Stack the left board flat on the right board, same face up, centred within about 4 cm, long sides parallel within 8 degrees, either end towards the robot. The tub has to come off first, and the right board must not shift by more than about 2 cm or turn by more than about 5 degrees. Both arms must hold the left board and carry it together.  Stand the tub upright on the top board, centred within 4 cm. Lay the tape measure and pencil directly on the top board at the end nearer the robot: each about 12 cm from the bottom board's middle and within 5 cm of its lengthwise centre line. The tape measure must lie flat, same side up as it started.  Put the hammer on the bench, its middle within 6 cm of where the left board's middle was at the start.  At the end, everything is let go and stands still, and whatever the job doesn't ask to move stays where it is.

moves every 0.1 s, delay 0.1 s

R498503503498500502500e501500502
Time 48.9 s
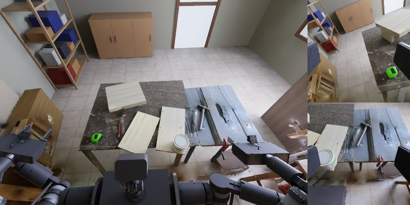C548 R601653329498563578600500502086e644658270 L361652341496535594594532492086e325665305

R492508512494499509500e502502508
R485520523487499517500e505505516
R479531530481500524500e507508523
R474540536475503531500e508512528
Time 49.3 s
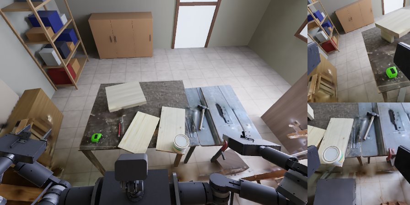C548 R595663338483575564598522500086e645660276 L361652341496535593594532492086e325665305

R471548537469507536500e509517530
R469554536465511538500e508521530
R469559534461515538500e508525528
R472562531458519537500e507527525
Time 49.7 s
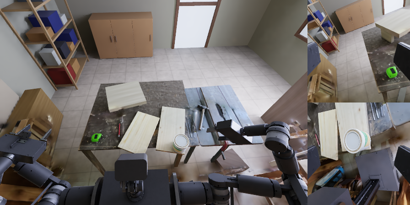C548 R582687352447581525571558461086e648669288 L361652341496535593594532492086e325665305

R476563527458523533500e505528520
R480566522457524528500e504528515
R484563516459524523500e503526512
R489561511462523519500e502524507
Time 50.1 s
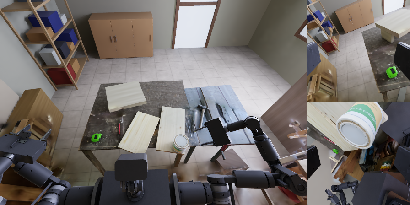C548 R571719360419559499521528406086e650681295 L361652341496535593594532492086e325665305

R493553507469519514500e501520503
R496540504477515509500e501515501
R498523503487510505500e500508500
R500507503496504502500e500502500
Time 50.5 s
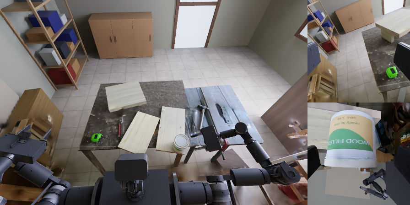C548 R569734360413550498502500400086e651687297 L361652341496535593594532492086e325665305

R502499504
R502498504
R502498504
R502498504
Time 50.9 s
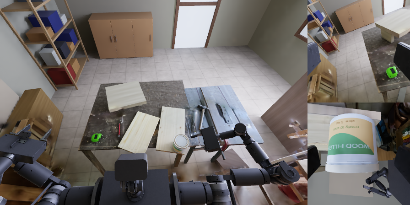C548 R569733361413549498502499400086e651688296 L361652341496535593594532492086e325665305

R502498504
R501499502
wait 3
L503500502499501500500e501500501
L513501508497504502500e504499505
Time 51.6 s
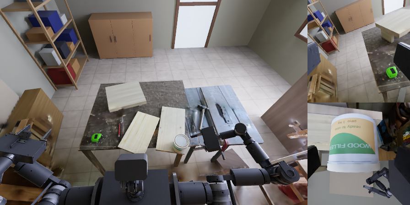C548 R569733361413549498502499400086e651687296 L361652341497535593594532491086e326665306

L527503515495508504500e507498511
L539506522493512504500e511498516
L551510527491516505500e515500521
L563515531489519505500e519500526
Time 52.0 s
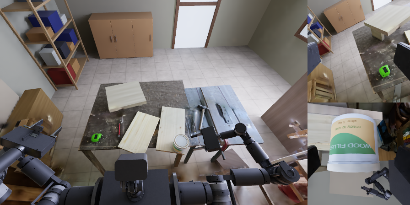C548 R569733361413549498502499400086e651687296 L377654350510545589589536471086e330664312

L573521534487521504500e523503529
L581527535486523504500e527507532
L586533533487524502500e531512534
L592540530487525500500e534518536
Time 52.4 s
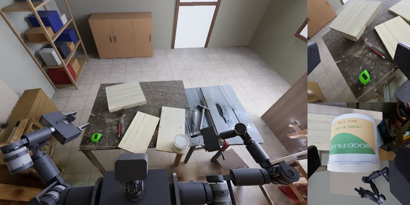C548 R569733361413549498502499400086e651687296 L411665366536562570571531437086e341667325

L596546526487525499500e538523535
L598551521488524497500e541528533
L596554515490522495500e541533529
L595557508491521493500e542538524
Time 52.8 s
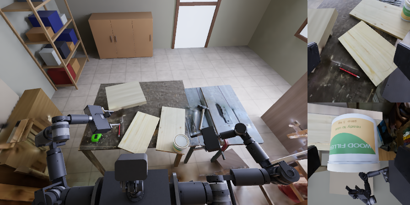C548 R569733361413549498502499400086e651687296 L457688377562569538541513410086e360680340

L594559501492520492500e544541520
L589558494494518491500e544543514
L584555487495515490500e542543508
L577550482496513490500e540541503
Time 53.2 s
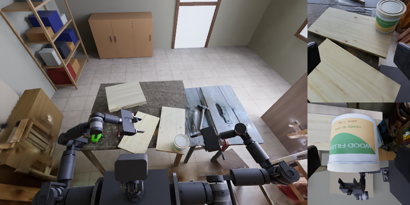C548 R569733361413549498502499400086e651687296 L490709377577562517520503402086e375695346

L571546477497512490500e539539498
L562539474498510490500e534535495
L554532474499508491500e531531492
L544524476500506492500e526525491
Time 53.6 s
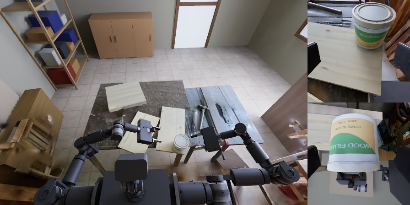C548 R569733361413549498502499400086e651687296 L518726368586550504505499400086e390710346

L534519479500505493500e520520492
L524513484500504495500e515514493
L514507490500502497500e509508496
L505502496e503502499
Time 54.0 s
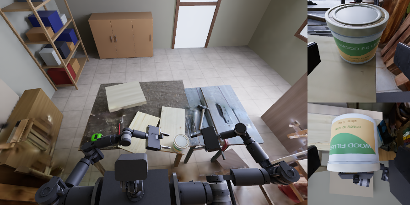C548 R569733361413549498502499400086e651687296 L529732361590543499499500400086e397716343

hold
hold
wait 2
R496503502 L504504501
R491506503 L508508502
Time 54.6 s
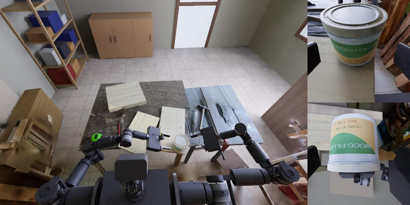C548 R569733362413549499501500400086e651689297 L530732362590543499499500400086e398717343

R489507503 L510510501
R490507503 L509510501
R491506503 L508509501e505493501
R492506502 L508508500e504491502
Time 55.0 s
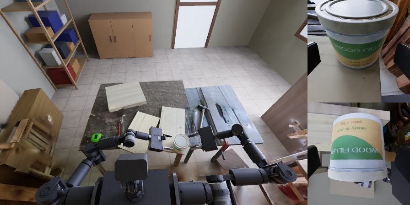C548 R565736363413549499501500400086e651694299 L534737362590543499499500400086e401718342

R492505502 L507506501
R495503501 L504504501
R495502500 L505502500
R494502500 L506501499
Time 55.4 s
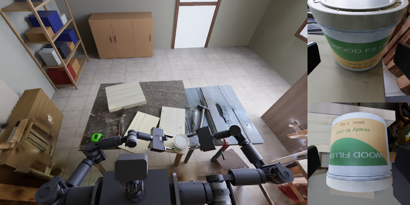C548 R562738363413549499501500400086e650698300 L536739363590543500499500400086e403715343

R494501500 L506501499e505491501
R495501500 L505501500e503489502
R498501500500500500495 L502500501500500500495
R500500500500500500495 L500499500500500500495
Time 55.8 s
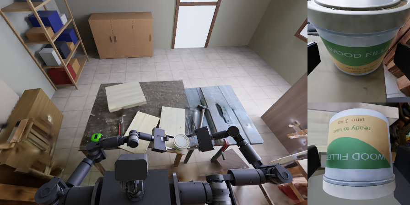C548 R560738363413549499501500400084e650700300 L538739363590543499499500400084e404714343

R500500501500500500492 L500500499500500500492
R500500500500500500492 L500500500500500500492
R500500500500500500492 L500500500500500500492
R500500501500500500492 L500500500500500500492
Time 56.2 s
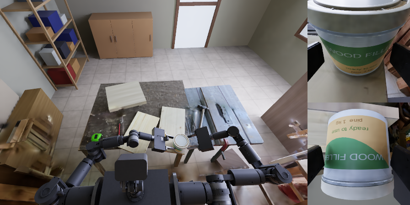C548 R560738363413549499501500400075e650701300 L538740363590543499499500400076e404713343

R500500500500500500492 L500500500500500500492
R500499500500500500492 L500500500500500500492
R499499500500500500492 L500500499500500500492
R499500500500500500492 L500500499500500500492
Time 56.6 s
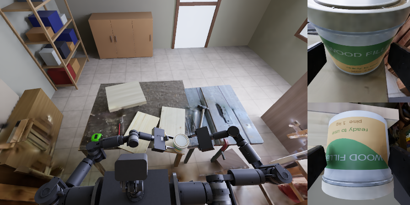C548 R561738364413550499501500400070e650701300 L538740363590543500500500400071e404713343

R500500500500500500492 L500500500500500500492
R499500500500500500495 L501499500500500500492
R499500500500500501495 L501499500500500500495
R500499500500500501506 L500500499500500500495
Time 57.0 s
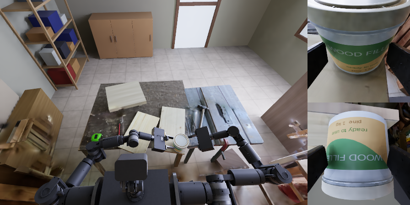C548 R561738364413550500501500400069e650700300 L538740364590544500500500400068e404713343

R499487499 L500488499500500500506
R499475500 L500476500
R499483500 L501482500
R499495499 L501495499
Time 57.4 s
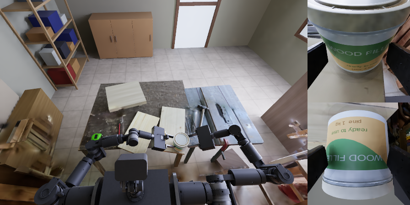C548 R561733364413550500500500400068e650698300 L537734364590545500500500400068e404710344

hold
hold
hold
hold
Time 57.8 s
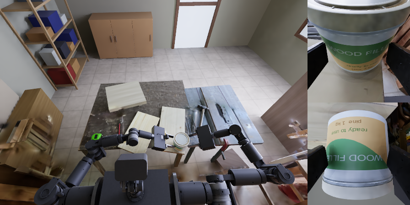C548 R560733363414550498501498400068e647705305 L536734363589545500500499400068e400709345

R483488504500498500500 L484488503500499500500
R467478507500497500500 L468477505500497499500
R459472511503496501500 L463473508501497499500
R460471509501496501500 L462473508501497500500
R460471509501496501500 L462473507501496500500
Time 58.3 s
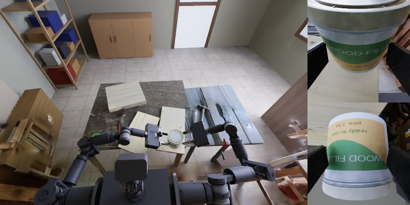C548 R546724366414550495505498400067e638718318 L522725365590544503504500400067e390705346

R460472509501496501500 L463474507501496500500
R460472509501496501500 L463474507500497500500
R460472508501496500506 L462473507500497499500
R461472508500496500500 L463474507500497499500
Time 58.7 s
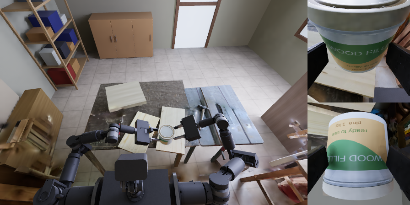C548 R530713370414551491510499400067e625718334 L506714367589544508509500400067e376701346

R460472508500496501500 L462473507500497500500
R470485504 L473486505
R481497501 L483498502
R485502501e495499503 L487502501
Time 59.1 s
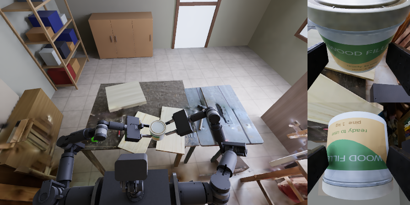C548 R518706372414550489513499401067e614714343 L494708369589545510511501401067e365699345

R485502501e496498503 L487502501
R485502501 L487502502
R485502500 L487503502
R485502500 L487503501
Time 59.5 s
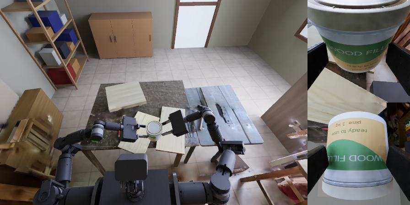C548 R512708372414550489513499401067e612715344 L489710369589545510511500401067e361701343

R485502501 L487502501
R490500500500501500500 L492501501
R490500500 L492501501
R486502500 L488502501
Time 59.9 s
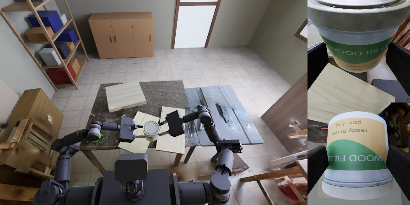C548 R507709373414551490512499401067e609716346 L484711370589545510511501401067e357703341

R485502501 L487502501
R486502501 L488502501
R485502500 L487502501500501499500
R485502500 L487503501
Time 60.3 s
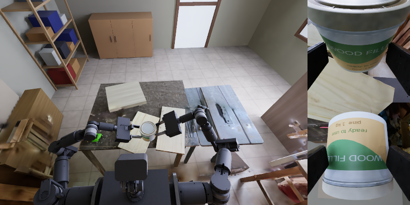C548 R501711373414551490511499401067e605716347 L478712370589545510511500401067e353705339

R485502501e494498503 L487503502
R485502501e494498503 L487502502
R490500500 L492501501
R490500500 L492501500
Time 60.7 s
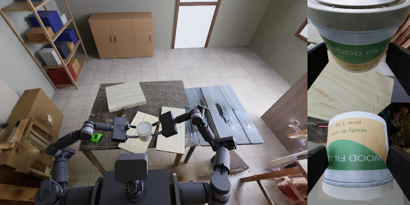C548 R496712373414551490511499401067e602716348 L473713371589544510510500401067e349707336

R487501500 L489502501
R485502500 L487502501
R485502500 L487502501
R485502500500501501500 L487502502
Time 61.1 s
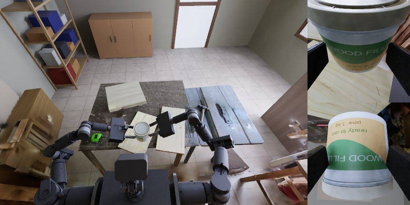C548 R491713373414551490511499401067e599716349 L468714371589544509510500401067e346709334

R485502501 L487503502
R486502501 L488503501
R485502500 L487502501
R490500500 L492501501499501500500
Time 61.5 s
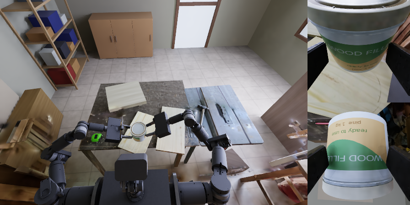C548 R485715374414550491510499401067e595717350 L462716371589544510510501401067e342711331

R490501500 L492502501
R487502500 L489503500
R485502500 L487503500
R485503500 L487503501
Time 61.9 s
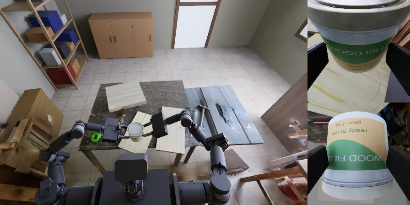C548 R481716374414550490510499401067e591718351 L457717371589545508509500400067e340712329

R485503500 L487504501
R485502500 L488503500
R485502500 L487503501
R485502500 L488503501
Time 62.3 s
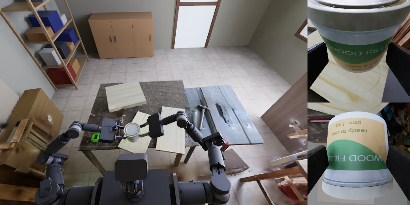C548 R475718374414550491510499401067e587718351 L451719372589545508509500400067e337713326

R490501499 L492502500
R491502499 L493502500
R487503499 L490504500
R485504499 L487505500
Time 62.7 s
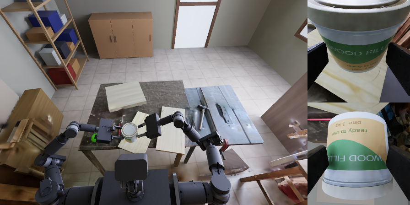C548 R471719374414550491510499401066e583719351 L447720372589545509509500400067e335715323

R485504499 L487504499
R486503499 L488504499500499500500
R486503499501499500500 L488505500
R485504499 L488505500
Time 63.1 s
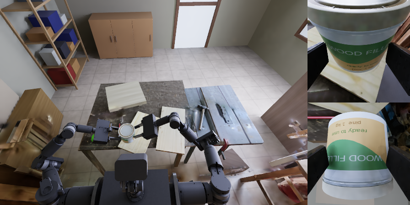C548 R465721374414550491511500401066e579719351 L442722371589545509510501401067e332716319

R485504499 L488505500
R490501499 L492503500
R490501499 L492502499499499499500
R487503499500499501500 L489504499
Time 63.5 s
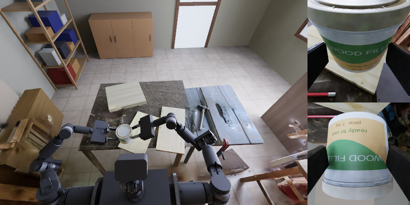C548 R461723374414551491511500401066e575719351 L437724371589545510510501401067e330717316

R486504499 L488505500
R485503499 L488505500
R485504499 L488505500
R485504499500499500500 L488504500500499500500
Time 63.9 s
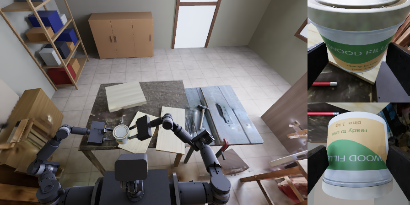C548 R455725374414550490511500401066e571719351 L432726371589544510511501401067e328718313

R485503499e489495501 L488504499
R485503499 L487505499
R490502499 L492503500
R490502499 L493502500
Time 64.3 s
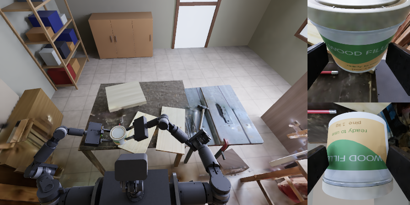C548 R450728374414551489512499401066e567719351 L426729371589545511512501401067e326719309

R487502499 L490503500
R486503498500499500500 L487505499500499500500
R486504498 L488505499
R486504499 L488505500
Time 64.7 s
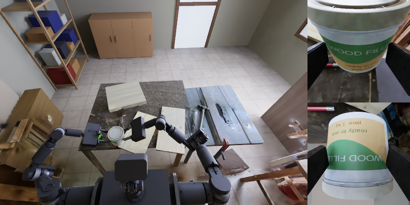C548 R445730374415551489513500401066e563718350 L422731370589545511512501401067e324719306

R486503499 L488504500
R485503498500499501500 L488505500499499499500
R485503499 L488505500
R490502499 L493503499
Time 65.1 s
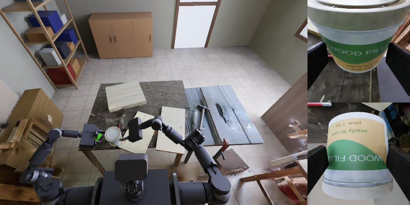C548 R439732374414551488513500401066e558718349 L416733370589544512513501401067e323720303

R491502498 L493503500
R488504499e493493500 L490505500
R486505499e491492500 L489506500
R486505499 L488506501
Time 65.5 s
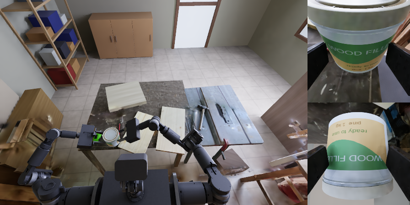C548 R435735374414550488513500401066e555717348 L411736370589544512513501401067e322720301

R486505499 L488507501
R486505499 L489507500
R486505499500499500500 L489506500
R487505499 L489506500500499500506
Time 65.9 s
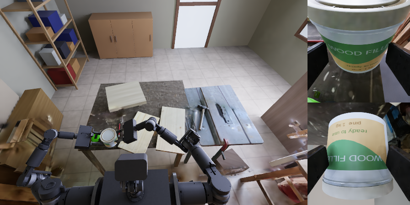C548 R430738374415551488514500401066e551716347 L407738370589544512513501401067e321720299

R491502498 L493504500
R496506498e500496501 L499507500
R498511498e503499501 L501512500
R499511498 L501512500
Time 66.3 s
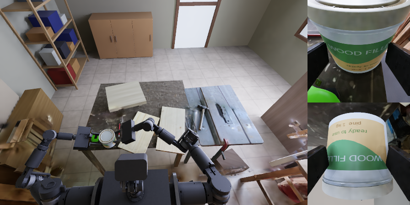C548 R428741374415551488514500401066e549715347 L405742370589544513514501401066e321721297

R498507499 L501508500
R498504498 L501506500
R498501498500499501520 L500503500499500500520
R499500499500499501520 L500500500500500500520
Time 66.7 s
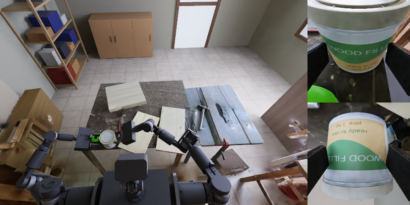C548 R428743374414550488515501401080e550716347 L405744371589544513514501401079e321722297

R499499498499500500506 L501500500500500500506
hold
hold
hold
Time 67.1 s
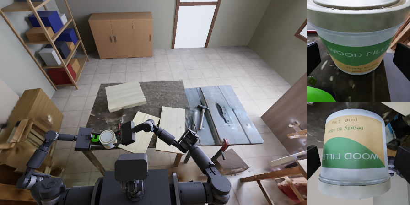C548 R428742373414550487515500401086e551716347 L405744370589544513514501401085e321721296

R518486502 L481487498
R537473504 L462473496
R535472502498496502500 L479468491508498496500
R524475497495492505500e517491507 L505470485515496493500
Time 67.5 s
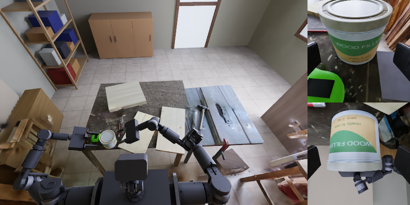C548 R438734373414548484518499402086e558715350 L397734368590541516515506401085e319719291

R521474495494492506500e513491505 L511471482516496493500
R522472495494492506500 L510470482516495492500
R512484497497495503500 L506484490509497495500
R502497499 L500499498
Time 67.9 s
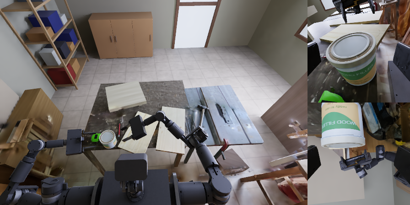C548 R446724372413540471529493404086e562712352 L401723361592528528521525405085e315717278

hold
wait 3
R500500499499500500500e502501500
R501499496497500500500e503501500
R501497493495500501500e506501501
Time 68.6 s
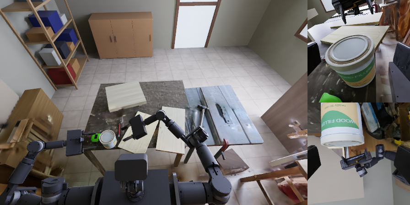C548 R446724371413540470529491405086e563712352 L401724361592528528521524405085e315716276

R501496490493500501500e508500501
R502496486490500500500e510499501
R503495482488500499500e512499502
R505494479485500499500e514499502
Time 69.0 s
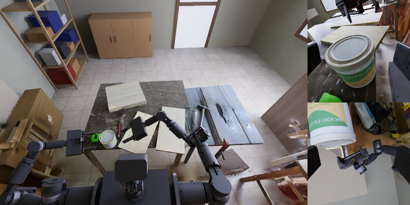C548 R447723365413536465528477407086e566711353 L401724361592528528521524405085e315716276

R506494476482500499500e516498502
R508494473480500498500e517497501
R510494471478499497500e518497501
R512494470475499495500e519496501
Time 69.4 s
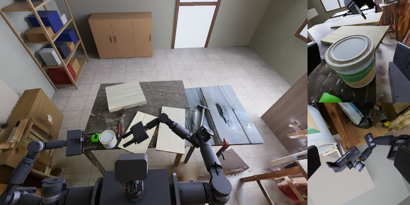C548 R451720352416526453526445421086e574710353 L401724361592528528521524405085e315716276

R513493469473500494500e520495500
R516494468470500493500e523495500
R518494469467500491500e523494499
R519493470465500490500e524493498
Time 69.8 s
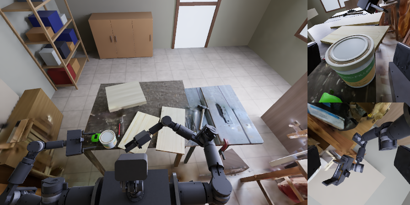C548 R458717340418516445518415450086e582708354 L401724361592528528521524405085e315716276

R520492473464500489500e524493497
R520491476461501487500e524493496
R521491479459501485500e526492495
R521491484458501485500e525492494
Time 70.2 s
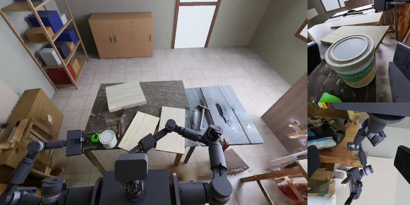C548 R467713329420500441496400505086e593705352 L401724361592528528521524405085e315716276

R520491488456502484500e526491493
R519492493454503483500e526491492
R518494498453504483500e526491491
R517497503453504484500e525491490
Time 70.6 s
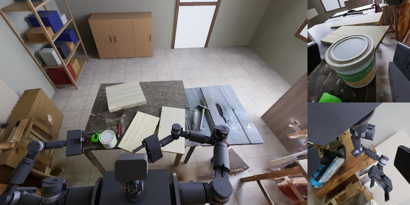C548 R475710325415485449472431567086e604701350 L401724361592528528521524405085e315716276

R517499508452504484500e523491489
R516502512452505485500e523490489
R516506514452506486500e522490488
R516509516453506487500e521491487
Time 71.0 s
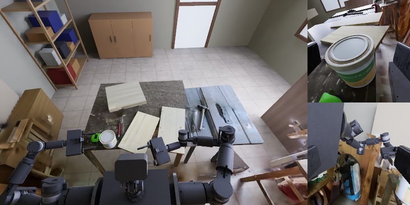C548 R482711330407478469468501595086e614697345 L401724361592528528521524405085e315716276

R516512517454506488500e520492487
R516515517455507490500e518492487
R517518517456508491500e517492487
R517520516458508492500e516492487
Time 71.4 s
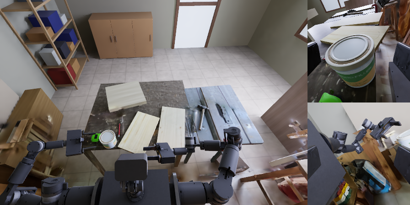C548 R488717337402483492483566573086e622694340 L401724361592528528521524405085e315716276

R517521514461508493500e514493488
R516520511465508495500e513494488
R516520509468508496500e511495489
R515519507471507497500e510495490
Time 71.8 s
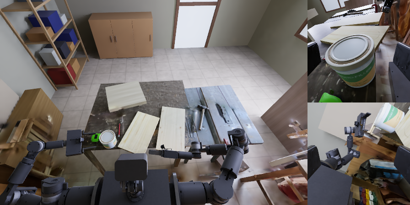C548 R495726342401495510498596529086e627691336 L401724361592528528521524405085e315716276

R514518506475507498500e508496491
R512515504479506498500e507496493
R509512502483504498500e505497494
R507509502488503499500e504498496
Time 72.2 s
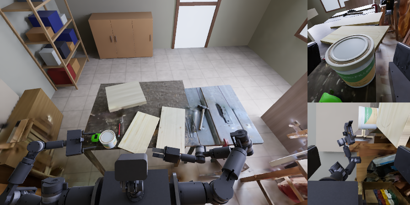C548 R500732344402504519503600497086e630690333 L401724361592528528521524405085e315716276

R504505501494502500500e502500498
R502502500e501500499
hold
hold
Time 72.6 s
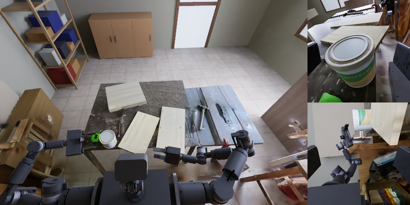C548 R501733344402505520504600491086e631689332 L401724361592528528521524405085e315717277

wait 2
L503501499501501501500e501502502
L509504495506505502500e503509505
L517508489512510502500e507518508
L523512484518514502500e511527511
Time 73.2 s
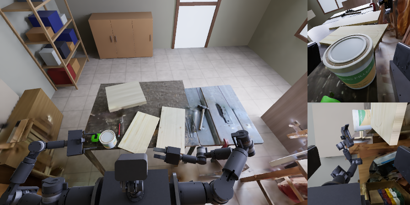C548 R501733344402505520504600491086e631689332 L405726360593528524514534407085e317721279

L527514481522516502500e516535511
L529514480526516501500e522540510
L528514481529515500500e527543507
L526514483529513499500e532545503
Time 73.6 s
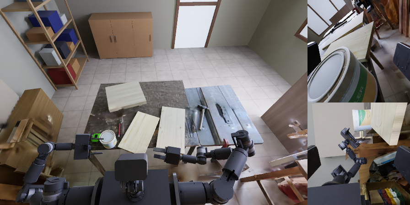C548 R501733344402505520504600491086e631689332 L417732352596525511491568427085e326736283

L524514486530511498500e537545499
L521513489530508497500e540543494
L518513492527505497500e541538489
L514513494523502497500e540532487
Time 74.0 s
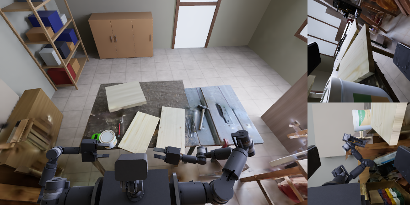C548 R501733344402505520504600491086e631689332 L426737347598519509485593466085e341754282

L511511496520500497500e538526485
L508510498515499498500e533520487
L506508499510499499500e525514490
L503505499506499499500e515507493
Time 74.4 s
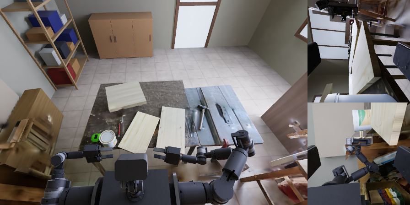C548 R501733344402505520504600491086e631689332 L430742346598514514487599490085e354763278

L501502499e506503496
hold
hold
hold
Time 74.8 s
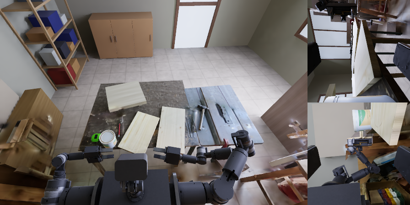C548 R501733344402505520504600491086e631692332 L430742346598514515488599492085e357764276

hold
R496504500501503500500 L500501500
R492509500501506500500 L501502500
R491512499499507500500 L501502500501500499500
R491512499500507501500 L501502500
R491512499500507501500 L501502500501501499500
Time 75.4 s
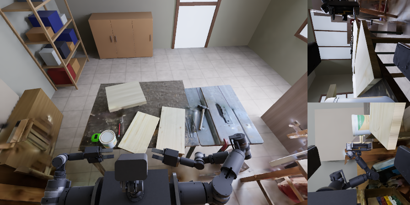C548 R498737344405504530503600495086e630703332 L431742346598513515488599493085e358764276

R492511499500506501500e487526508 L500503500
R491511499500506501500e484524510 L500503500
R490511499501507500500 L501502500500500499500
R491510500501507501500 L501502500
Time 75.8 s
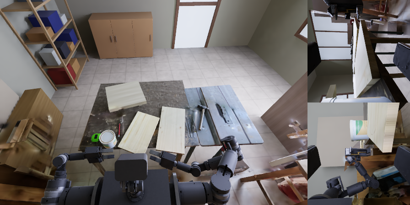C548 R493742343408503540501600497086e624717333 L431744346598512514489599494085e359765276

R491511499500506501500 L501502500500501498500
R491511499501506500500 L501502500
R491511499501507501500e478526503 L501503500501500499500
R491511499500507501500e476526502 L501503500
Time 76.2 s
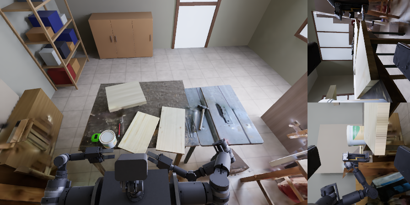C548 R490746344412501548500600499086e617728333 L431745346599510513491599495085e360765275

R490511498501506500500 L500502500500500499500
R491511498501506501500 L500502500
R490508502500504501460 L502506500501501497500
R489504506500501500460 L503509499503502496500
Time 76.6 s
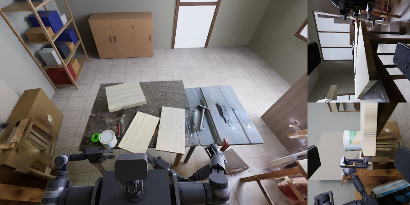C548 R486750343416500555500600499063e610737332 L431746346599508513493600496085e361766275

R489503508500500500481 L503509499502502496500
R489504508500500500494 L503509500501502496500
R489504507e488499508 L503509500502501496500
R491503506e489498508 L503507500502501497500e519506501
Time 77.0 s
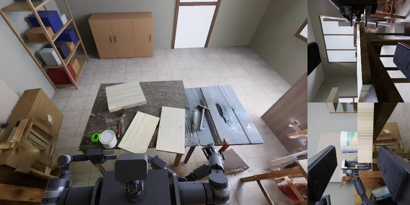C548 R481752347417500555500600499045e605739333 L433751346599501510499600500085e366767274

R491501506 L501503500e519505503
R491500506
R493499505
R496500502500500500460
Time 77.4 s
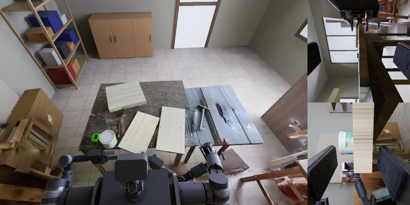C548 R478752349417500555500600499045e602739335 L433751346600500510500600501085e369768275

R499500501500500500460 Le506501500
R500500500500500500479 Le506502500
R500500500500500500484
R500500500500500500484
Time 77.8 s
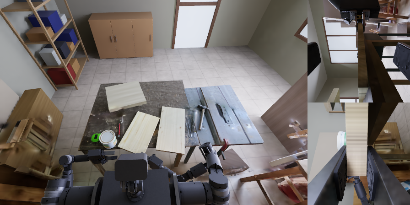C548 R478753349417501555501600499017e602738335 L433751346599500510500600501085e370768275

R500500500500500500484
R502500497500497500490
R504499494500494500490
R505499494500493500490
R504499495500493500490 Le511502502
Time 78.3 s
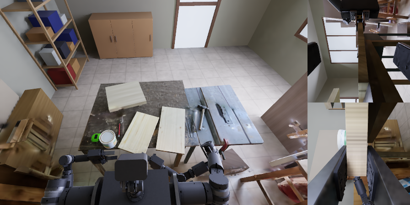C548 R480753347413501549500600499017e605734337 L433751346600500510500600501085e371769276

R504500495501495500490 Le513503502
R503500495501495500490
R502500497500497500490e501489506
R501499497500497500490e500490506
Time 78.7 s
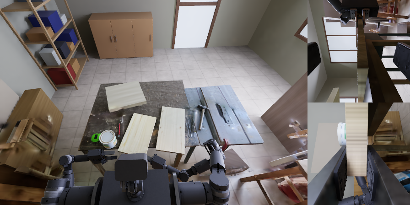C548 R481753346410501544500600499017e608730338 L433751346599500510500600501085e373769276

R501499496500497500490 Le513502503
R502500496501497500490 Le514502503
R502500497501497500490
R501500497500497500490
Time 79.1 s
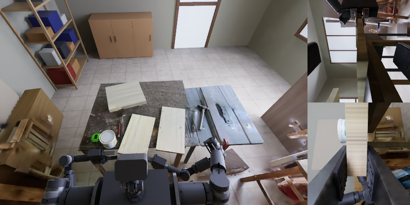C548 R482753344408500540500600499017e608727340 L433751346599500510500600501085e375769277

R501499497
R501499498500498500490
R501500497500497500490e500492505 Le513502503
R501500497 Le514502503
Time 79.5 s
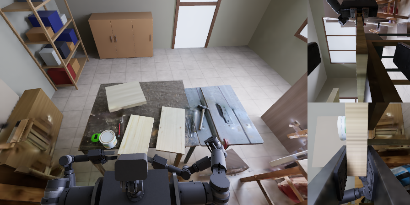C548 R482753343407500537500600499017e609725341 L433751346600500510500600500085e376770277

R501499498501498500490
R500499497
R501500497500498499490
R501500498500498499490
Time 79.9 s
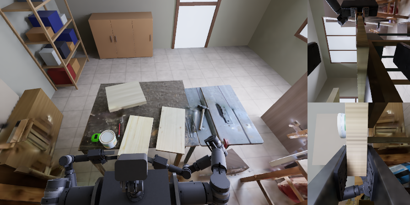C548 R483753342406501534500600499017e609722342 L433751346600500510500600501085e379770278

R501500498501498500490 Le510501502
R501500497500498500490 Le510501502
R501500497500498500490
hold
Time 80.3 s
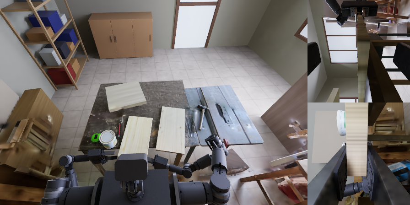C548 R483753341405501532500600499017e610721342 L433751346600500510500600501085e381770279

Re497496503
Re497496503
hold
hold
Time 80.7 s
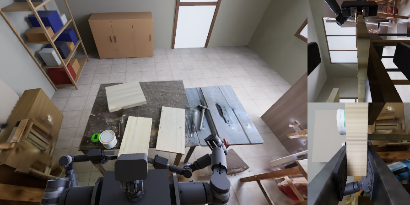C548 R483753341405501531501600499017e609720343 L433751346600500510500600500085e381770279

hold
hold
L506502499500499500460
L512503498500499500460
L514503498500499500481
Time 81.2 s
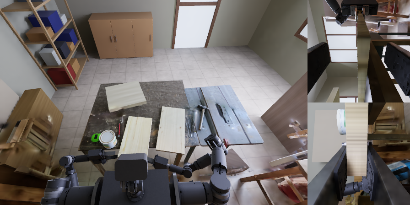C548 R483753341405501531501600499017e609720343 L435752346599500511500600500050e383770278

L513503498500498500494
L512503498
L507502499
L507500500
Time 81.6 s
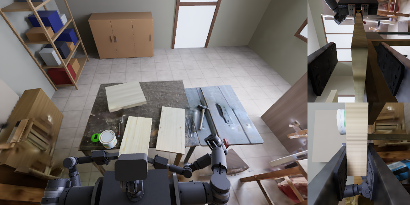C548 R483753341405501531501600499017e609720343 L440753346599500513500600500045e386770275

L509500501e498500496
L509500501e495500495
L504501500500500500460
L501500500500500500460
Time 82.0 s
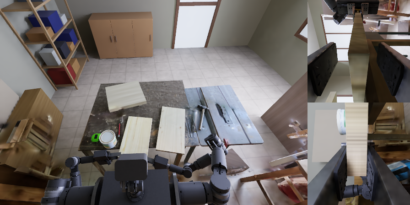C548 R483753341405501531501600499017e609720343 L443753346599500513500600500021e386770275

L500500500500500500478
L500500500500500500484
L500500500501500500484
L500500500501500500484
R500483500 L500483500
R500466500 L500466500
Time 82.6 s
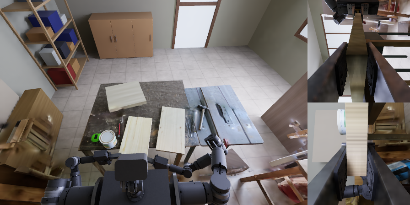C548 R483748341405501531500600498017e610718344 L443749346599500513500600498016e386770275

R500476501e502483505 L500477500
R500493501e499492504 L500494500
hold
hold
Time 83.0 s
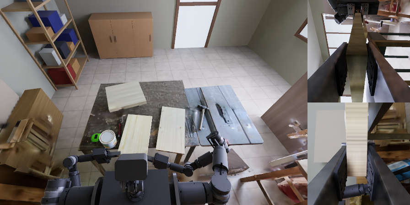C548 R483745341405501531500600498017e611714344 L443745346599500513500600498016e386770277

hold
R506500500 L506500501
R512500500 L512500501
R514500500 L514500500
R514500500 L514500500e496500496
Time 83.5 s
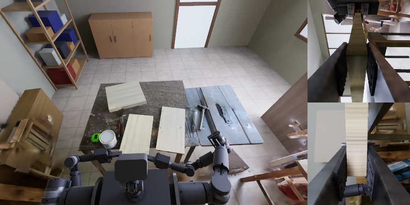C548 R487745341405501531500600499017e613712343 L447745346599500513500600499016e387770277

R514500500 L514500500e493500496
R514500500 L514500500
R514500500 L514500501
R512499500 L511500500
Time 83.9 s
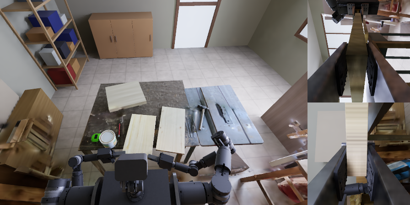C548 R493745342405501531500600499017e617708342 L453745347599500513500600499016e386770275

R511499500e503490500 L511500500e492500499
R513500499e504490500 L513500500e490499499
R514500499 L514500500
R514500499 L514500500500501500490
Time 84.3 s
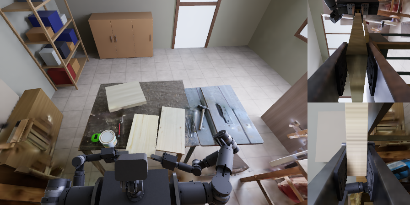C548 R498745342405501531500600499017e621704341 L458745347599500513500600499016e386770275

R514500499500501500490 L514500500
R514500499 L514500499e494499501
R514500499 L514500499e490499500
R511500500 L511501500
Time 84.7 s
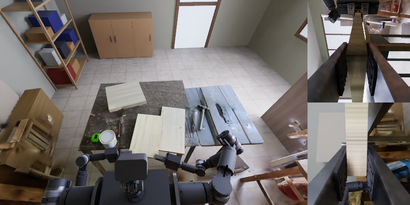C548 R504745341405501532500600499017e624701338 L464745347599500512500600499016e387770275

R511500498 L510500499
R513500497500501500490 L513500497500501500490
R513500496e504494498 L514500497e495499503
R513500496e503493498 L513500498e492499503
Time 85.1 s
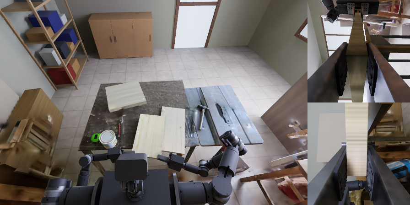C548 R510745340406501533500600499017e627698336 L469745346599500511500600499016e387769275

R513500496500501500490 L512501497500501500490
R513500496 L514500497
R514500496 L514500497
R511499497 L510500498e494499504
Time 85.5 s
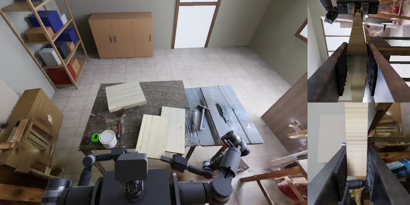C548 R515745339406501534500600499017e629696334 L475745345599500510500600499016e386769276

R510500497500501500490 L510500498500501500490e491499506
R512500497 L513500497
R514499496 L514500497
R514499496500501500490 L514500497500501500490
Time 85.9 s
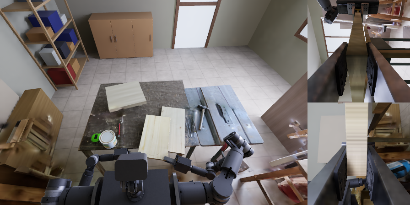C548 R521745338406501535501600499017e632693332 L481745344600500509500600499016e385769277

R514500496 L514500497e496499507
R513500496e502494498 L513500497e493499507
R513500497500501500490e501494499 L513501498500501500490
R511500497 L511500498
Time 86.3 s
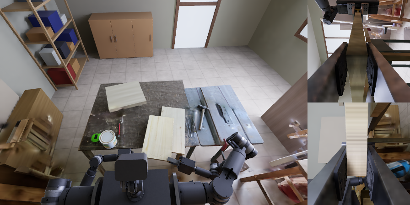C548 R526745336407501536501600499017e634690330 L486745344600500508500600499016e385769279

R511500500 L511500500
R513499503 L513500502e498499509
R514499503 L514499503e496498512
R513500503 L513500503
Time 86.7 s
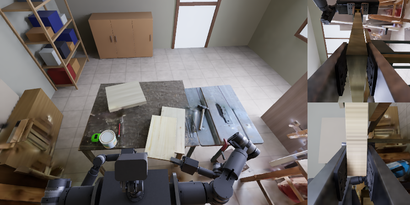C548 R531744337407501536501600499017e635687329 L491745344600500508500600499016e387769281

R513500504 L513500504
R514500504 L514500503
R514500503 L514500503e499498512
R509499502 L509499502e493498512
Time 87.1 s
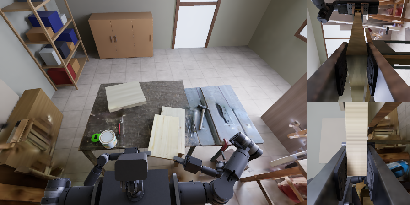C548 R537745339407501536501600499017e636684327 L497745346600500508500600499016e388768285

R509499503 L508500503
R511500505 L511500505
R512500506 L513500505
R513499506 L513500505e500497513
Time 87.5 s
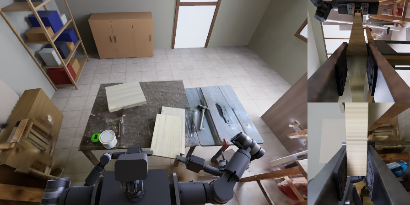C548 R541745341407501536501600499017e636682326 L501745348600500508500600499016e388767289

R513499505 L513499505e497496515
R513500506 L513500505
R513500506 L513500505
R510499505 L510500504
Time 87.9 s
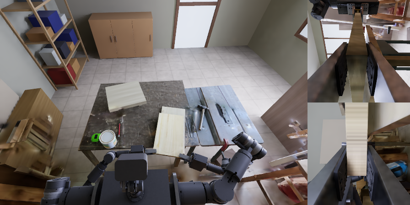C548 R547745344407501536501600499017e637680325 L507745351600500508500600499016e389766294

R508505502 L508504502e496497509
R508510500 L508509501e493497508
R506508500 L505509501
R503506500 L503506500
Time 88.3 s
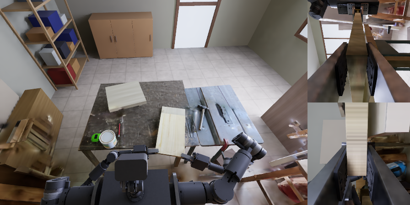C548 R550747344407501536501600499017e637681325 L510748351600500508500600499016e389765297

R501505500 L501505500
R500503500500500500516 L500503499500500500516e493499504
R500500500500500500516 L500501500500500500516e493499505
R500500500500500500507 L500500500499500500507
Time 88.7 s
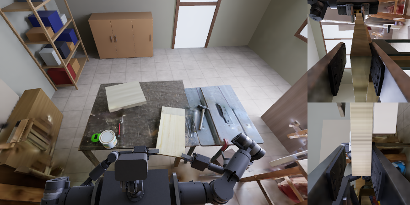C548 R550748344407501536500600500032e637683326 L510748351600499507501600502032e388765297

hold
hold
hold
R499500495500504500500 L499500495499496500500
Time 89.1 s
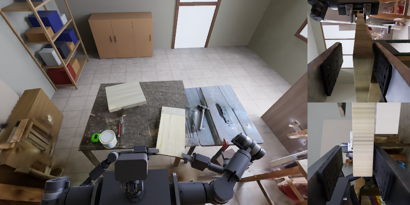C548 R550748344407501536500600500032e638683325 L510748351600499507501600501032e388765295

R498500490500508500500 L497500489499492500500
R498501489499509500500 L497502487500492500500
R499501489499509500500 L497503488500492500500
R499501488500510500500 L497501487499492500500
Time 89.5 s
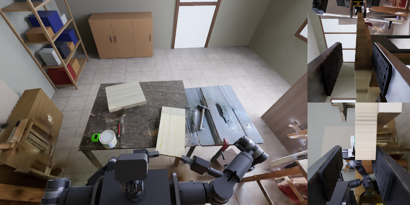C548 R549748340412500547500600501032e641687320 L509749346598499519501600501032e388767286

R499501488500510501500 L498501487499492500500e503503465
R500490493499505501500 L499490492500496500500e505501482
R500480498 L500479497
R501486507 L501485507
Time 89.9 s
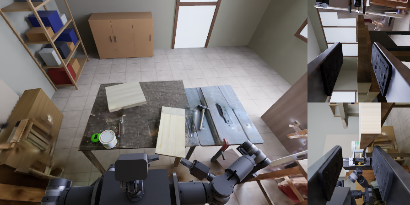C548 R549744336416500554500600500032e643689316 L509745342597499525501600500032e390768277

R502496513 L502496513
R503500514 L502500514
R503500513 L503500513e495498520
R503500514 L503499514e494498522
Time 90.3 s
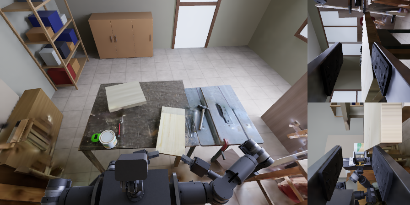C548 R549742342416499554499600499032e643684316 L509743348597499525501600500032e391768282

R502500513 L502499514
R502500513 L502500513
R503500514 L502500513
R503501514 L503499514
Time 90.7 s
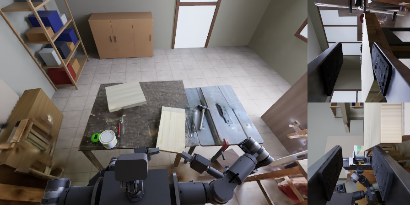C548 R550742347416499554499600499032e642682318 L510743353597499525501600501032e390767290

R503501514 L503499514
R503500514 L502499514e494495520
R502500514 L502500513e493494521
R500497503 L500497504
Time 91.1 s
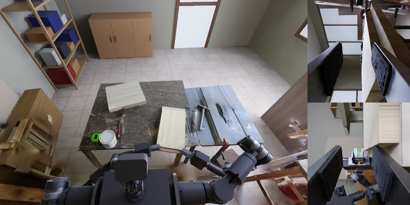C548 R551743353416500554499600499032e641680318 L511743360597499525501600501032e389765295

R499494494 L499494494
R497482483500500500540 L497482482500500500540
R495472474500500500540 L495471474500499500540
R481468492504498502531 L478466486496503501531
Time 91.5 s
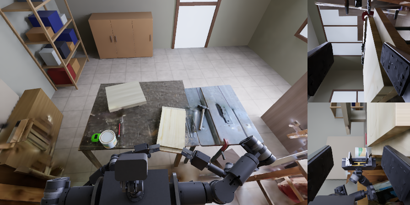C548 R550736347416500554500600499072e641677317 L510736352597499525500600501071e388765296

R467467513509495505514 L462465500491507502514e473491534
R462467519510493506500 L456463506491508502500e467486543
R462468519509493506500 L456463505491508502500
R462468519509493506500 L457463505491508501500
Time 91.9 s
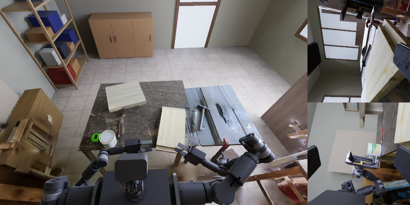C548 R535721352412485546490599512085e637675321 L493721353599504514498599486085e380761306

R461468519510493506500 L456462505491508501500
R462469519510494506500 L457464504490508502500
R462469519509494506500 L458462503491508502500
R463469518509493506500 L458463504491508502500
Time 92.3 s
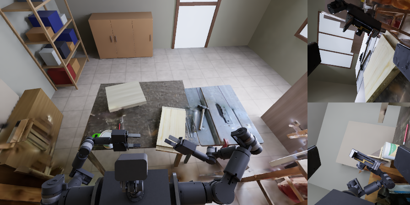C548 R518707360411471534479594525085e628676332 L474705353600507501493596473085e369751319

R462468518510493506500 L456462505491508501500
R478482510505496503500 L475478502495504500500e493485513
R494496502 L494493500
hold
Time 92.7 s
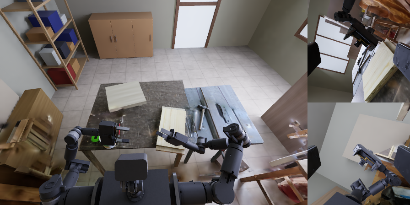C548 R509699365410464526472591531085e621676338 L463695355600507494491594466085e364743326

hold
hold
L497503502498499501500e497499499
L490508507493497503500e489499496
L481515513486494504500e478498491
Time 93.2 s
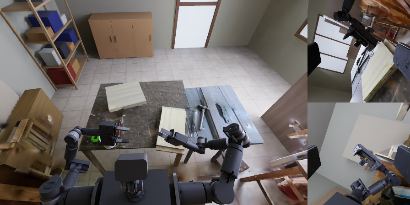C548 R509699365410464526472591531085e621676338 L461696356600509495490592461085e361743324

L472521517480491506500e469498486
L463525520475489507500e462495481
L456529521471486507500e457493475
L451531519469484507500e455490470
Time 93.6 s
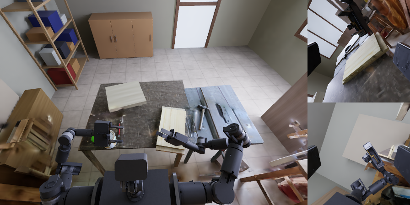C548 R509699365410464526472591531085e621676338 L446707363598517507493570429085e347741316

L447530517468482506500e455486467
L445528515469481506500e458483465
L447526511470481505500e462480465
L450522507472482503500e467479466
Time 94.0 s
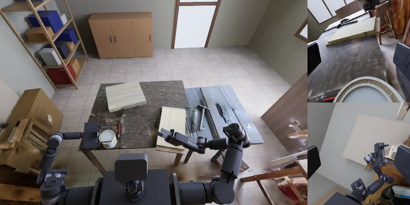C548 R509699365410464526472591531085e621676338 L423719369593530522513529405085e330734302

L455518504475483502500e473479468
L462514502480485502500e479481473
L472510500486489501500e486485480
L484505500492494500500e492491488
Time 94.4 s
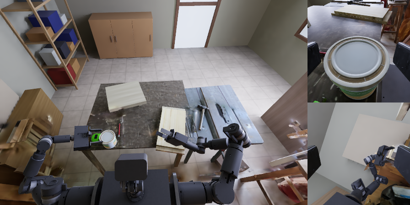C548 R509699365410464526472591531085e621676338 L407725369587539531534499406085e321727291

L494501500497498500500e497496497
hold
hold
hold
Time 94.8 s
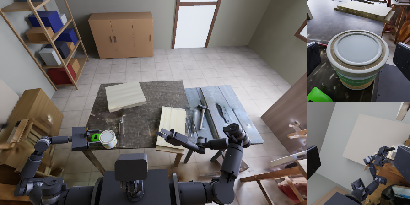C548 R509699365410464526472591531085e621676339 L406725369586540531535497406085e320726289

hold
R498500499502500500500e499501501
R495499495505499499500e498501502
R491499490510497497500e496500503
R487499485515496496500e494500505
R484499480519495496500e492501506
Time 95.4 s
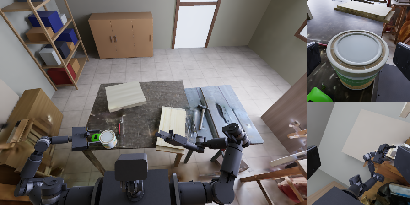C548 R505699360409464518474587542085e619676340 L406725369586540531535497406085e320726289

R482501477524495495500e490501507
R479503474529494495500e488501509
R478506471532493495500e486502510
R478510469535493496500e485502510
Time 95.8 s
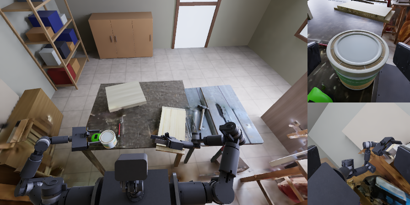C548 R497700349406466494473563573085e614677343 L406725369586540531535497406085e320726289

R479513470539492498500e483503511
R479517471542492499500e481503511
R480521474543492500500e481502510
R480525478546492502500e479502510
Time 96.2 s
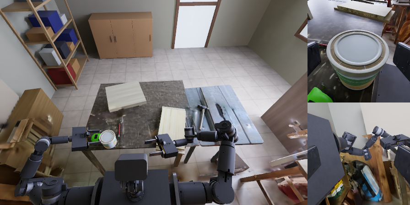C548 R489708336409479465463509592085e606678347 L406725369586540531535497406085e320726289

R480528483548492504500e478503510
R481529488547491505500e477503509
R480530495548491507500e476503509
R479530502548491509500e475504508
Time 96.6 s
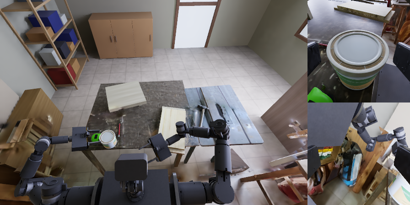C548 R481720331415502447456442568085e597679351 L406725369586540531535497406085e320726289

R477530508549490510500e474504508
R476527514548489510500e474504507
R476524520546489510500e475503505
R474520525545490511500e475503504
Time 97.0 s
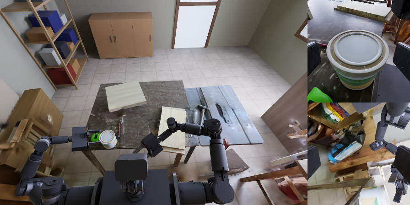C548 R471732337422527444465406503085e586680353 L406725369586540531535497406085e320726289

R473517527543490511500e476503503
R473513530542489510500e476503502
R474509530539490509500e477503501
R474505530537491509500e479503501
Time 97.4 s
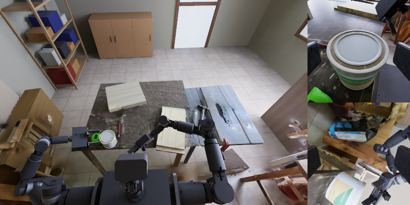C548 R459738349423545455487420442085e576682354 L406725369586540531535497406085e320726289

R475501531535491508500e480503500
R477499530532492506500e480502499
R479498527528493505500e482502499
R481496524525493505500e484502499
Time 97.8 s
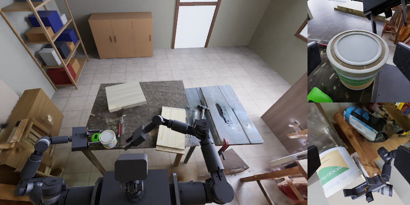C548 R447738363421554471507460409086e567683353 L406725369586540531535497406085e320726289

R485496521522494504500e487502499
R487496518518496502500e489502499
R490496514514497501500e491501499
R492496510510497502500e493501499
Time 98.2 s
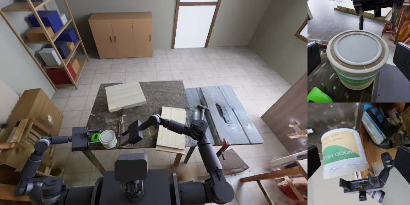C548 R442736369421557479514483402086e563683353 L406725369586540531535497406085e320726289

R496498506505498501500e496500499
R499500502e499500500
hold
hold
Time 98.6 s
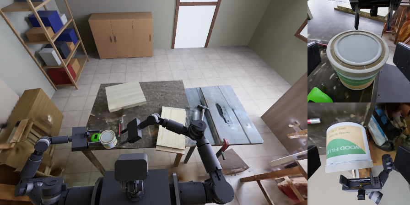C548 R441736371420557480515487402086e561684352 L406725369586540531535497406085e320726288

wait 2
R498500501502501501500 L496505499
R496501502503502501500 L493509497
R497502502503503501500 L492512496501501501500
R497501502503503501500 L491511497
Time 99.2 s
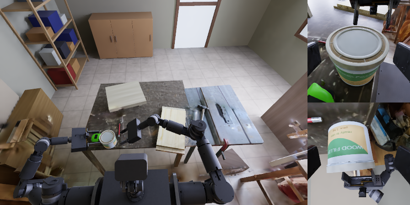C548 R440737371419556484513490401086e562683353 L404729368586540531534498406085e320726286

R496501503504502501500 L491511497
R498500502 L495506498
R498501502502502500500 L495506498501501500500
R497501503502503500500 L492509498
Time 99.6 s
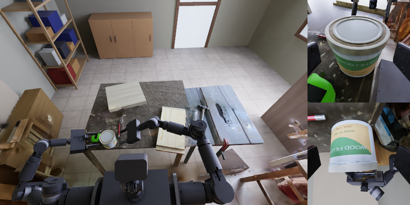C548 R439737373418556489509494401086e563682353 L401732367586540530534499406085e319727283

R496501502503502501500e502501501 L491511497
R496501502504502501500e502502501 L491511497501501501500
R496501503504502501500 L491511497
R498500502 L495506498
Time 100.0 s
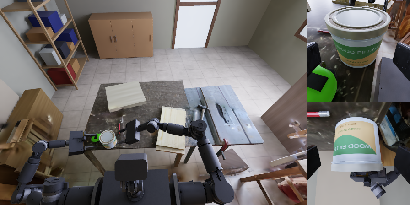C548 R437737374417555495506500400086e563682352 L397737366586541530532501405085e319727281

R495504500 L504505501
R491507500 L509507503
R489508499 L511509503
R489508499 L510508503
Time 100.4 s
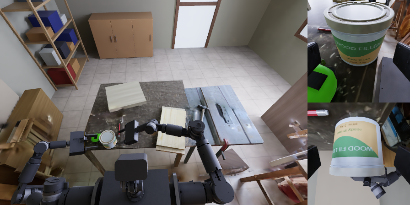C548 R434739373417555495507500400086e560683352 L399739367586540530533501406085e320728281

R489508499 L509507503
R491507500 L509506503
R492506499 L508506502
R495504499 L505504501
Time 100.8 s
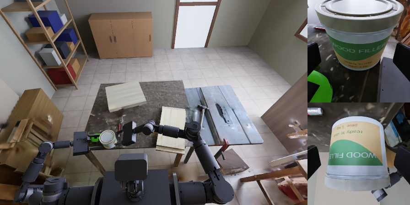C548 R430742373417555495506500400086e556686351 L403742368586540530533501406085e321730282

R495502499e496510500 L505502501
R493501500e495511500 L506501502
R493502500 L506501502
R495501500 L504501502
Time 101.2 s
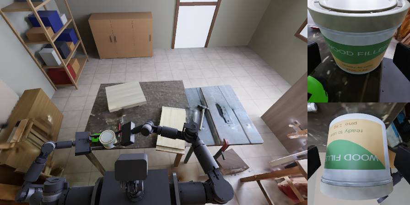C548 R427743373417555495507500400086e554689351 L405743369586541530533500406085e322731283

R498500500500500500495 L502500501500500500495
R500500500500500500495 L501500500500500500495
R500500500500500500492 L500500500500500500492
R500500500500500500492 L500500500500500500492
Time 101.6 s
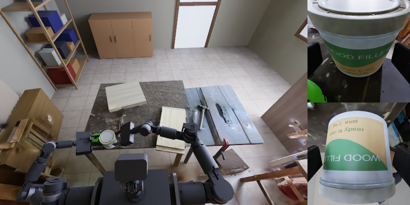C548 R427743373417555495506501400078e553689351 L406743369586541530533500406077e322731284

R500500500500500500492 L500500500500500500492
R500500500500500500492 L500500500500500500492
R500500500500500500492 L500500500500500500492
R500500500500500500492 L500500500500500500492
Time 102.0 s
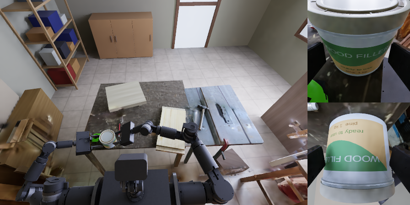C548 R427743374417555495506501400073e553689351 L405743369586541531533500406071e322731284

R500500500500500500492 L500500500500500500492
R500500500500500500492 L500500500500500500492
R500500500500500500492 L501500500500500500492
R500500500500500500492 L501500500500500500492
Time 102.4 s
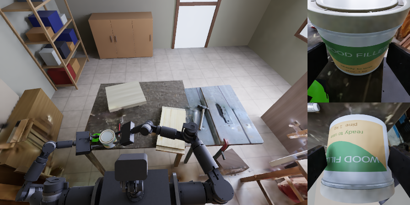C548 R428743374417556495506501400069e553689351 L405743369586541531534500406067e322731284

R499500499500500500492 L500500500500500500492
R499499499500500500495 L500500499500500499492
R500500500500500500506 L501500499500501500492
R499500500 L501499500500501500492
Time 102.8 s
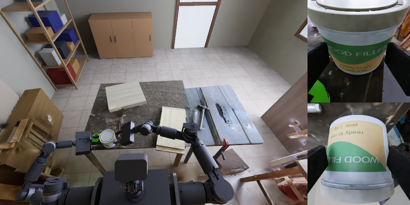C548 R428743374417556496506501400068e553689351 L405743369586541531534500406064e322731284

R499499499 L501500500500500500495
L501500499500500500506
R499488499 L501487499
R499476499 L501475500
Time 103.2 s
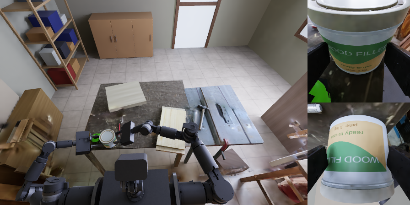C548 R428743374417556495506500400068e553688351 L405742369585542530533500406063e322730284

R499482499 L501483500
R500495499 L501495500
R499499499
hold
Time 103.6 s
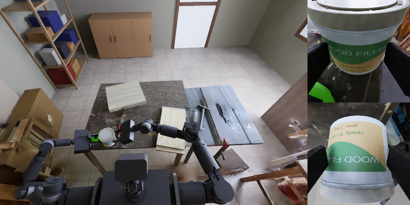C548 R428738374417556496506501400068e555685351 L405737369586542531533501406063e322729288

hold
R519485506 L521485506
R539472512 L540472512
R546466516 L547466514
R545466515 L547466514
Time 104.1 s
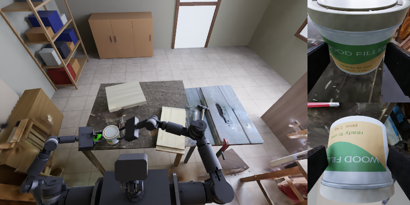C548 R443728379418556495506500400068e567680352 L420727375586542530534500406063e326727301

R545467515 L547466515
R546467515 L548465514
R546466515 L548465514
R544467514 L546467514
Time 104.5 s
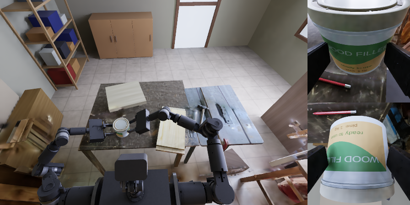C548 R460716386417556495505500400068e580675352 L437715381586542530533500406063e333723316

R531481509 L534480508
R517496503 L519495502
R513500501 L514500501
R512500502 L514501501
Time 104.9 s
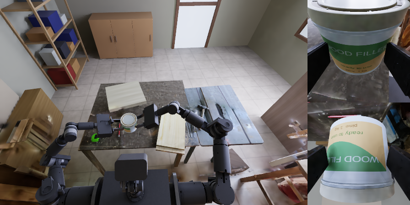C548 R471711389417556496505500400068e588674351 L448710384586541530533500406063e340719326

R512501502 L515501502
R513500502 L515501502
R513500502 L515500501
R509500501 L512500500
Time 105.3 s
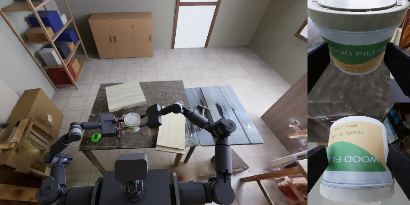C548 R477712390418556496506500400068e592674350 L453711385586541530533500406063e343719329

R508500501 L511500501501500499500
R511500501 L513501501
R513500502 L515501501
R513500502 L515501501
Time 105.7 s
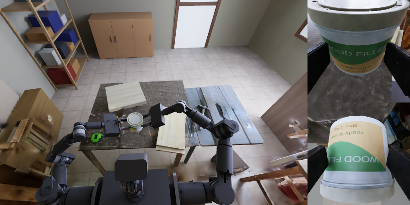C548 R482712391418556496506501400067e596675350 L458712386586541531534500406063e346719331

R513500502 L515500501
R512500502499499501500 L515500502500499500500
R512500501 L515501502
R509500501 L511501500
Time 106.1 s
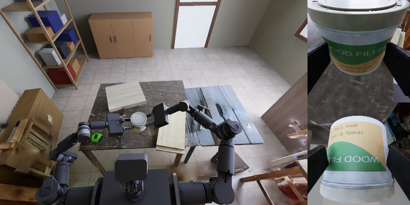C548 R488713392417556495507500400067e600676349 L465712387586541532535500406063e350718334

R509500501 L512500500
R511499501 L514500502
R513500501 L515501502
R512500501 L515501501
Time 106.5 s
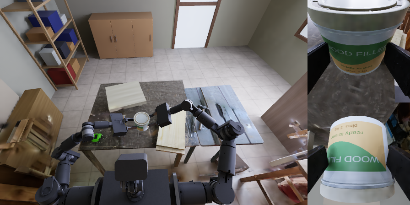C548 R493714393417556495507500400067e602677348 L469713388586541532535500406063e354718336

R512500502 L515500501
R512500502 L515500501
R512500501 L515501501
R509500501 L511501501
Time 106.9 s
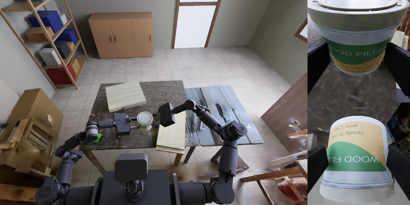C548 R498714395417556495507500400067e605678347 L475714389586541532535500406062e358717338

R509500501 L511501501
R511500501 L513501501
R512501501 L515501501
R512501502 L515501502
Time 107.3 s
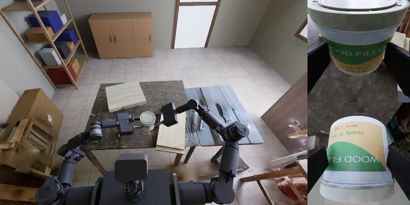C548 R503715395417556495507500400067e608679346 L480714390586541532535500406062e362717340

R512501502 L514502502
R512500501 L515502501
R512501501 L515501501
R508500501 L510500501
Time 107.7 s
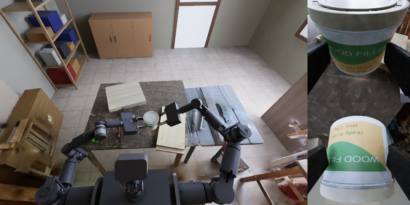C548 R509716397417556495507500400067e611680345 L486715392586541532535500406062e366717341

R508500501 L510501501
R510502502 L513503502
R511503502 L514503502
R512502502 L515503502
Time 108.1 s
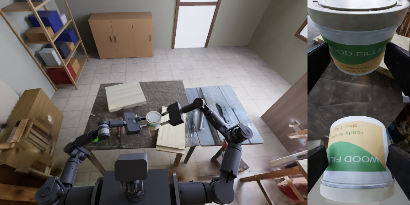C548 R514717398417556495507500400067e612681345 L491717393586541532535500406062e371717343

R512502502 L514503502
R511502502 L514503502
R511502502 L514503502
R508501501 L511502501
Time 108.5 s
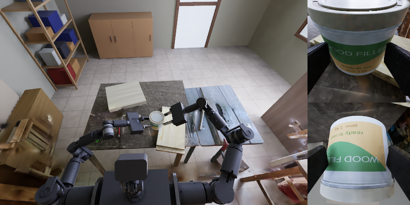C548 R519719399417556494507500400067e614682344 L496718394586541532535500406062e375716344

R507501501 L510502501
R510502501 L513502502
R512502502 L515503502
R512502502 L514503502
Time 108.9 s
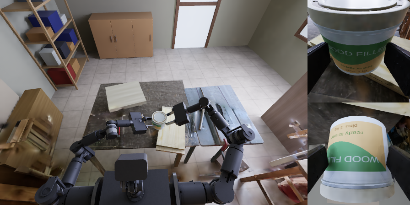C548 R524720401417556495507500400067e615683343 L501720396586541532535500406062e380716344

R511502501 L514503502
R511502502 L514503502
R511503502 L514503502
R508501501 L511502501
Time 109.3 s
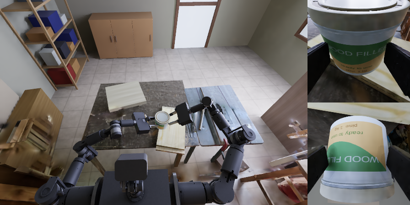C548 R530722402417556495506500400067e616684343 L507721397586541531535500406062e384716345

R508501501 L511501501
R510502502 L513502502
R511502502 L514503502
R511502502 L515503501
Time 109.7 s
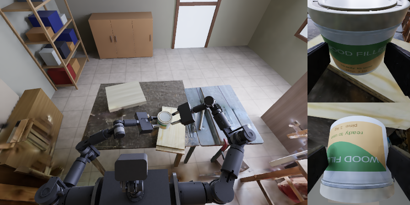C548 R535723403417556495506500400067e617684343 L511723398586541532535500406062e389715345

R511502501 L515503501
R512502502 L514503502
R511503502 L514503502e509490501
R507501501 L511502501e506489502
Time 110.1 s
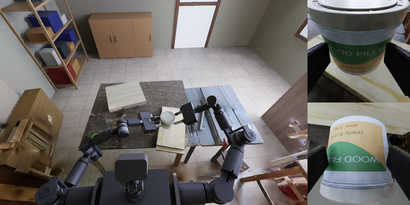C548 R540725404417556495506500400067e617685343 L517724400586541531535500406062e394714345

R507502501 L510502502
R509504502 L512505502
R510505501 L512506501
R510505501 L513506501
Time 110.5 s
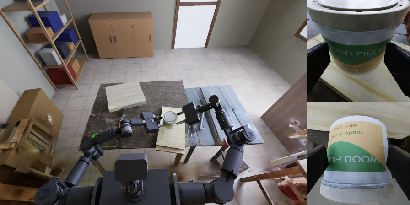C548 R545727406417556495506500400067e617686343 L521726401586541532535500406062e398711345

R510505502 L514506502e511491499
R510506502 L513506501e511490499
R509505502 L512505502
R506503501 L510503501
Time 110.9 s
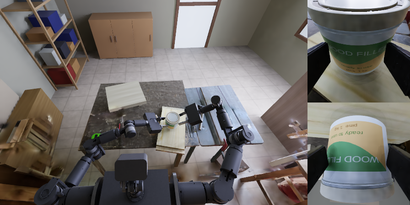C548 R550730407417556495506500400067e616688343 L527729402586541531535500406062e402710344

R501506500 L505507500
R498511499 L501511500
R498512499 L501512499e498499501
R498508499 L501508499e498495502
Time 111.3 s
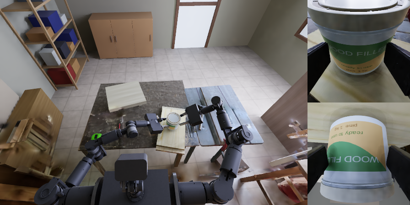C548 R551734407417556495506500400067e616689344 L527734402586541531534500406062e404710344

R498504499 L500504499
R498501499500500501519 L500502500500501500524
R498500499500500501519 L501501500500501500524
R498499500500500500506 L502500498499500500507
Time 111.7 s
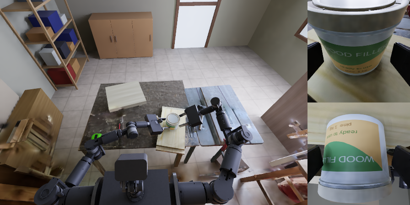C548 R549735406416555494507500400086e616690344 L528735402586541531533501406085e403709344

hold
hold
hold
R519487500 L482487494
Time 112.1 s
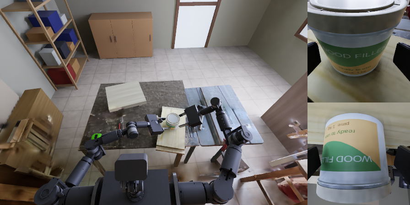C548 R549735407417555494506499400086e616689344 L528735402586541531534500406085e400709345

R538474501 L464473489
R534465502503502493500 L456470494504494504495
R522463500505503485500 L459472494506488508495
R522460502507503483500 L459472496508486510492
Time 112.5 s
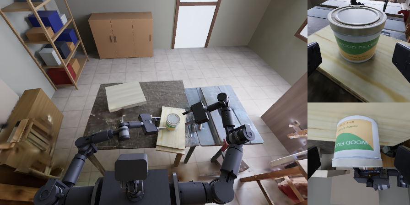C548 R562722407423563498505502400086e615681343 L513724396581545538541504409082e388704347

R522461502507503482500 L459471497507486509492
R513477501504502490500 L477482499504492505492
R503493500 L494494501502498501492
L499500500500500500492
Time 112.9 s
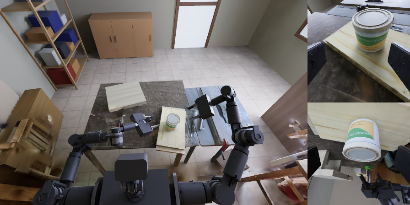C548 R568711408433574505503509400086e616671339 L502716395572548550551513415069e383698347

L500500500500500500492
L500499501500500500492
L500500501500500500492
L500500500500500500492
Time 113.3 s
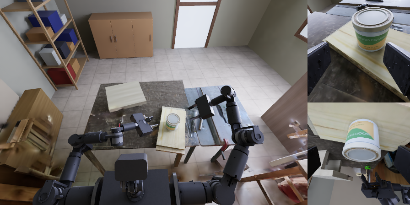C548 R568711408433574505503509400086e616671339 L503716394572548550551513415058e383698347

L500500500500500500494
hold
hold
hold
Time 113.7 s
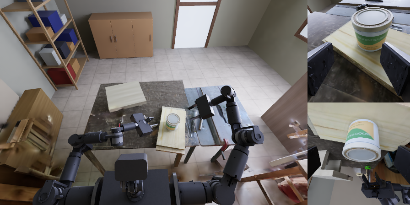C548 R568711408433574505503509400086e616671339 L503716394572549550551513415053e383699347

L498503501500499501500e500502500
L492511503499496502500e500507500
L484521506499493503500e498513499
L477529508499490505500e498519498
L470533510499486506500e499524497
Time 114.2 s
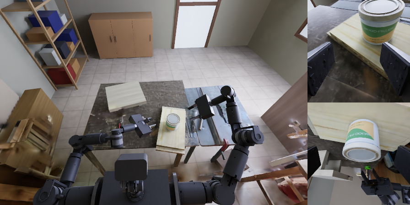C548 R568711408433574505503509400086e616671339 L496724397564553556559514420053e382704347

L464534510499483505500e499529495
L458532510500481503500e498532493
L453529509501478502500e497534491
L449524506502476500500e498535489
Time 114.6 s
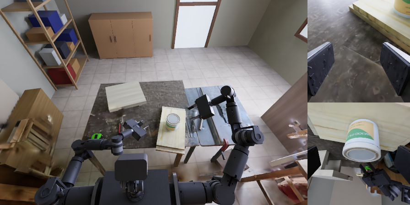C548 R568711408433574505503509400086e616671339 L475739401539555574581517445053e382718343

L447518502502475498500e498535486
L445514498503475496500e498534485
L445510494503475494500e497533483
L446507490503476493500e497530483
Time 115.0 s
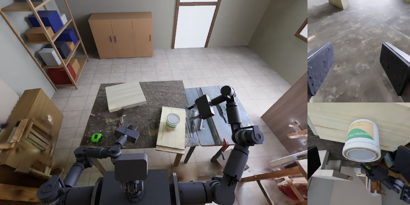C548 R568711408433574505503509400086e616671339 L454744400515551585596514475053e381730338

L450504487504478492500e497526483
L454503486503480492500e497522484
L462503487502483493500e499518487
L472502489502488495500e499513490
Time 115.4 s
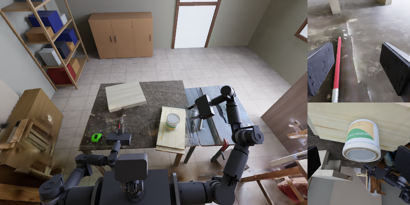C548 R568711408433574505503509400086e616671339 L435745393494546588600503505053e380739332

L484501493501493497500e499507494
L494500497501497499500e500503498
hold
hold
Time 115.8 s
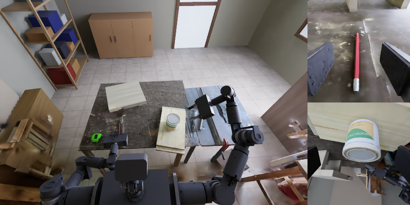C548 R568711408433574505503509400086e616671339 L431745392489545589599500512053e380742330

hold
hold
L500506503500500500473
L499512505500500500473
L498513505500500500491
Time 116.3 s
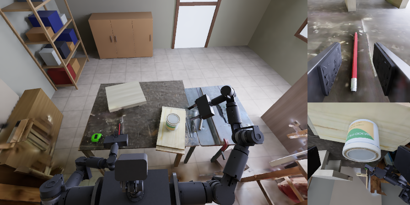C548 R568711408433574505503509400086e616671339 L431747392490545589599500511028e379743329

L499513504
L499513505e495510490
L499509503e498510490
L499505501
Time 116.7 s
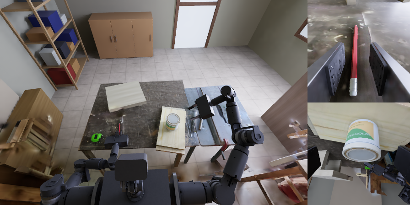C548 R568711408433574505503509400086e616671339 L431752394490545589599500511027e378745327

L500504501
L500504502
L499504502
L499502501500500500473
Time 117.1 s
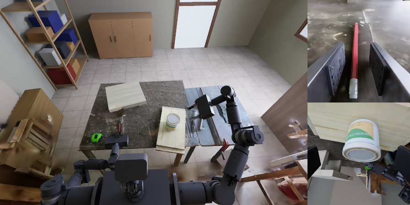C548 R568711408433574505503509400086e616671339 L431753395490545589599499511027e377746325

L500501501500500500473e501504496
L500501500500500500495e501504496
L500501499499500500495
L500500500499500500495
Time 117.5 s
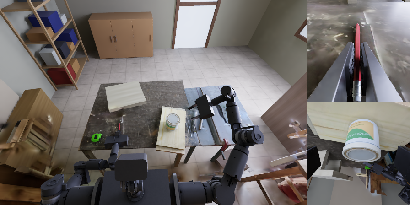C548 R568711408433574505503509400086e616671339 L430753395490545589599499512006e378746325

L501478500
L500456500
L501468500
L501491500
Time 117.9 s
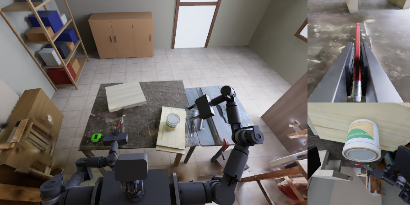C548 R568711408433574505503509400086e616671339 L431742395490545589599499511006e381744328

hold
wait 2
L506499501501502500495e500499501
L522497502501507500495e503496503
L542493503502513500495e508492507
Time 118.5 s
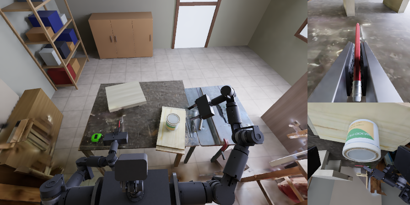C548 R568711408433574505503509400086e616671339 L434742395494545589600499507006e382742330

L561490502503518500495e513487511
L577488497503523500495e517482513
L587487490503526500495e519479514
L591488481503527500495e522476514
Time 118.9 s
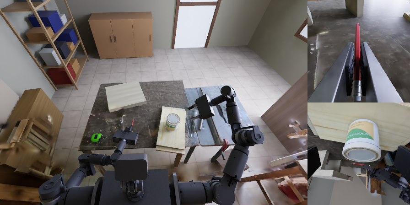C548 R568711408433574505503509400086e616671339 L466738395523541588597500474006e388735335

L592490472502528500495e522475513
L590492464502529501495e523473511
L583495458502528502495e522473509
L573498455501526502495e521473507
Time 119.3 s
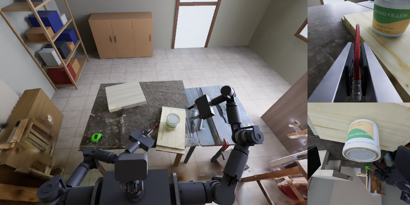C548 R568711408433574505503509400086e616671339 L505735382558539572577503437006e397724340

L560499456500523501495e518475505
L549501459500520501495e517478503
L538502465500516501495e514482502
L526501474500511501495e511486501
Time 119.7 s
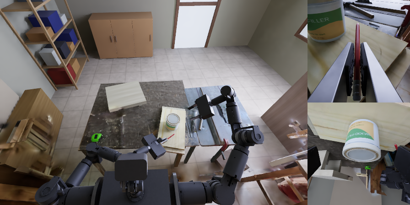C548 R568711408433574505503509400086e616671339 L528735365576540551555503416006e404716342

L515500484500506501495e507492500
L505500494e502497500
hold
hold
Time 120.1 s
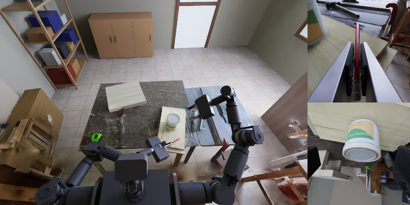C548 R568711408433574505503509400086e616671339 L531735361578541547550504414006e406712342

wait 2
L505501504499501500495
L509501508498502500495
L510501510498502500495
L510502509498503499495
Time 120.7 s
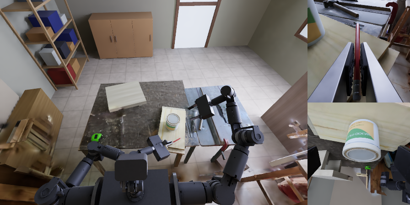C548 R568711408433574505503509400086e616671339 L534736364579542545548502412006e407711343

L510502509497503499495
L507501506e503488502
L504506503e503493500
L503511501
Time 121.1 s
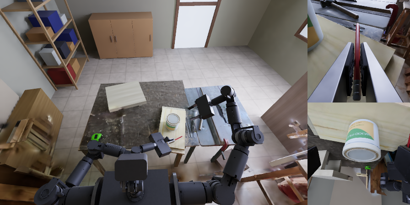C548 R568711408433574505503509400086e616671339 L537738367581542541546500411006e408710343

L503513501
L504513502
L503512501
L501508500
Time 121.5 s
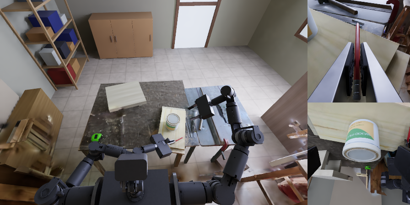C548 R568711408433574505503509400086e616671339 L539743368581542542546500411006e409712342

L501507500
L500503500500500500515
L500501500500500500515
L500500500500500500506
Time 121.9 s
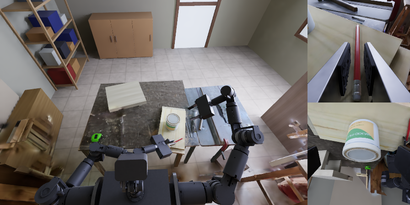C548 R568711408433574505503509400086e616671339 L539744368580542541546500411019e409713341

hold
hold
hold
L492479496500500500540
L484458492500500500540
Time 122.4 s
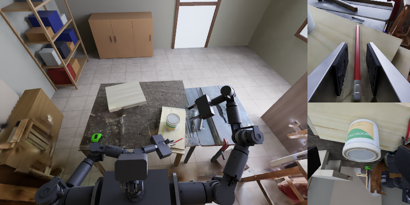C548 R568711408433574505503509400086e616671339 L537742366580543541546499411043e408711342

L489471497501500500540e492474508
L497494501500500500526e499489502
L500500500500500500509
hold
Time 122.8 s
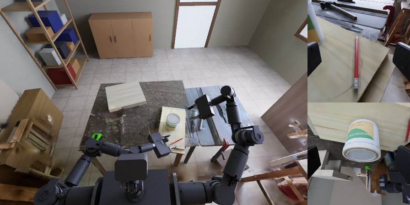C548 R568711408433574505503509400086e616671339 L535734365581542541546500411085e405705344

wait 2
L496499505499499500500e498500501
L485498517498496500500e489504503
L469496532496493501500e477509504
L452497544493490501500e465514505
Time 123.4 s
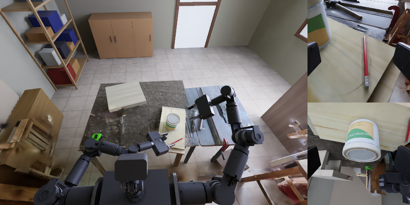C548 R568711408433574505503509400086e616671339 L528733373578544545551498414085e399707345

L434500553491488501500e454520503
L419504555490488502500e445523499
L405508552489488503500e439524493
L392512543489489503500e434526485
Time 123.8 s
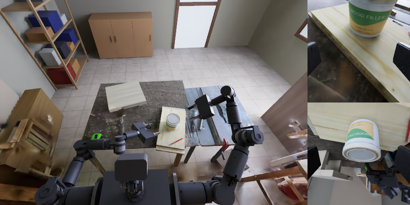C548 R568711408433574505503509400086e616671339 L494733394568553551565488425085e377716343

L384515532490490504500e430526476
L381515518492493505500e432522468
L381513503494496505500e433519460
L388510490496498506500e439513455
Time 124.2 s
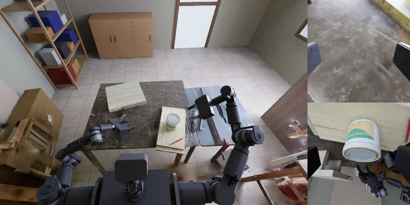C548 R568711408433574505503509400086e616671339 L443739401559562551573485433085e350725329

L395506478498499507500e445507452
L406502470500501508500e452502451
L419500467501503509500e461498453
L436498468501503508500e470495459
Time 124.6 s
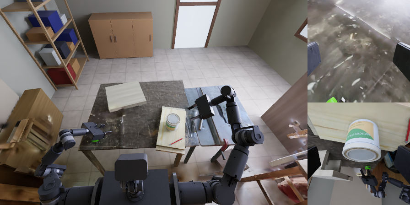C548 R568711408433574505503509400086e616671339 L403740388552569549573494431085e330727310

L451496470501503507500e477494466
L465497476502503506500e484494474
L481498486501502504500e491496484
L493500495e497498495
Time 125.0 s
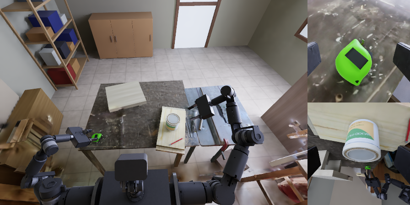C548 R568711408433574505503509400086e616671339 L387739377548573548570501429085e323725298

hold
hold
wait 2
L497503499503500496500
L495506498506499492500
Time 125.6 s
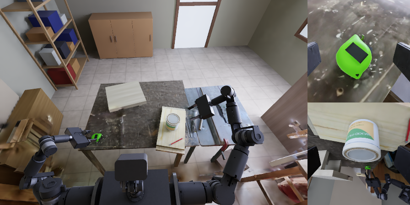C548 R568711408433574505503509400086e616671339 L387738377550571550570501428085e322726293

L493509497507499491500
L493509497507499491500
L498511501503499495500
L504513504
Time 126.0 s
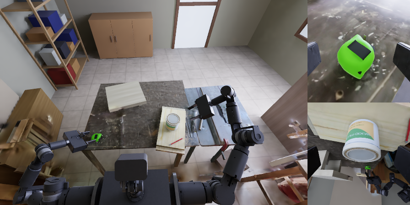C548 R568711408433574505503509400086e616671339 L385742377556560557571500429085e321730281

L507512505
L506511505
L506511506
L506512506
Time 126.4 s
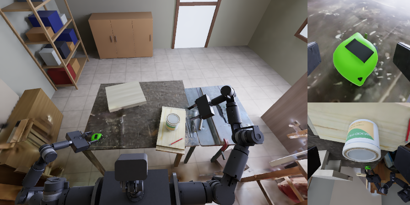C548 R568711408433574505503509400086e616671339 L388746379557560557570501429085e322733281

L505511505
L503508503
L502505502
L502504501
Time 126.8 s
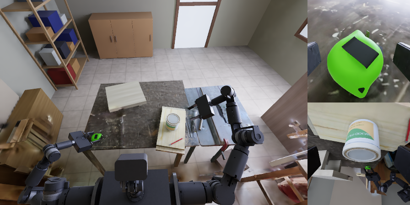C548 R568711408433574505503509400086e616671339 L389750381557560557571501429085e323735281

L501504501
L500503501500500500460
L500501500500500500460
L500500500500500500460
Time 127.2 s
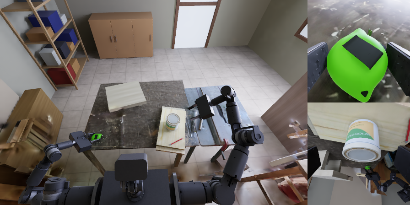C548 R568711408433574505503509400086e616671339 L390750381557560557571501429064e324735281

L500500500500500500460
L500500500500500500460
L500478500
L500455500
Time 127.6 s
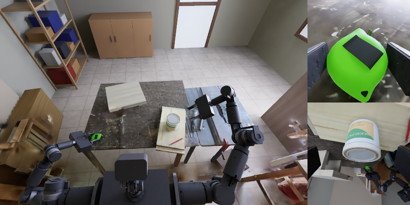C548 R568711408433574505503509400086e616671339 L389749381556561556571499429064e323734283

L500468501
L500492500
hold
hold
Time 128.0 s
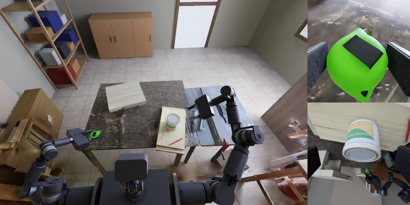C548 R568711408433574505503509400086e616671339 L390740381556560556570500429064e323731287

hold
L504500502499500499490e502501504
L515502508498500496490e506505512
L530502514497501493490e513509522
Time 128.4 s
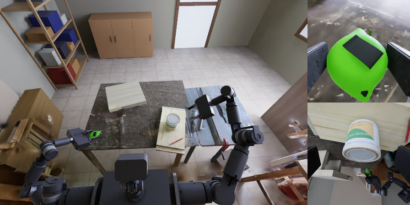C548 R568711408433574505503509400086e616671339 L392740382558559555570497429064e325733291

L546502519496502491490e520511533
L562500523495503490490e528511543
L578500522494504490490e536508550
L591497518494506492490e544502555
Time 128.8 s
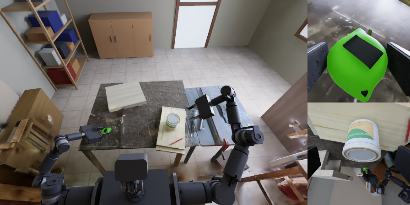C548 R568711408433574505503509400086e616671339 L417742392568554549567481428064e336735307

L603491513495507494490e552494558
L611487504496508496490e559485557
L613486493498510500490e564477553
L611487484501510503490e568469546
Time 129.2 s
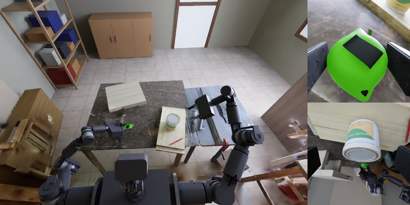C548 R568711408433574505503509400086e616671339 L463738396576553536556472422064e358730330

L606488477504509505490e568463536
L594492472506507507490e566461525
L582495469508506508490e563461515
L572496469510506507490e558463507
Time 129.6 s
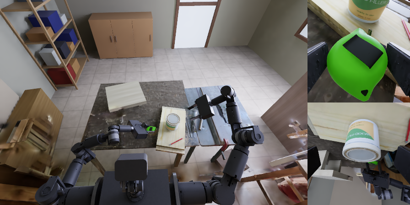C548 R568711408433574505503509400086e616671339 L504735386575558532550483415064e385715344

L557500473510505506490e548468501
L543499478509504505490e539474497
L530501484508503504490e529481496
L518500490505501502490e517488497
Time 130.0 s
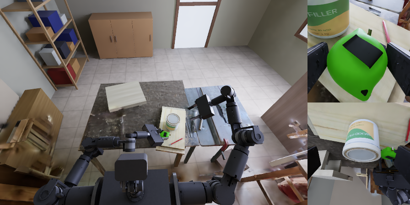C548 R568711408433574505503509400086e616671339 L525735377572560535545498411064e402704345

L506499496e507495498
hold
hold
hold
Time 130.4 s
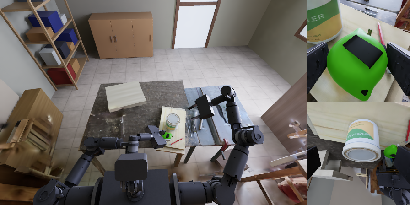C548 R568711408433574505503509400086e616671339 L526736376571560536545500411063e405703345

hold
L502506501
L503511502
L504513502
L504514501e502498500
L503512501e501495500
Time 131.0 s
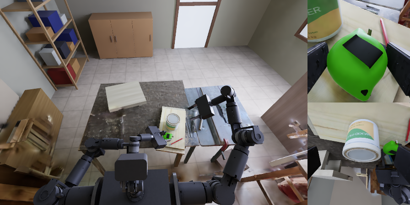C548 R568711408433574505503509400086e616671339 L528740377572560536545499411063e406704344

L501508501
L501506500
L500503501500500501514
L500501500500500501512
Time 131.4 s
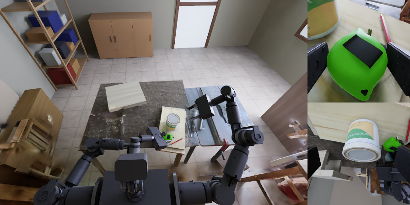C548 R568711408433574505503509400086e616671339 L528742377572560536545500411068e406704344

L500501500500500500506
hold
hold
hold
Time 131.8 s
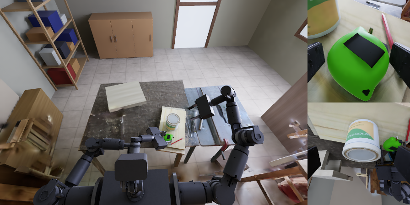C548 R568711408433574505503509400086e616671339 L528743377571560536545500411075e405702345

hold
L491479496500500500510
L483458492500500500510
L472457504499501500500
L463461515e464471508
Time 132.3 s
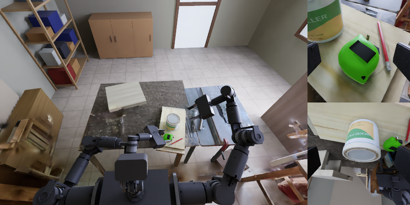C548 R568711408433574505503509400086e616671339 L522730375572561534544500410085e399696346

L460463520498500499500e461474506
L461463519
L460463519498500498500
L461464518
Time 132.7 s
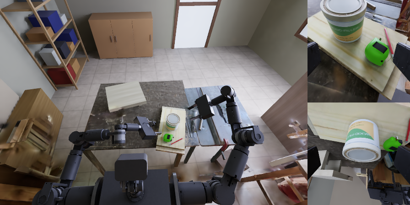C548 R568711408433574505503509400086e616671339 L504715384572560533544497410085e385687347

L461465518498500499500
L460463518
L460463518498501499500
L461464517
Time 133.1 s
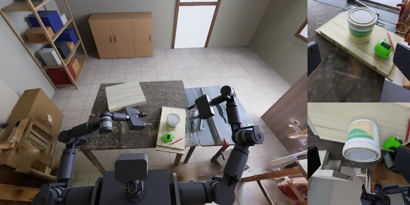C548 R568711408433574505503509400086e616671339 L487699391573560531542495409085e374682345

L460463518498500499500
L461463518498500499500
L478478510
L495494502
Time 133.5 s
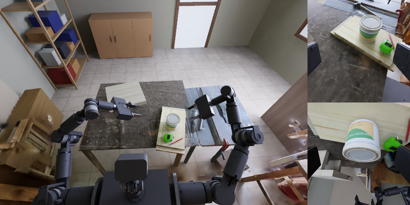C548 R568711408433574505503509400086e616671339 L472685397574559530542493410085e369678344

hold
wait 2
R503504502501500497500e500500500
R511516508503501491500e501499499
R522529516507500482500e501497498
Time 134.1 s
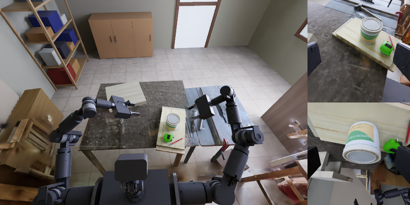C548 R570715410438578507502511401086e616671339 L472685397574560530542493410085e368677343

R535538521511498473500e502496497
R546539526514495467500e503495496
R554535529516491464500e503494495
R557529530518486460500e503493494
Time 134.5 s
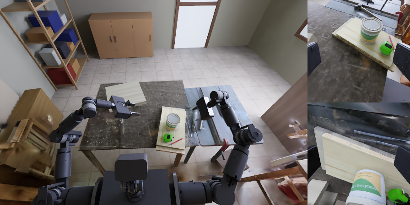C548 R589732421477595523520527406086e617669338 L472685397574560530542493410085e368677343

R554520529517481459500e504492494
R545510528515476460500e502491495
R531505525513472463500e502491494
R517504519509471468500e502491494
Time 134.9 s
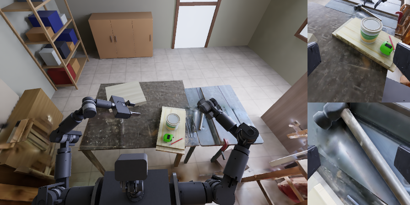C548 R607738434519586547566525429086e618666335 L472685397574560530542493410085e368677343

R507505513506472472500e501492495
R499506507503476478500e501493496
R496507502501481484500e501494497
R496504501500489492500e501497498
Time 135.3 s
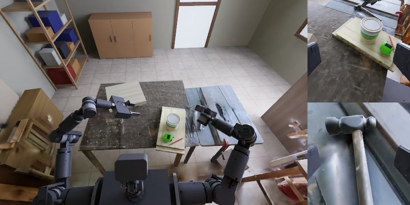C548 R608740437526575561591502460086e619663334 L472685397574560530542493410085e368677343

R498501500500496497500e500499499
hold
hold
hold
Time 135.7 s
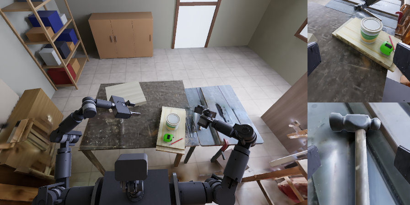C548 R608741437526574562593499463086e619663333 L472685397574560530542493410085e368677343

hold
R501505504500499500470
R503510507500499500470
R503512508500500500490
R503512508
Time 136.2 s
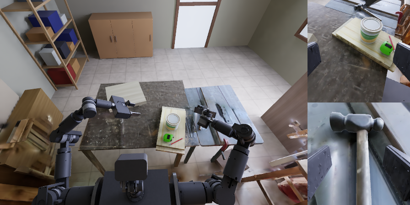C548 R608744440525574563593499464058e619665335 L472685397574560530542493410085e368677343

R503512507
R503511507
R503511508
R503512508
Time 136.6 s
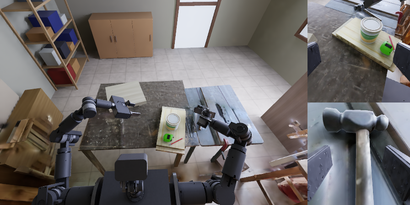C548 R609748443525574563593499464058e618667337 L472685397574560530542493410085e368677343

R501508504
R500504502
R501503502
R501504502
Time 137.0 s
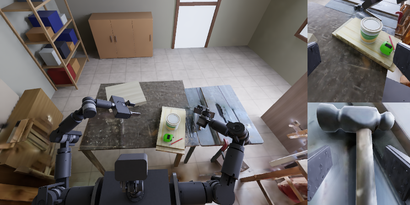C548 R610751444525574563593499464058e617669339 L472685397574560530542493410085e368677343

R500504502
R500503501500499500460
R500501500500499500460
R500500500500500500466
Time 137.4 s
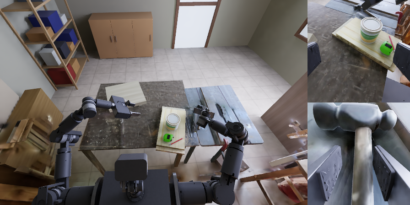C548 R610752445524574563594499465023e616670339 L472685397574560530542493410085e368677343

R500500500500500500478
R500500500500500500479
R500500499500500500479
R500500500500500500479
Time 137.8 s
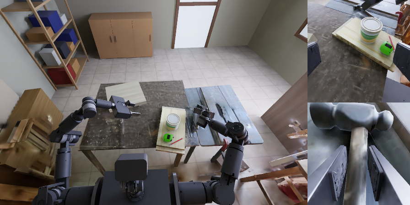C548 R610752445525574563594499465022e617669339 L472685397574560530542493410085e368677343

R501477500
R500455500
R480455498499499501490
R461465494498497501490
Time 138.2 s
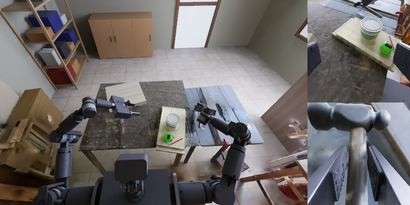C548 R608739444525575561593499464021e615664337 L472685397574560530542493410085e368677343

R454466493498495501490
R454466493498496501490
R454466494498496501490
R455468493497496501490
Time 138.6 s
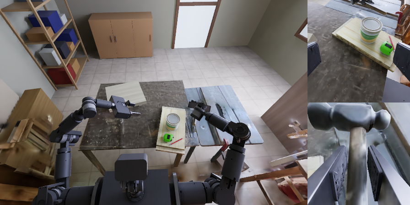C548 R588726440519578560596498472021e608657337 L472685397574560530542493410085e368677343

R455467493497496501490
R454467493497496501490
R454467493497496501490
R454467493498496501490
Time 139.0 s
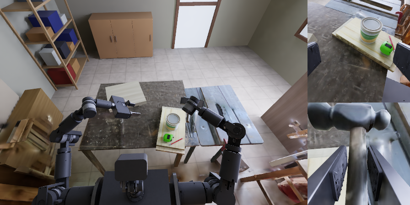C548 R569713436515581557597498477021e597651337 L472685397574560530542493410085e368677343

R456469492498496501490
R454468492497496501490
R473481496
R492495499
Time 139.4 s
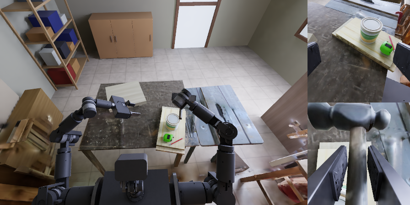C548 R552701433510583555599498483021e586648338 L472685397574560530542493410085e368677343

hold
hold
hold
R482509502500494498490e495504504
R434536501499479494490e480518516
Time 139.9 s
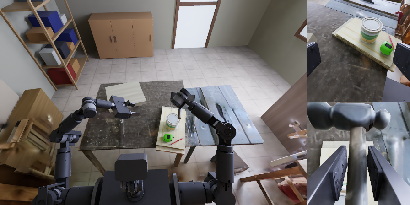C548 R551702433511583555599497485021e581651340 L472685397574560530542493410085e368677343

R377566490498461492490e462535527
R338584465497450493490e450548529
R401549472498470497490e468530515
R404543458498471501490e471531511
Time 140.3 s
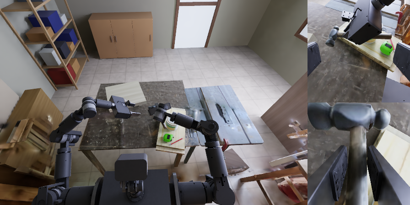C548 R499729421486585551590489541021e567664347 L472685397574560530542493410085e368677343

R384544440499464504490e465539510
R402534439498470505490e471532506
R465511477500490502490e489513502
R495502496
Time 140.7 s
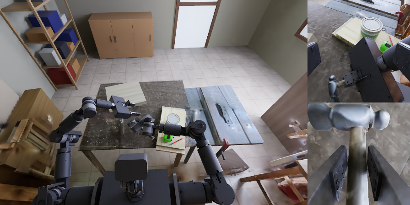C548 R467741402466584542570493571021e558674350 L472685397574560530542493410085e368677343

hold
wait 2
R499504502502499505490
R498508503504498509490
R498510505505497510490
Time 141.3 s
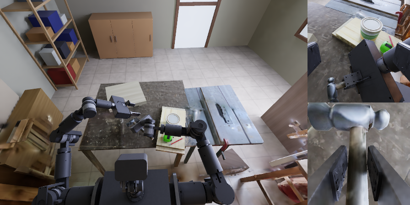C548 R466743403458579545570497571021e563677351 L472685397574560530542493410085e368677343

R498510504505497510490
R498512503503499506490
R498513503
R497513502
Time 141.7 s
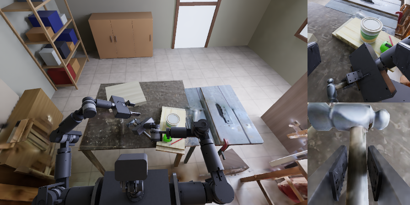C548 R465748404452574547569499572021e568681353 L472685397574560530542493410085e368677343

R497514503
R497512502
R498509500
R499506500e500511501
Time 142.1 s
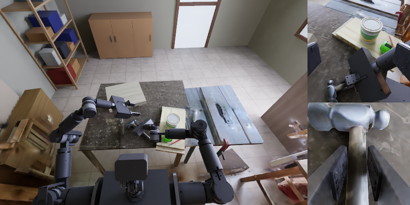C548 R464752405451574547569500572021e567685354 L472685397574560530542493410085e368677343

R500503500500499500530e501509501
R500501500500499500530
R501501500500500500517
hold
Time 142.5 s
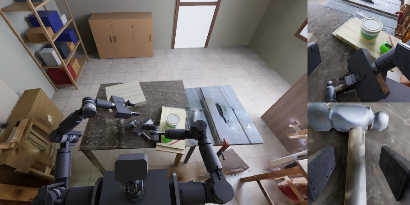C548 R464752405451573547568499573050e567686354 L472685397574560530542493410085e368677343

hold
hold
R506479493499500500536
R512458487500500500536
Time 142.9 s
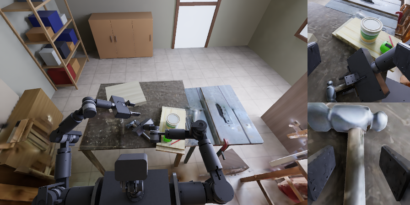C548 R466747403451574546569500573079e570682353 L472685397574560530542493410085e368677343

R516453485501500500513
R519458483
R520458482
R519458483
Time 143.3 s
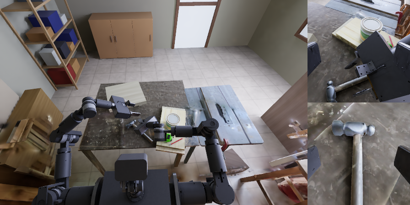C548 R473731397451574546568500573086e576673352 L472685397574560530542493410085e368677343

R511477491
R503494498
hold
hold
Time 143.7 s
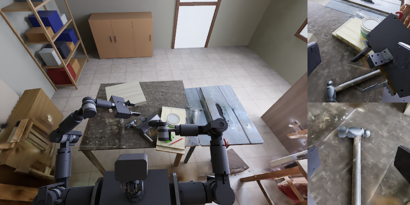C548 R475724395451573547569499573086e580667350 L472685397574560530542493410085e368677343

hold
hold
hold
hold
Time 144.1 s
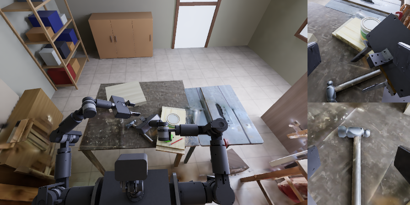C548 R475724395451573547569499573086e580667350 L472685397574560530542493410085e368677343

hold
hold
hold
hold
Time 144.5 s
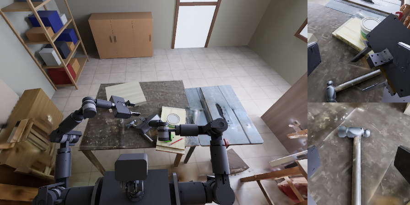C548 R475724395451573547569499573086e580667350 L472685397574560530542493410085e368677343

hold
hold
hold
hold
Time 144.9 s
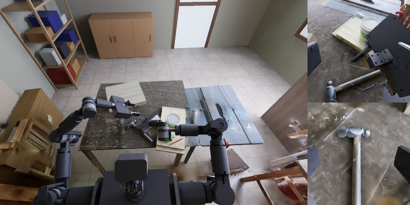C548 R475724395451573547569499573086e580667350 L472685397574560530542493410085e368677343

done
